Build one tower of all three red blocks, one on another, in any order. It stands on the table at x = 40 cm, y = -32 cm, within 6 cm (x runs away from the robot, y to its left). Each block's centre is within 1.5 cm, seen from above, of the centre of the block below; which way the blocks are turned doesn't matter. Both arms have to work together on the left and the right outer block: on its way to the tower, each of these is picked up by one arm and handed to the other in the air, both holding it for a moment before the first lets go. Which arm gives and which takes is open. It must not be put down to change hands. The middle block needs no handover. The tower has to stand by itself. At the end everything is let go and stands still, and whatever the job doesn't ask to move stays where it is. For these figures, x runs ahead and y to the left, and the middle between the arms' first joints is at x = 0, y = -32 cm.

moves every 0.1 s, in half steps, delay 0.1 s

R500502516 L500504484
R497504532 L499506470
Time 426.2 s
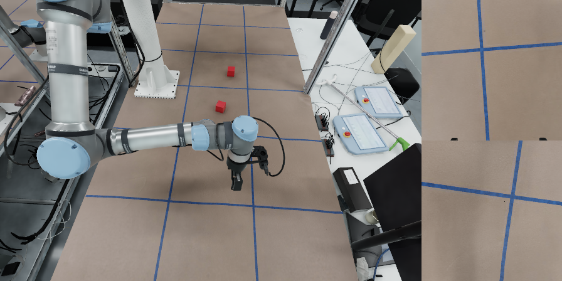C556 R521703337495600492508493401088 L532692722507600501486502401087

R495510569500502500500 L499512436
R492514597500504500500 L498518408
R490518636502510498500 L498524371
R489522664502514498500 L500530345
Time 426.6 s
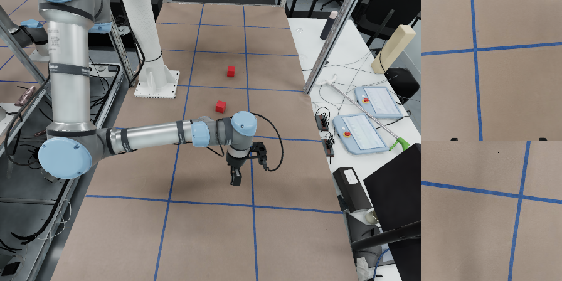C556 R520705346495600493507493400088 L532694714507600501486502401087

R488526688502518498500 L499534321500500502500
R486528707504522498500 L499536303
R485530717504524498500 L498538293
R484528725504524496500 L497540285498500504500
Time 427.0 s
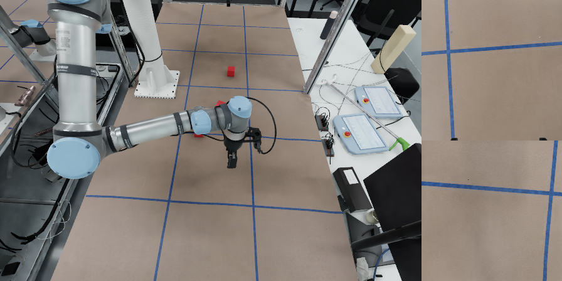C556 R519708368496600494498494400088 L532698692506600502486502401087

R484528729504524496500 L495540283
R484528731504524496500 L495542281
R484530731504524496500 L495542281
R485530733504524496500 L495542281498500502500
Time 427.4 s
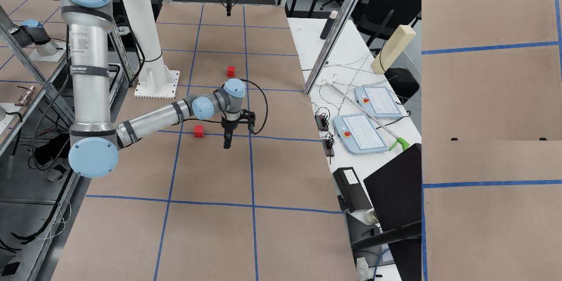C556 R517712395497600495488495401088 L531703667505600501486502401087

R485530733504526496500 L495542281
R483530733504526496500 L495542281498500504500
R482530731504526498500 L495542281
R482530731504526498500 L495542283
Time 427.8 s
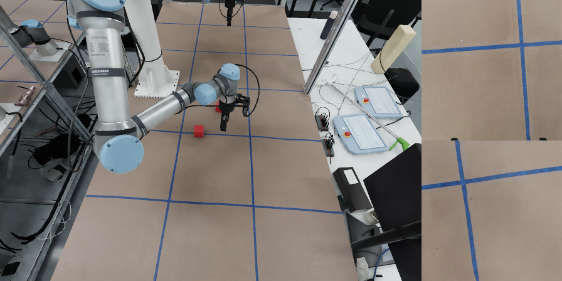C556 R515715423498600497478497403088 L531708640504600500486501401087

R482534731504526498500 L495542283500498504500
R484538729504526498500 L495542283
R485550717504524498500 L495542281
R486558707504520498500 L495542281500500504500
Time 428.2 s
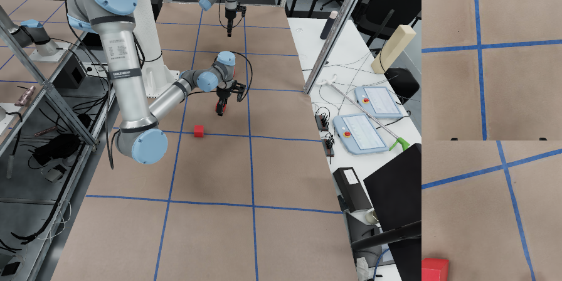C556 R513720450499600499467498405088 L531713615502600501487501401087

R487566676502516498500 L495546283
R488572650502512498500 L495550283
R490566616502508498500 L496560295498500504500
R493558587 L496568307
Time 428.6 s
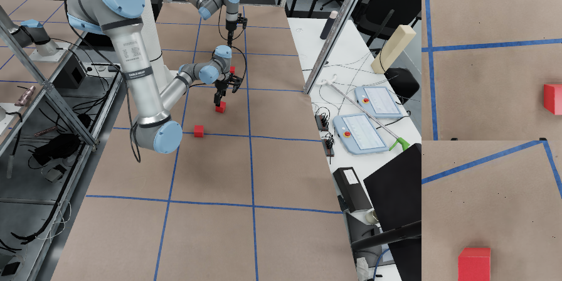C556 R512728471499600500461499408088 L530719589501600501487501401087

R496544559 L497572335
R498532540 L497576358
R499520524 L496566392
R499512514 L497558418
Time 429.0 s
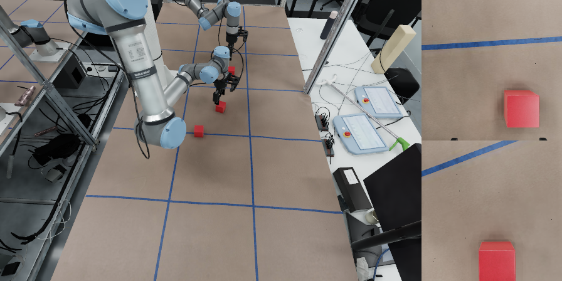C556 R511733478500600500460500408088 L530728570500600500487500401087

R499506508 L498542444
R501502506 L498530462
L497520476
L499512486
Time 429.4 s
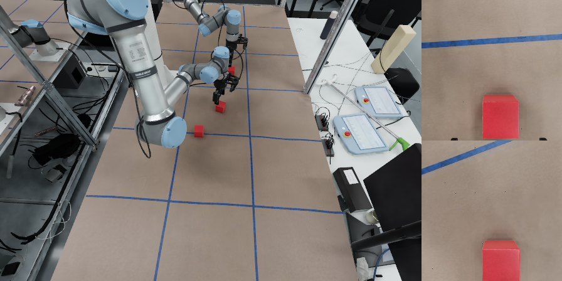C556 R511734478500600500460500408088 L530733564500600500487500401087

L499506492
L499502494
L500502496
hold
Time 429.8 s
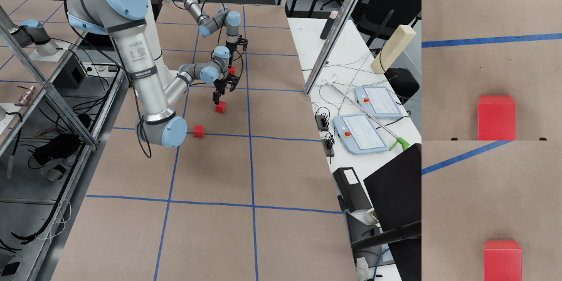C556 R511733479500600500460500408088 L530734563500600500487500401087

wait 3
R504512496 L506510501
R506522495 L514520502
R509546493 L523542504
R513564491500498500500 L529560505500498500500
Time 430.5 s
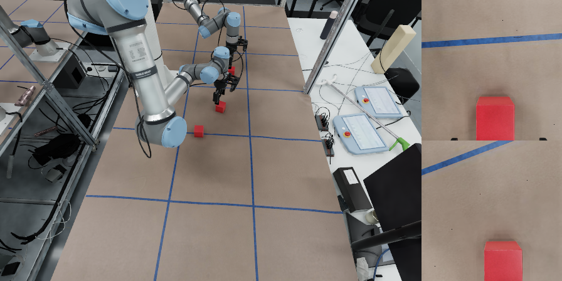C556 R512735479500600500460500408088 L531735562500600500487500401087

R511572491 L527568505
R507576493 L523572506
R504566496 L515564504
R502556496 L508556503
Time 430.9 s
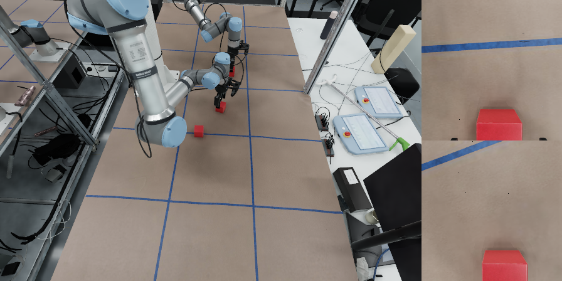C556 R513743478500600500461500408088 L534744563500600500488500401087

R500542498498500500460 L504542502500500500460
R500528498500500500460 L502530502500500500460
R500516500500500500460 L500516500500500500460
R500508500 L500508500
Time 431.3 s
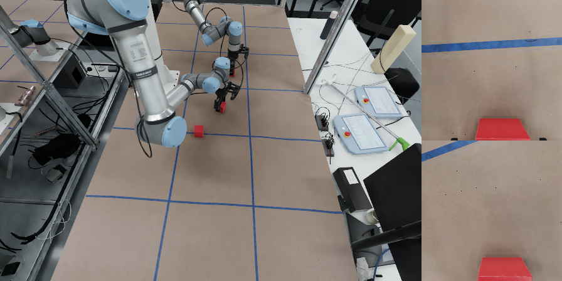C556 R513748478500600500461500408082 L534748563500600500488500401078

R500502500500500500460 L500502500500500500460
R500500500500500500460 L500498500500500500460
R500498500500500500460 L500498502500500500460
R500498500500500500460 L500498502500500500460
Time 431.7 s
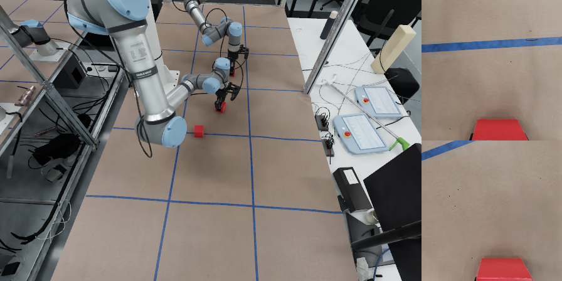C556 R513748478500600500461500408050 L534749563500600500488500401050

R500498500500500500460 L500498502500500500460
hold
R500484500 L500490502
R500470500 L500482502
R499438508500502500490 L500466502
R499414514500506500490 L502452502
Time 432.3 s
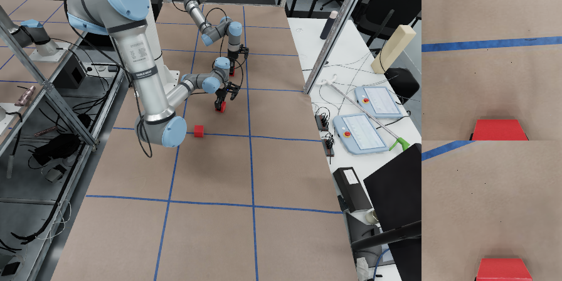C556 R513746478500600500461500408050 L534747563500600500487500401050

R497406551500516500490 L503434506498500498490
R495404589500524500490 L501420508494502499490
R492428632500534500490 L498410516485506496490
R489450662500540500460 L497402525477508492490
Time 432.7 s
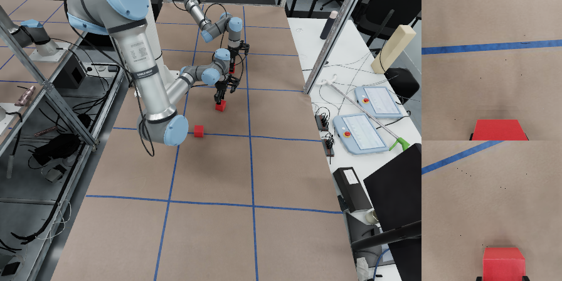C556 R513736485500600500455500411036 L534739563500600498487498401050

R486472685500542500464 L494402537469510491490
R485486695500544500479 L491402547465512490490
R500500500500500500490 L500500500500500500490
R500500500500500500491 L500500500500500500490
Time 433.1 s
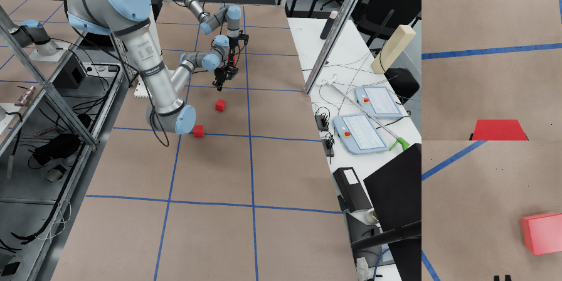C556 R511732505500600500441500420004 L533729568503599487483487402050

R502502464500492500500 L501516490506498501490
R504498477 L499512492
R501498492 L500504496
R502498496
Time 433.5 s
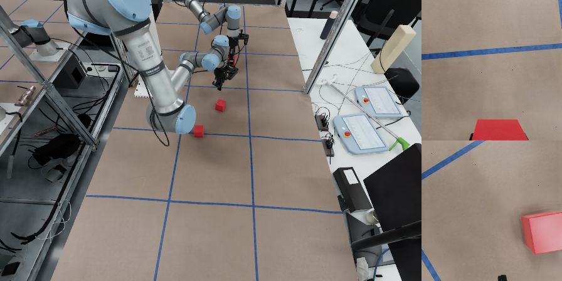C556 R511733501500600500443500418000 L533730567503599489484490402050

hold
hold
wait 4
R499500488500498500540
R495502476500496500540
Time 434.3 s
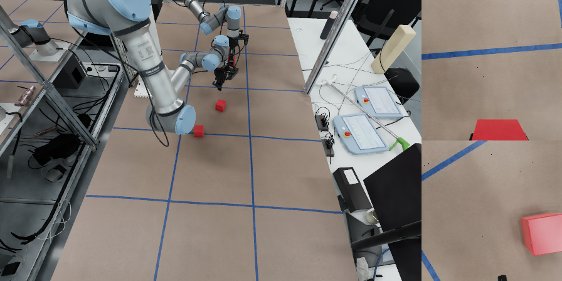C556 R512732500500600500443500418000 L533731566503599489484490402050

R491502451500488500540
R486504427500480500540
R483504413500474500540
R482504407500472500540
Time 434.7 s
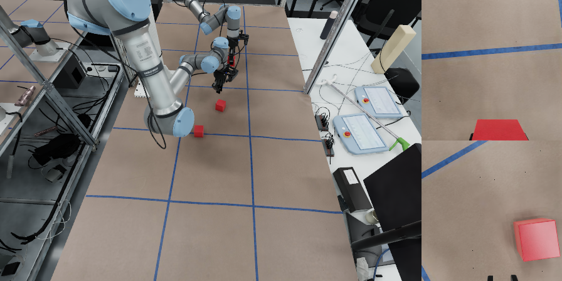C556 R511733494500600500448500415038 L533731566503599489484490402050

R483504417500476500540
R487504431500480500540
R490502449500486500540
R492502465500492500535
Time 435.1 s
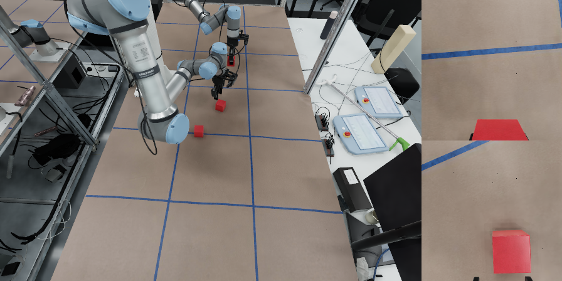C556 R509733485500600500457500410069 L533731566503599489484490402050

R496502478500496500519
R497500488500498500509
R499500494500498500507
hold
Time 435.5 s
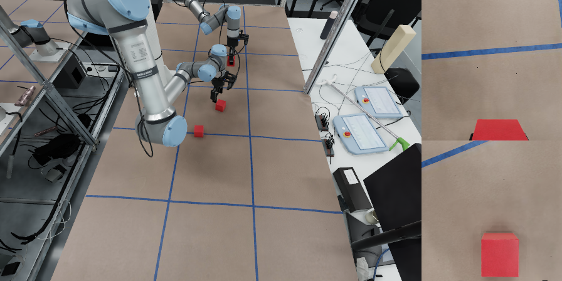C556 R508733482500600500458500409088 L533731566503599489484490402050

hold
hold
hold
R508510499
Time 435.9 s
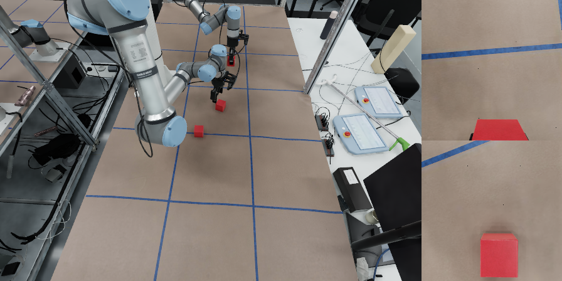C556 R508733482500600500459500409088 L533730566503599489484490402050

R516520496
R527542493
R535560490
R531570493
R526574495
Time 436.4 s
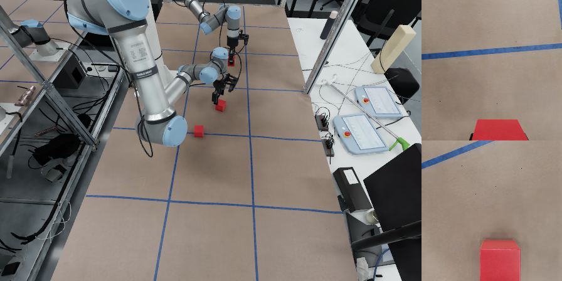C556 R511739481500600500459500409088 L533730566503599489484490402050

R516566498
R510558499
R504544502500500500460
R500532502500500500460
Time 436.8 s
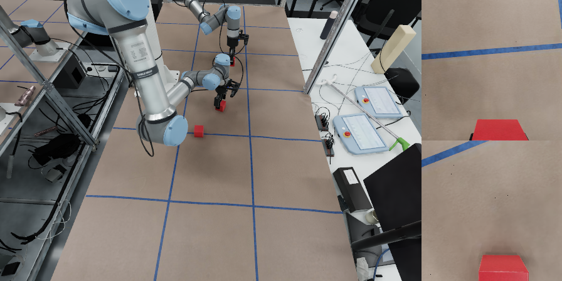C556 R514746480500600500459500409088 L533730566503599489484490402050

R500520502500500500460
R498510502
R498504502500500500460
R498500504500500500460
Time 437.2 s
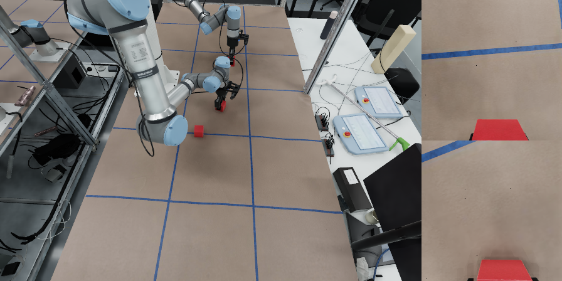C556 R514748480500600500459500409050 L533730566503599489484490402050

R498500502500500500460
R498500502500500500460
R498500502500500500460
hold
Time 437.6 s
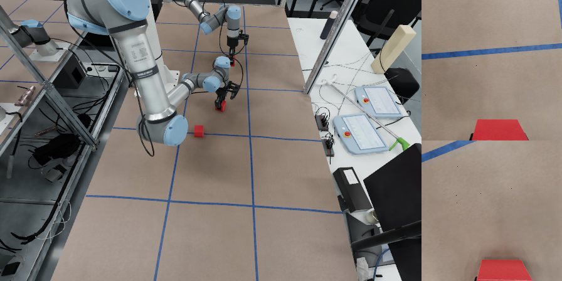C556 R514748480500600500459500409050 L533730566503599489484490402050

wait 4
R498486502 L500494500
R498470502 L500488500
R499442508500504500490 L500474500
R499416512500506500490 L500462500
R497406547500516500490 L502446500
R495402583500524500490 L500436500498500500490
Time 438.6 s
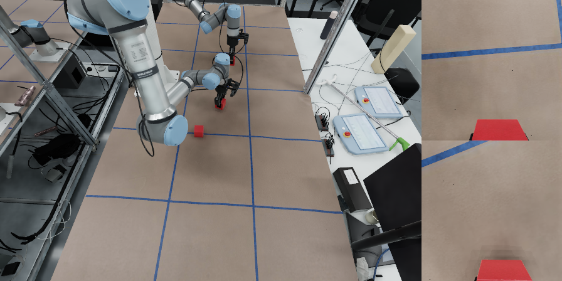C556 R513741481500600500458500409050 L533728567503599489484490402050

R491424624500532500490 L500426504490504497490
R488446654500536500490 L497422510481508494490
R483468677500540500490 L494424523473510491490
R482484687500542500490 L492428535467512489490
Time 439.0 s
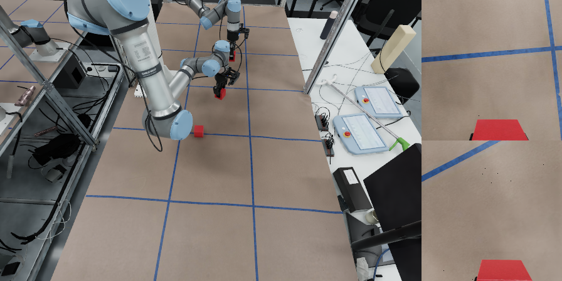C556 R512732496500600500446500416050 L533719567504599485482486403050

R482502685500540500490 L489438547465512490490
R483514679500540500490 L484446556464514488490
R486538648500534500490 L483458564463514488490
R489558620500530500490 L479468571463514488490
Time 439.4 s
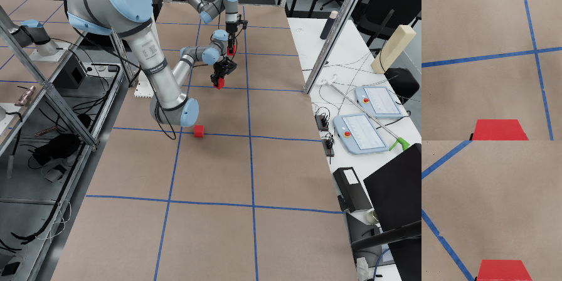C556 R510733518500600500433500426050 L531712573507595470476473407050

R491570583500522500490 L479478571465512490490
R494576553500516500490 L479486571467512489490
R497568528500510500490 L481490564471510491490
R498558514 L482494558475510493490
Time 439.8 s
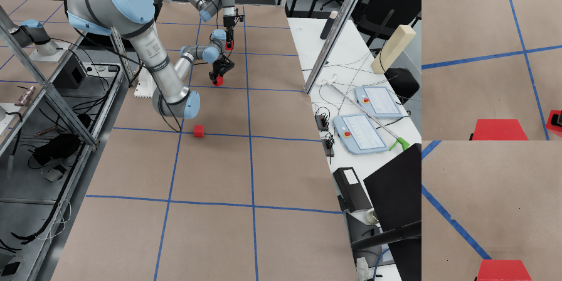C556 R509741528500600500426500432050 L529710581509589456469460413050

R499544508 L487498550481506494490
R498532504 L490498539487504495490
R500522504 L493500529494502497490
R500514502 L496500521
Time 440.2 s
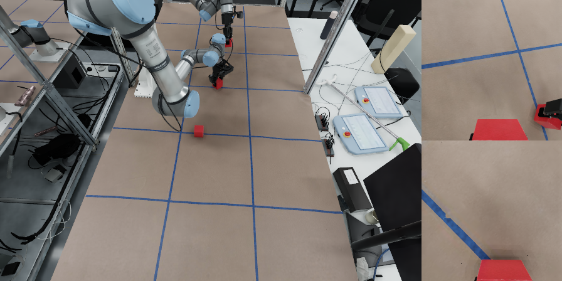C556 R509747528500600500426500433050 L527709586510585449466455417050

R500508502 L499500512
R500506502 L501500506
hold
hold
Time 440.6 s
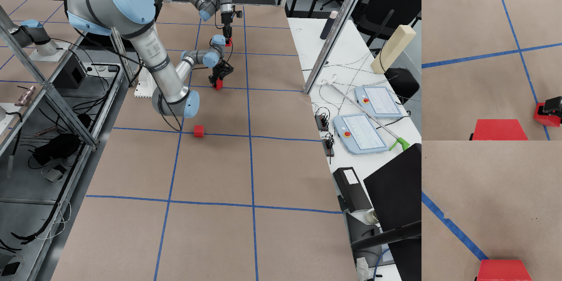C556 R509748528500600500425500433050 L527710588510585449466455418050

hold
hold
hold
R500498500500500500538 L497492494496502500490
R500498500500500500538 L495486488494502499490
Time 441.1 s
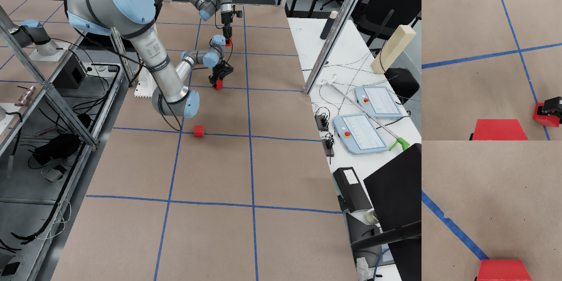C556 R509748529500600500425500433050 L527709588511585449466455418050

R500496500500500500538 L490478481485506496490
R500496500500500500538 L488474477477508494490
R500480500500500500538 L485470473469512491490
R500466500500500500522 L483468472461514490490
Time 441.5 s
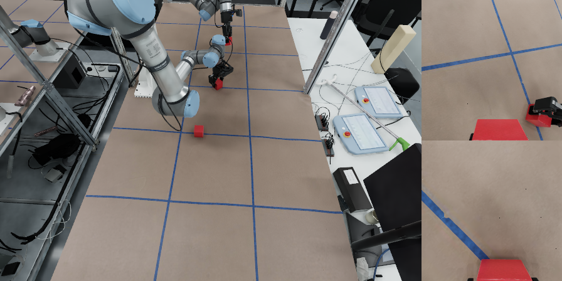C556 R509748529500600500425500433081 L526706586511581443462450422050

R500434500502500500507 L480464468454518487490
R502406502506500499500 L478462464450520485490
R505390506528500499500 L478460464446520486490
R505382510548500497500 L478458462446520484490
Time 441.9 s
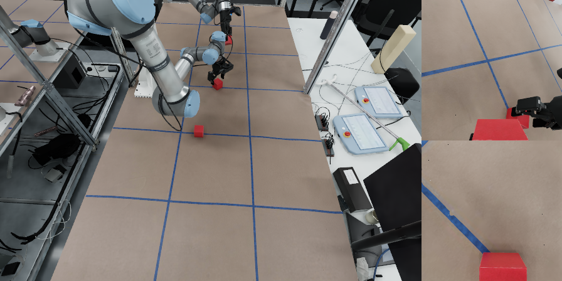C556 R509739530500600502425502433088 L525702582511568427454439436050

R507382513568500497500 L478458462444520484490
R508382519582500495500 L478456462444520484490
R509382525592500494500 L476456462444522484490
R509380527596500496500 L476456462444522484490
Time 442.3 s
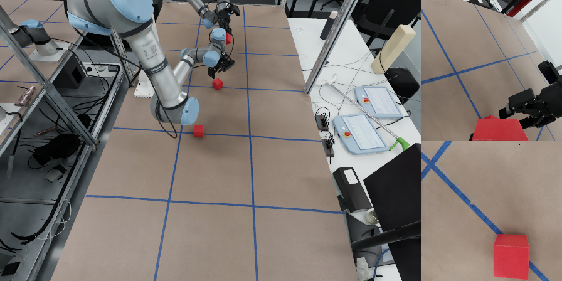C556 R510726532502595531425522437088 L522696577508548413444430456050

R509380531598498496500 L476456462444522484490
R510380533598498496500 L476456464444522484490
R512384533598498496500 L478458464446520484490
R512386533598498496500 L478460466448520485490
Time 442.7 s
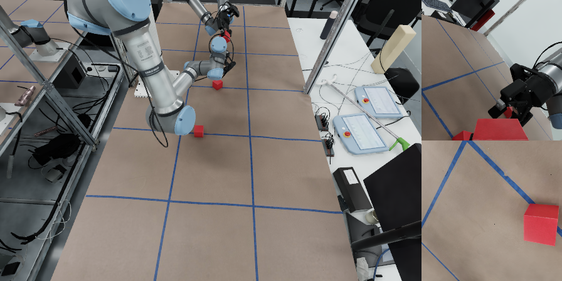C556 R512711538504575567426547451088 L520690573502526404436426478050

R512388537598500496500 L481464470454518487490
R510390539598500496500 L481468472459516488490
R511394543596500494500 L483472476469512491490
R511400545592500494500 L486474477475508493490
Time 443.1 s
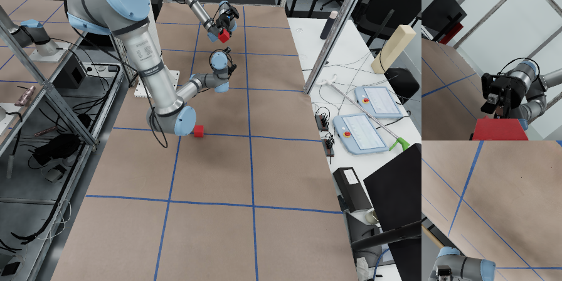C556 R514698543505542591428564475088 L518686569496508400431428497050

R507412550582498495500 L488480481483506496490
R506422552572498496500 L490486485490504499490
R503436550554498498500 L493492489
R503450548536500498500 L495498492
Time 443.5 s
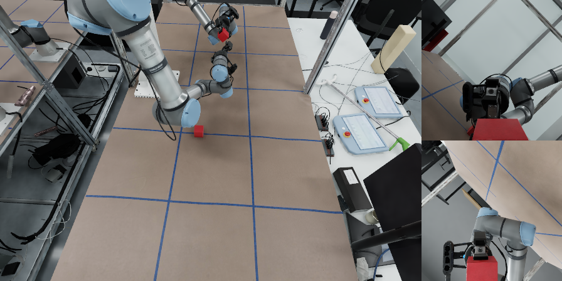C556 R515688549505509599429571497088 L517683567494501400429429503050

R502464538522500500500 L497500494
R501476528512500501500 L498502496
R500486518 L498502496
R499492510
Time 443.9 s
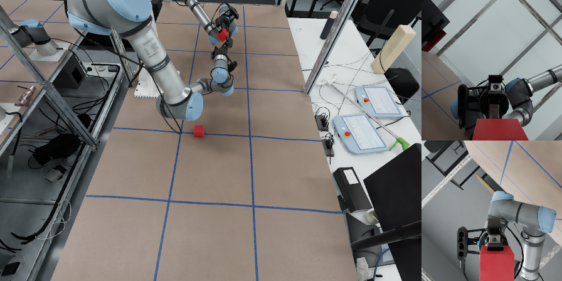C556 R515683554505500600429571504088 L516683567494500400430429504050

R500496504
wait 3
R501500514
R503502526
R504502552
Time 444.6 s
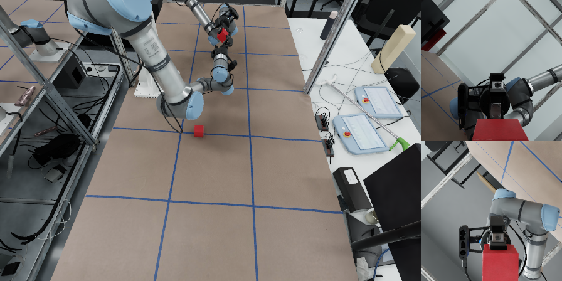C556 R515683555505500600429570504088 L516683566494501400430429504050

R504502574
R505502582
R505502584
R504500572
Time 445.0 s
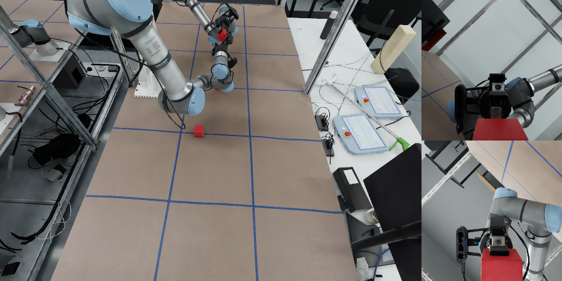C556 R515683564505500600429570504088 L516683566494501400430429504050

R504500560
R503500544500500498460
R501502532500500498460
R500502520500500498460
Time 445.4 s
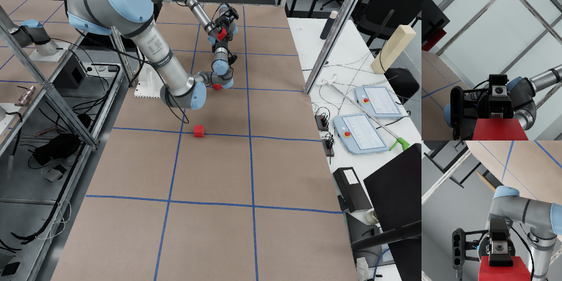C556 R516683570505500600429570504088 L516683566494501400430429504050

R499500510
R500500504500500500460
R500500502500500500460
R500500500500500500460
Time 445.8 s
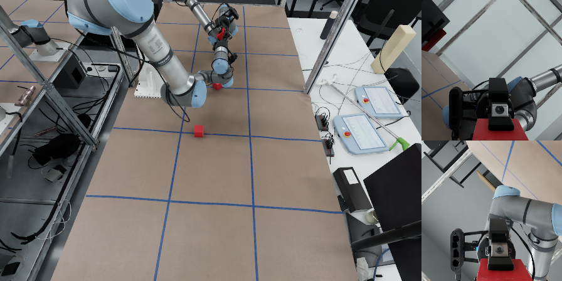C556 R516683572505500600429571504051 L516683566494501400430429504050

R500500500500500500460
R500500498500500500460
hold
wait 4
L500502500500500500537
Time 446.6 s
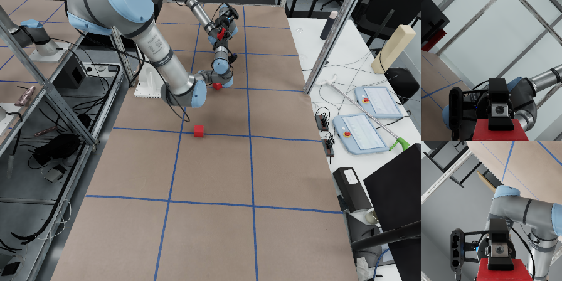C556 R516683572505500600429571504050 L516683567494500400430429504050

L500502502500500500537
R498502482 L500502502500500500537
R499502468 L500502504500500500537
R497502434496500500490 L501502514500500500536
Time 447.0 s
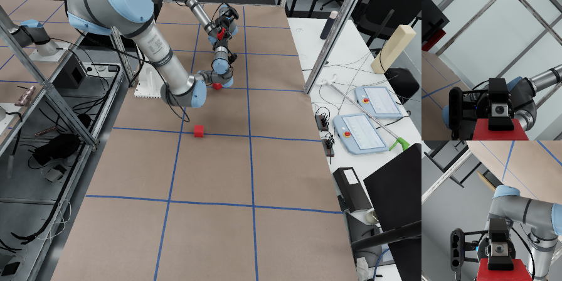C556 R516683571505500600429571504050 L516683566494500400430429504067

R496502406492500501490 L502500522500500500520
R496510390470500501490 L502500540502500500505
R494518384450500503490 L504500554
R492532384430500503490 L504500560
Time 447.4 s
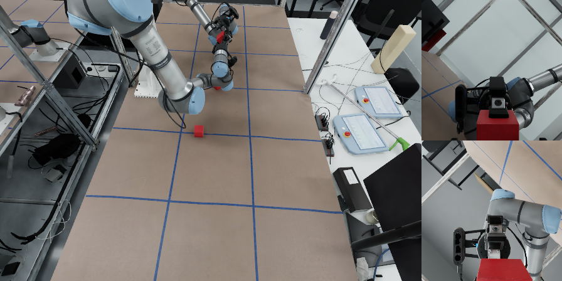C556 R515684560505506600429570499050 L516683570494501400430429504087

R490544386416500505490 L503498562
R487560393406500504490 L502498554
R485570397402500506490 L501500544
R482584407400500507490 L501500532
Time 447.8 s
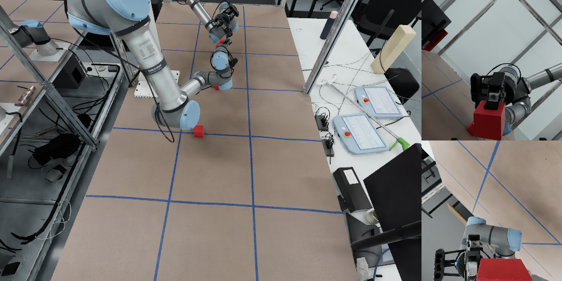C556 R514690547505541591428565475050 L517683577494501400430429504087

R481592416400500507490 L500500522
R482600424400500507490 L501500514
R481606432398500507490 L501500510
R479610438398500507490 L501500506
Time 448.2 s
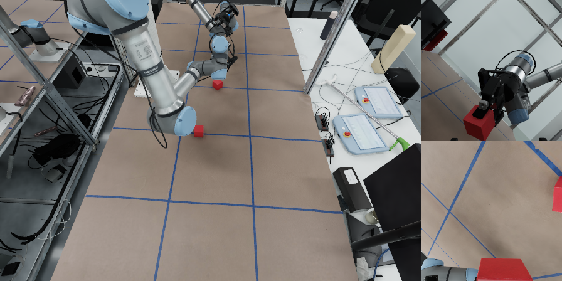C556 R512702538504575566426547452050 L517683579494501400430429504087

R480610446398498507490
R481606454402498506490
R483602458406498506490
R486596467418498505490
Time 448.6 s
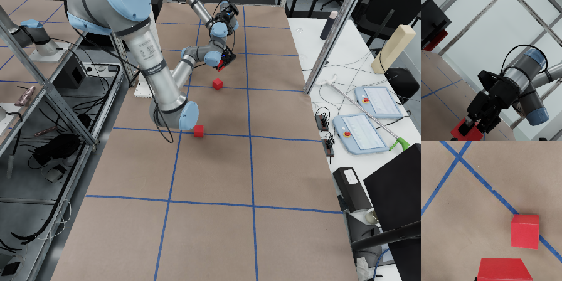C556 R510715532502595531425521437050 L517683580494501400430429504087

R489596475430498503490
R492584485450498503490
R495574490468498501490
R498556496482498500490
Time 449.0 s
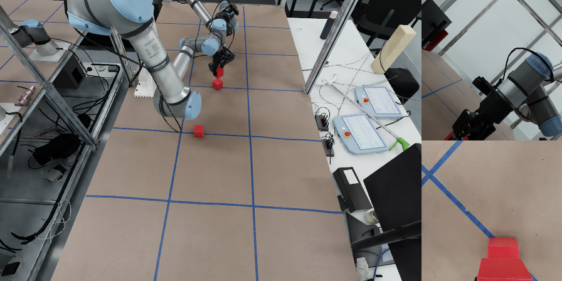C556 R509726529500600504425503434050 L517683580494501400430429504087

R498540498492500501490
R500526500
R500514502
R500508504
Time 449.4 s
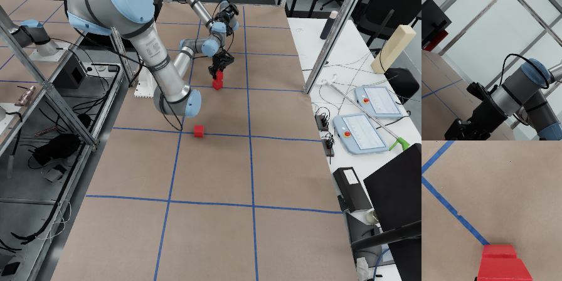C556 R509731528500600500425500433050 L517683580494501400430429504087

R500504504
hold
hold
hold
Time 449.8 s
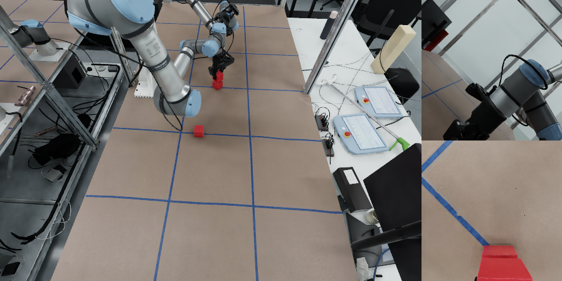C556 R509732529500600500425500434050 L517683580494501400430429504087

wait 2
R500504500
R500510498
R502516498
R502520498
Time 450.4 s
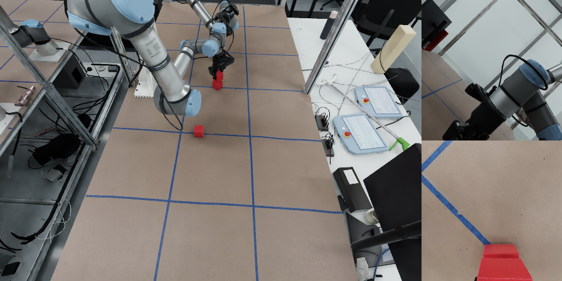C556 R509732529500600501425500434050 L517683579494501400430429504087

R502522496
R502522496
R501520494
R501518494
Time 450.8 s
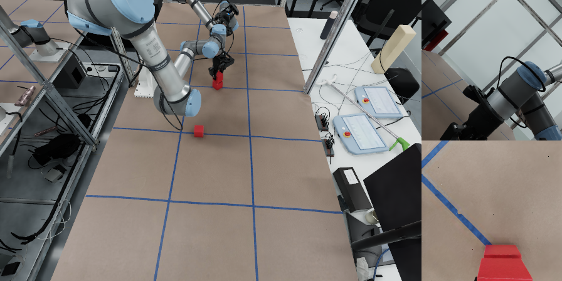C556 R509734529500600501425500433050 L517683579494501400430429504087

R499512494
R499508494
R499506494
R499504494
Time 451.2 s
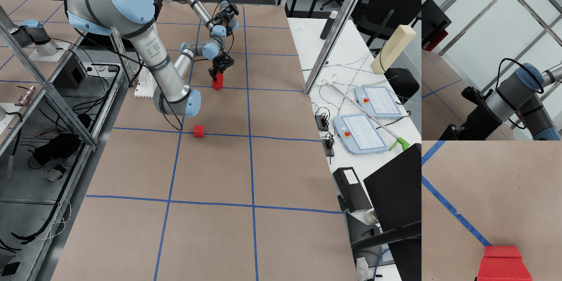C556 R509735529500600501425500433050 L517683579494501400430429504087

R501504494
R502504496
R502502496
hold
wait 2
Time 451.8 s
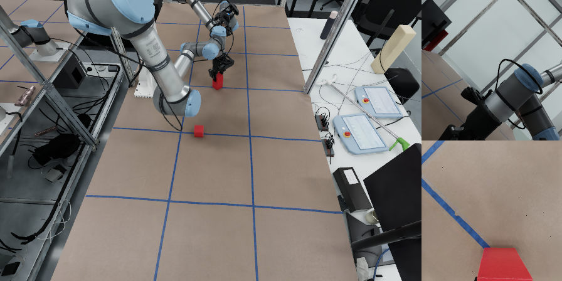C556 R509736529500600500425500434050 L517683579494501400430429504087

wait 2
R500498502500500500538
R500498502500500500538
R500498502500500500538
R500496500500500500538
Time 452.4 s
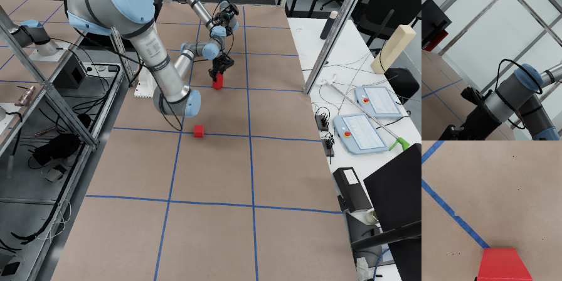C556 R509736529500600500425500434050 L517683579494501400430429504087

R500480502500500500538
R500464502500500500522
R500432498500500500507
R497406492
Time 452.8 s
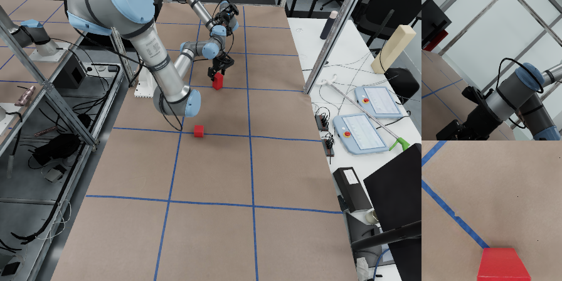C556 R509733528500600500425500434088 L517683579494501400430429504087

R487394455500510500500
R477388420500518500500
R465414375500530500500
R455442338500540500500
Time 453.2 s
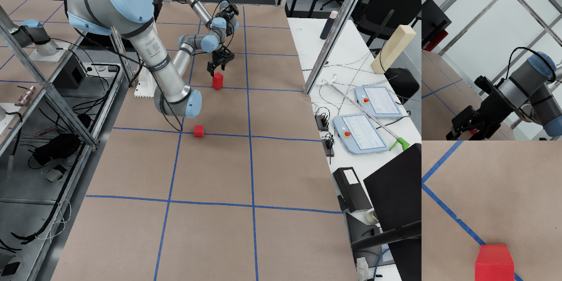C556 R508721523500600500422500437088 L517683579494501400430429504087

R448472314500548500500
R445492301500552500500
R442506295500554500500
R442512293500554500500
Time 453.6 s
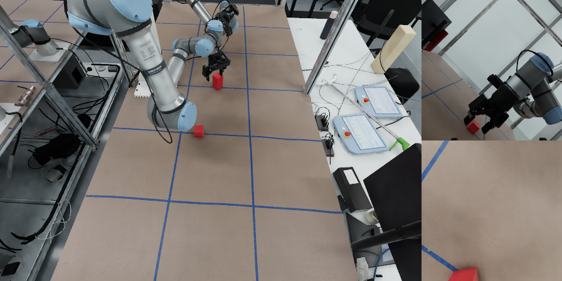C556 R502717500500600500411500454088 L517683579494501400430429504087

R441514291500554500500
R441516291500554500500
R441520291500554500500
R442526293500554500500
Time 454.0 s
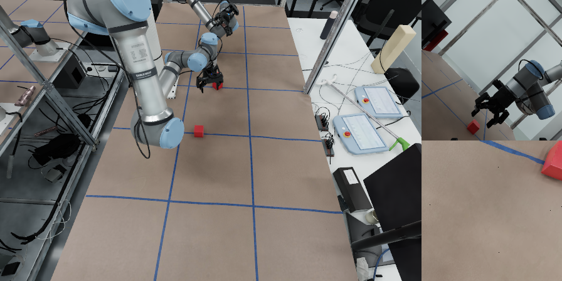C556 R495720475500600500403500475088 L517683579494501400430429504087

R445538303500552500500
R446548315500550500500
R455558342502540500500
R459564366502530500500
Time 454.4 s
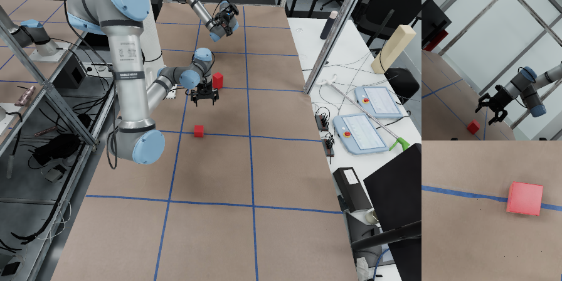C556 R489725452500600500400500496088 L517683579494501400430429504087

R469560399502518500500
R477556420500510500500
R482544446
R488532463
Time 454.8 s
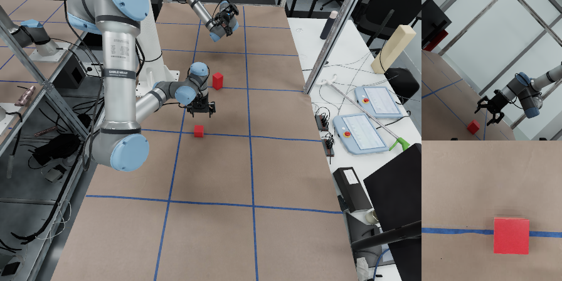C556 R486731440500600500400500503088 L517683579494501400430429504087

R492520479
R495512488
R495508494
R498506496
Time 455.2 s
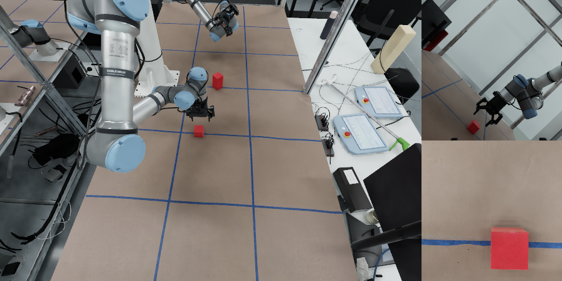C556 R485733438500600500400500504088 L517683579494501400430429504087

R498504498
R498504498
hold
hold
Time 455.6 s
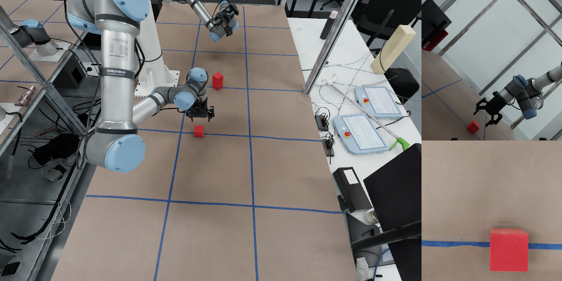C556 R485734437500600500400500504088 L517683579494501400430429504087

hold
R497506492
R495512487
R491524473
R488536461500502500500
R488548459
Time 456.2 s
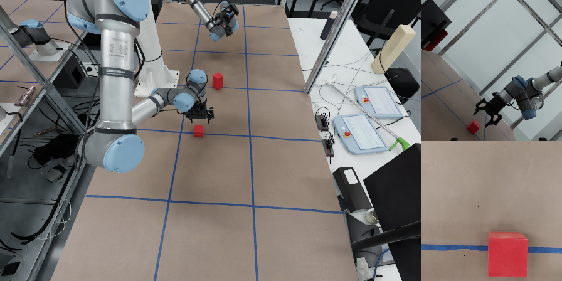C556 R484736435500600500400500504088 L517683579494501400430429504087

R488558461
R491562471
R494562481
R497552488
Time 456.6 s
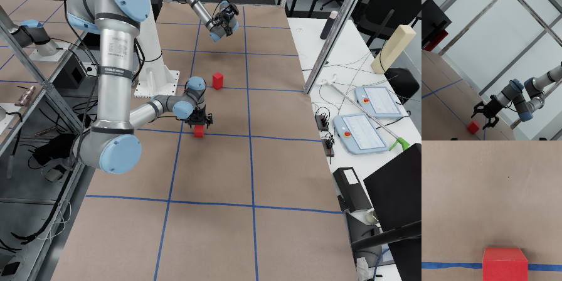C556 R482743431500600500400500504088 L517683579494501400430429504087

R499544494
R500532498500502500460
R500522502500500500460
R500512504500500500460
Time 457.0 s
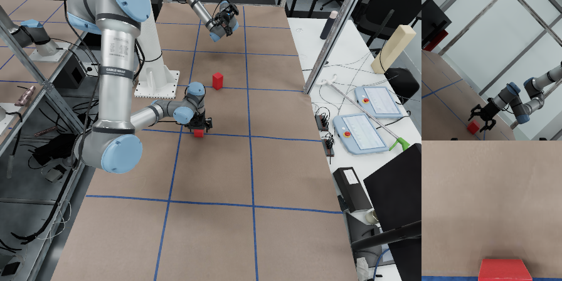C556 R482748430500600500400500505088 L517683579494501400430429504087

R502504504
R502500504502500500460
R502496504502500500460
R502496504502500500460
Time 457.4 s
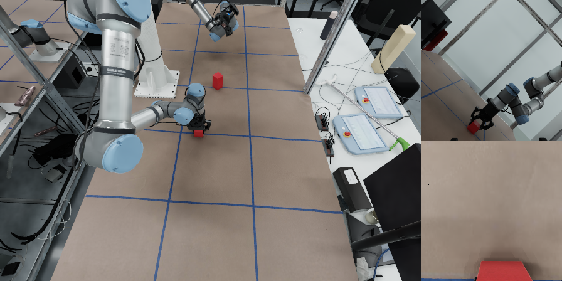C556 R482749430500600500400500505050 L517683579494501400430429504087

R502496502500500500460
R502496502500500500460
hold
hold
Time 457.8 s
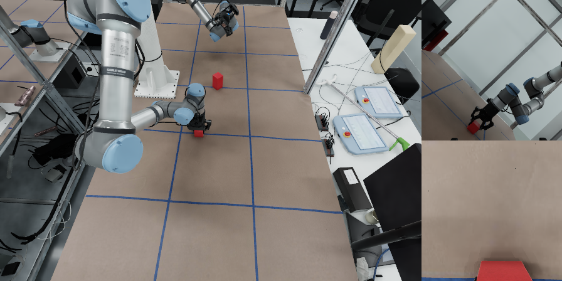C556 R482749430500600500400500505050 L517683579494501400430429504087

hold
R500484502 L499500490
R500468502 L498500480
R500438502502500500490 L498500460
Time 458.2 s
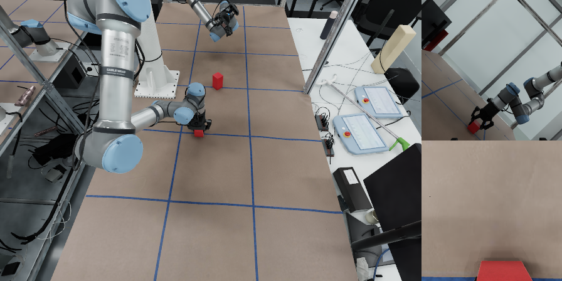C556 R482747430500600500400500505050 L517683579494502400430429503087

R500412500504498498490 L496500440
R507388513521492490490 L493500418
R513372525536484482490 L494500402
R523368546556478474490 L492500386
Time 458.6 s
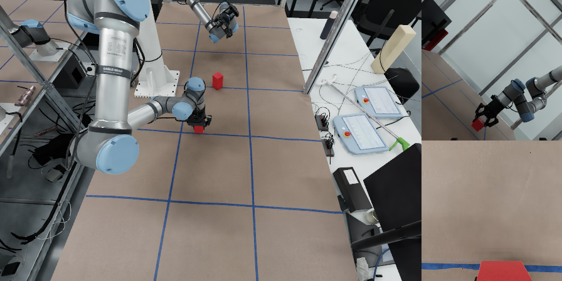C556 R483736431502600505400502503050 L517683572494502400430429503087

R529366563567472469490 L491500376
R537372579575468464490 L490500370
R542378590578466461490 L490500366
R547388598580466461490 L492500364
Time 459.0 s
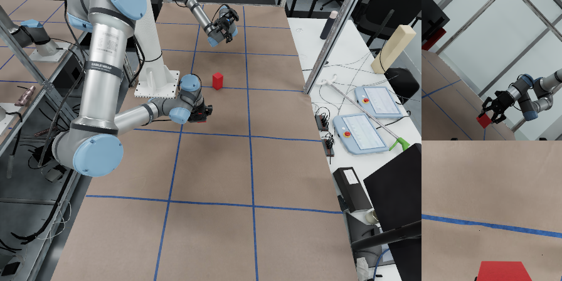C556 R487721440513593534401516494050 L516683557494501400430429504087

R549394601580466461490 L492500364
R550400609582466461490 L492502364
R552406613582466461490 L492502364
R553410615582466461490 L490502364
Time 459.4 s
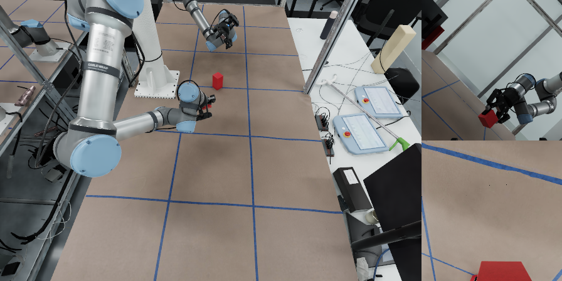C556 R494708453520574565407535489050 L515683541494501400430429504087

R555414617582464461490 L489500362
R555416619582464461490 L489500362
R555416619582464461490 L489500362
R553420615578466461490 L490500368
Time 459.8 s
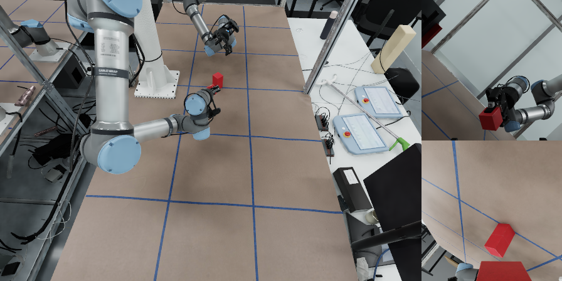C556 R501698468518543588416553491050 L514684525494501400430429504087

R550424609577468464490 L490500372
R547430600567472469490 L492500386
R544434594558476474490 L493500400
R536446577542484481490 L493500420
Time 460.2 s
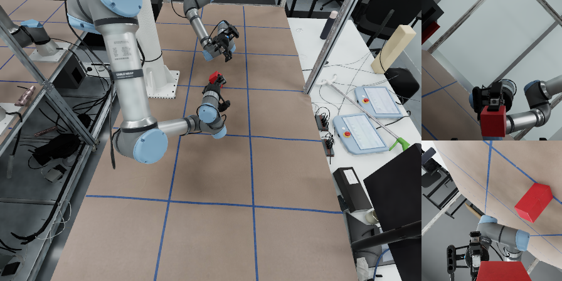C556 R507689481510513599426567499050 L513684511494501400430429503087

R531456563529490487490 L495500436
R523470546517494492490 L495500454
R518480532510496495490 L497500468
R510488519 L498500480
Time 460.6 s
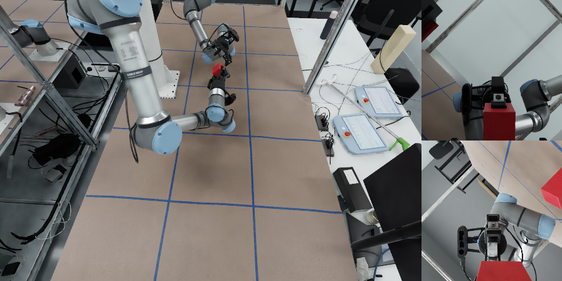C556 R510684488506501600429571504050 L512684504494501400430429503087

R507494509 L499500488
R502498504 L499500492
L500500496
hold
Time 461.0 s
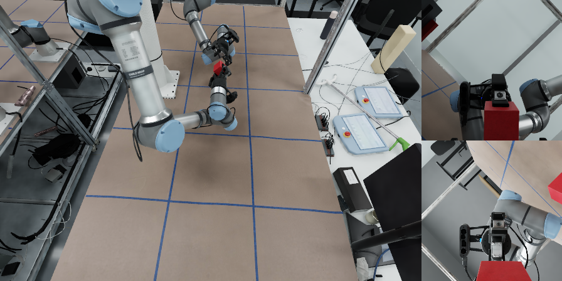C556 R511683490505500600430571504050 L512684502494501400430429503087

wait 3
L497498490
L496496480
L492496461
L492494445
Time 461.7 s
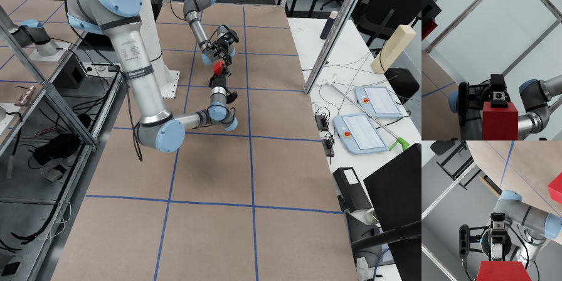C556 R511683490505500600430571504050 L512683501494501400430429504087

L491496433
L492496424
L492498426
L495500430
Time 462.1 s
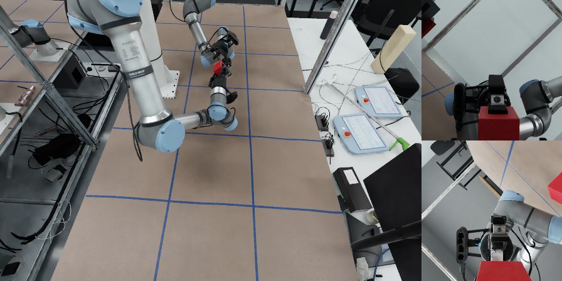C556 R511683490505500600430571504050 L511683493494501400430429504087

L496500442
L497500452
L498500466500498500460
L499500476500500500460
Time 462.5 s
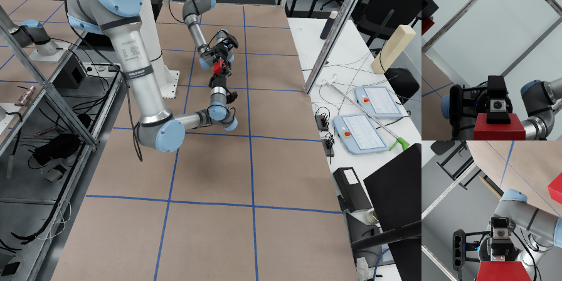C556 R511683490505500600430571504050 L510683486494501400430429504087

L499500486500500500460
L499500492
L500500496500500500460
L500500500500500500460
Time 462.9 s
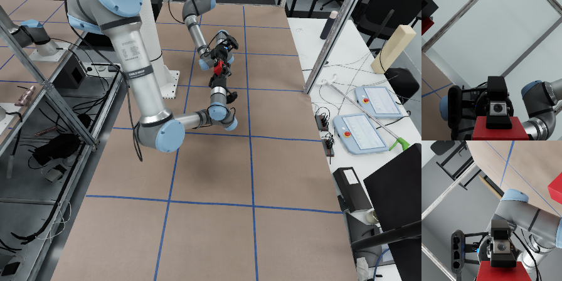C556 R511683490505500600430571504050 L510683484494501400430429504050

L500500500500500500460
L500500500500500500460
L500500502500500500460
hold
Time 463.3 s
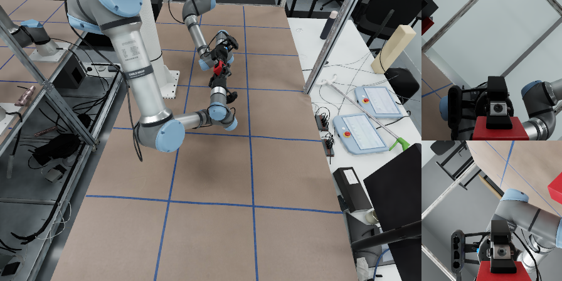C556 R511683490505500600430571504050 L510683484494501400430429504050

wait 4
R500500500500500500538
R500500500500500500538
R500500498500500500538 L502500518
R500500498500500500538 L501500532
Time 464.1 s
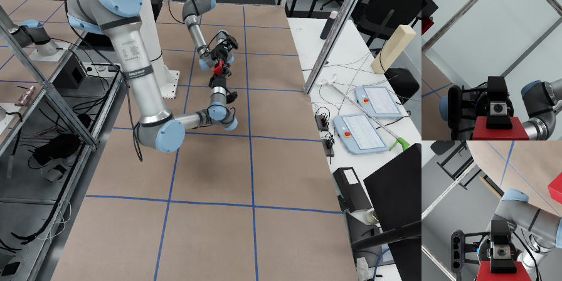C556 R511683490505499600430571504050 L510683484494501400430429504050

R501500488500500500538 L505502566504500500490
R500500478500500500522 L508502594508500499490
R500500460500500500507 L509506606530500497490
R498500444 L508510610550500497490
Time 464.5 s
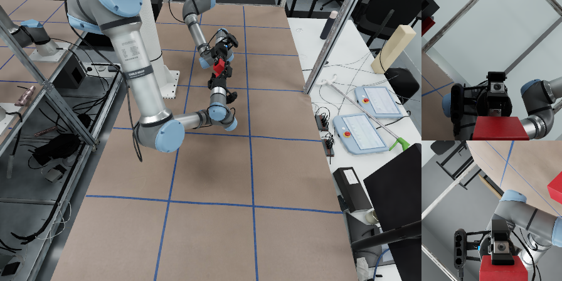C556 R510683488505499600430571504088 L510683492494503400430429502050

R499500438 L506518608570500495490
R499500436 L506522608584500495490
R498500446 L501530606592500494490
R499500454 L499538607596500496490
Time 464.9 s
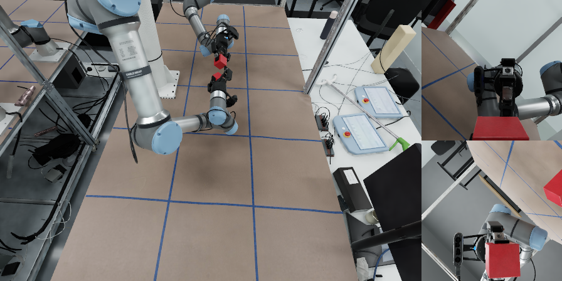C556 R510683481505499600430571504088 L511686504494533406428433481050

R500500466 L497548603598500496490
R501500476 L494556599600500495490
R500500484 L492566593600500495490
R501500490 L491572589600500495490
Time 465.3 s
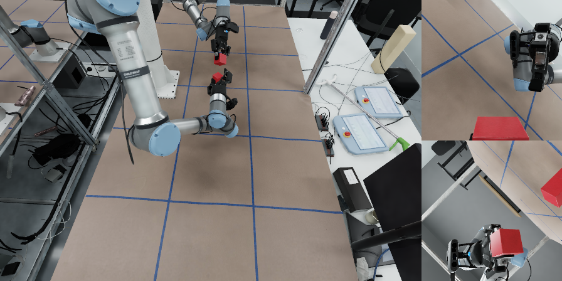C556 R510683478505499600430571504088 L511692515496568427427448456050

R501502492 L491580581602500495490
R502500496 L490584574602500495490
R502500496 L488584562598500496490
L490582553594502494490
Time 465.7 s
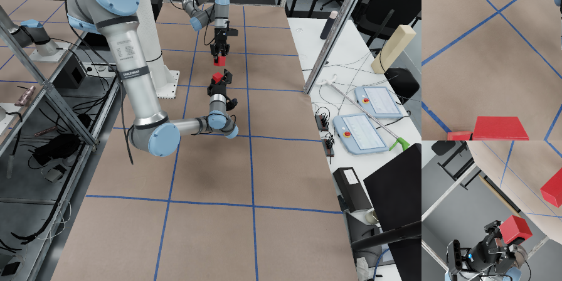C556 R510683477505499600430571504088 L510702524498592461426472438050

L490580541582502495490
L493582531570502497490
L494574521550502497490
L497566512532502499490
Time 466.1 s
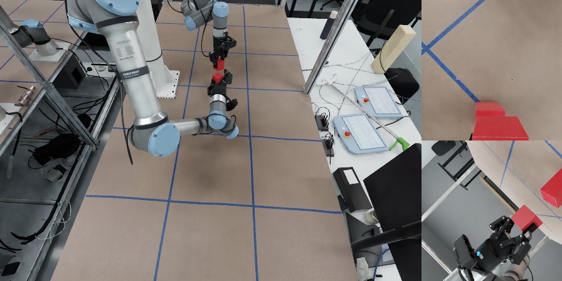C556 R510683477505500600430571504088 L509712529499600493426495433050

L499552506518500500490
L500538502510500499490
L500524500
L500514500
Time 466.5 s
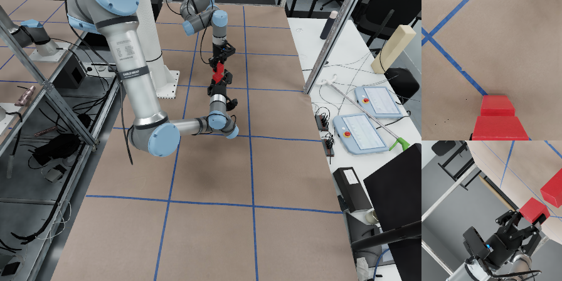C556 R510683477505500600430571504088 L509718530500600501425500433050

L500508498
L500504498
hold
hold
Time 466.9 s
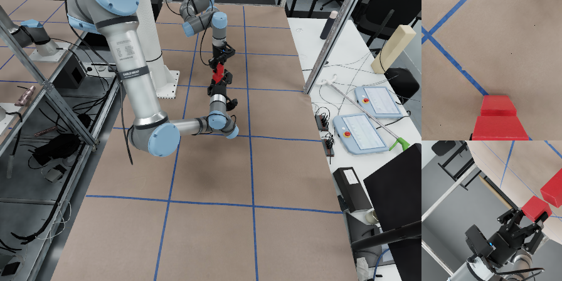C556 R510683477505500600430571504088 L509719530500600501426501433050

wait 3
L500504498
L500510496
L500514496
L500520496
L500520498
L500520500
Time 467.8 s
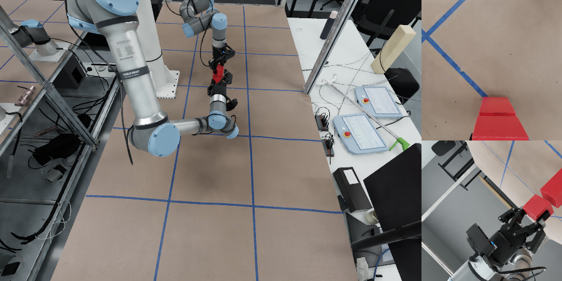C556 R510683477505500600430571504088 L509721529500600501426501433050

L500516500
L500514502
L500512504
L500510504
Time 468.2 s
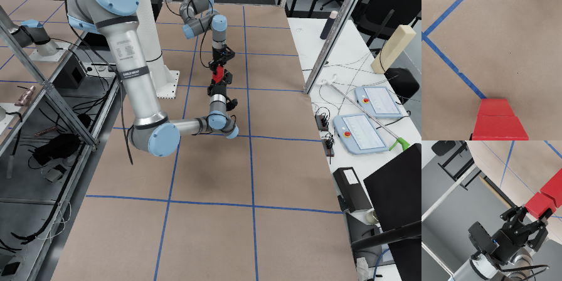C556 R510683477505500600430571504088 L509722529500600501425501433050

L500506504
L500504504
L500504504
L500504504
L500504504
hold
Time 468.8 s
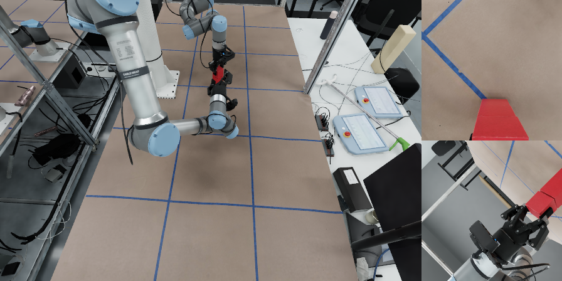C556 R510683477505500600430571504088 L509723529500600501425501433050

hold
hold
L500498500500500500537
L500498500500500500537
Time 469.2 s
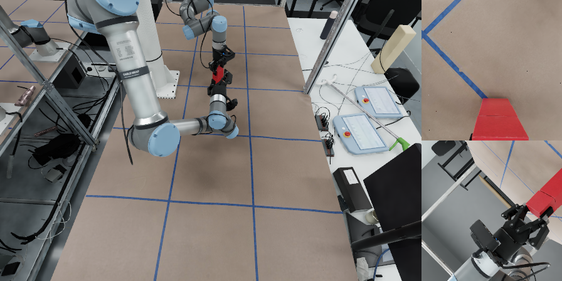C556 R510683477505500600430571504088 L509723529500600501426501433050

L500496498500500500537
L500496498500500500537
L500482498500500500536
L500470498500500500520
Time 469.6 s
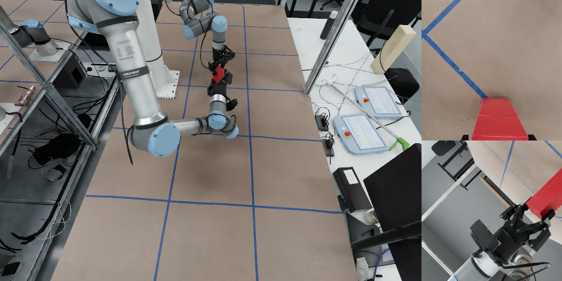C556 R510683477505500600430571504088 L509723529500600501426501433082

L500442498498500500505
L502418498
L503390512
L505370524
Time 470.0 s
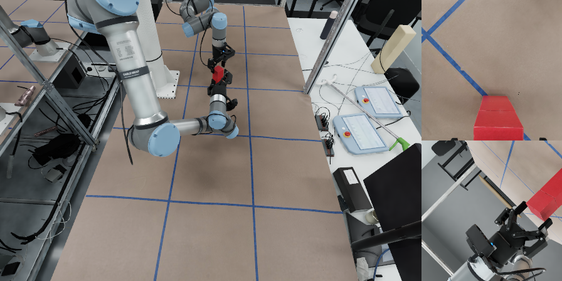C556 R510683477505500600430571504088 L509717529500600501426501433087

L505366546
L505368566
L506386576
L507408584
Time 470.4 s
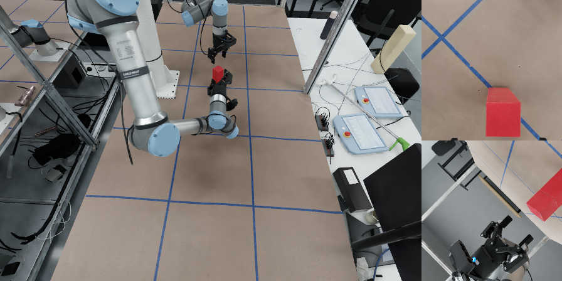C556 R510683477505500600430571504088 L509701535500600501426500433087

L506432576
L505448564
L503464548
L504476534
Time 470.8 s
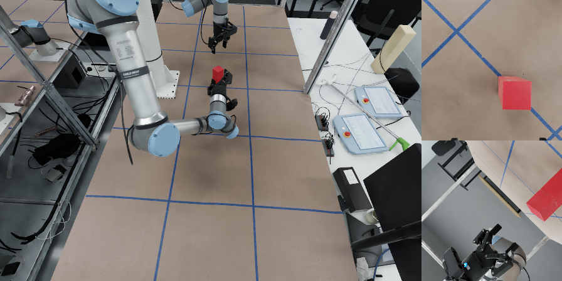C556 R510683477505500600430571504088 L510693544500600501426500433087

L502484520
L503490512
L503494506
L502496504
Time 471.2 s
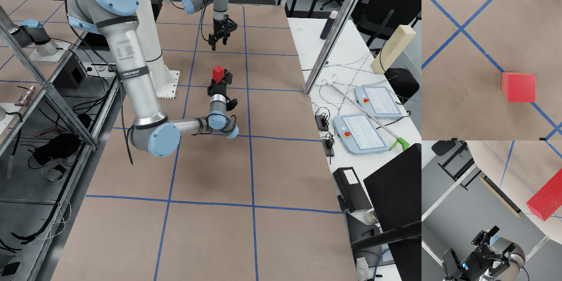C556 R510683477505500600430571504088 L510692546500600501426500433087

L502496502
hold
hold
hold
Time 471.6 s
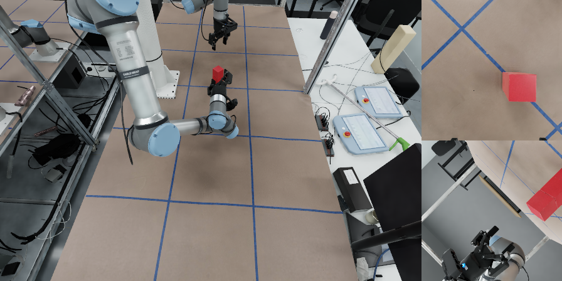C556 R510683477505500600430571504088 L510691546500600501426500433087

hold
hold
hold
hold
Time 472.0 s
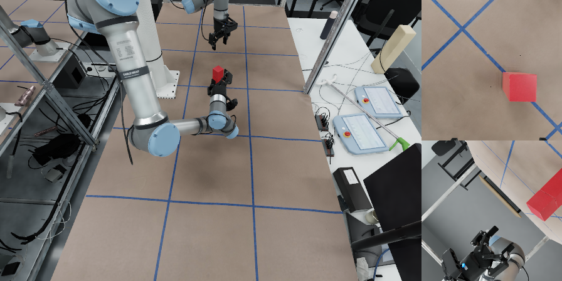C556 R510683477505500600430571504088 L510691546500600501426500433087

hold
hold
hold
hold
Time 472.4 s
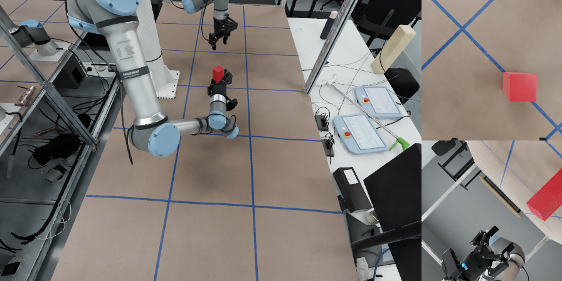C556 R510683477505500600430571504088 L510691546500600501426500433087

done
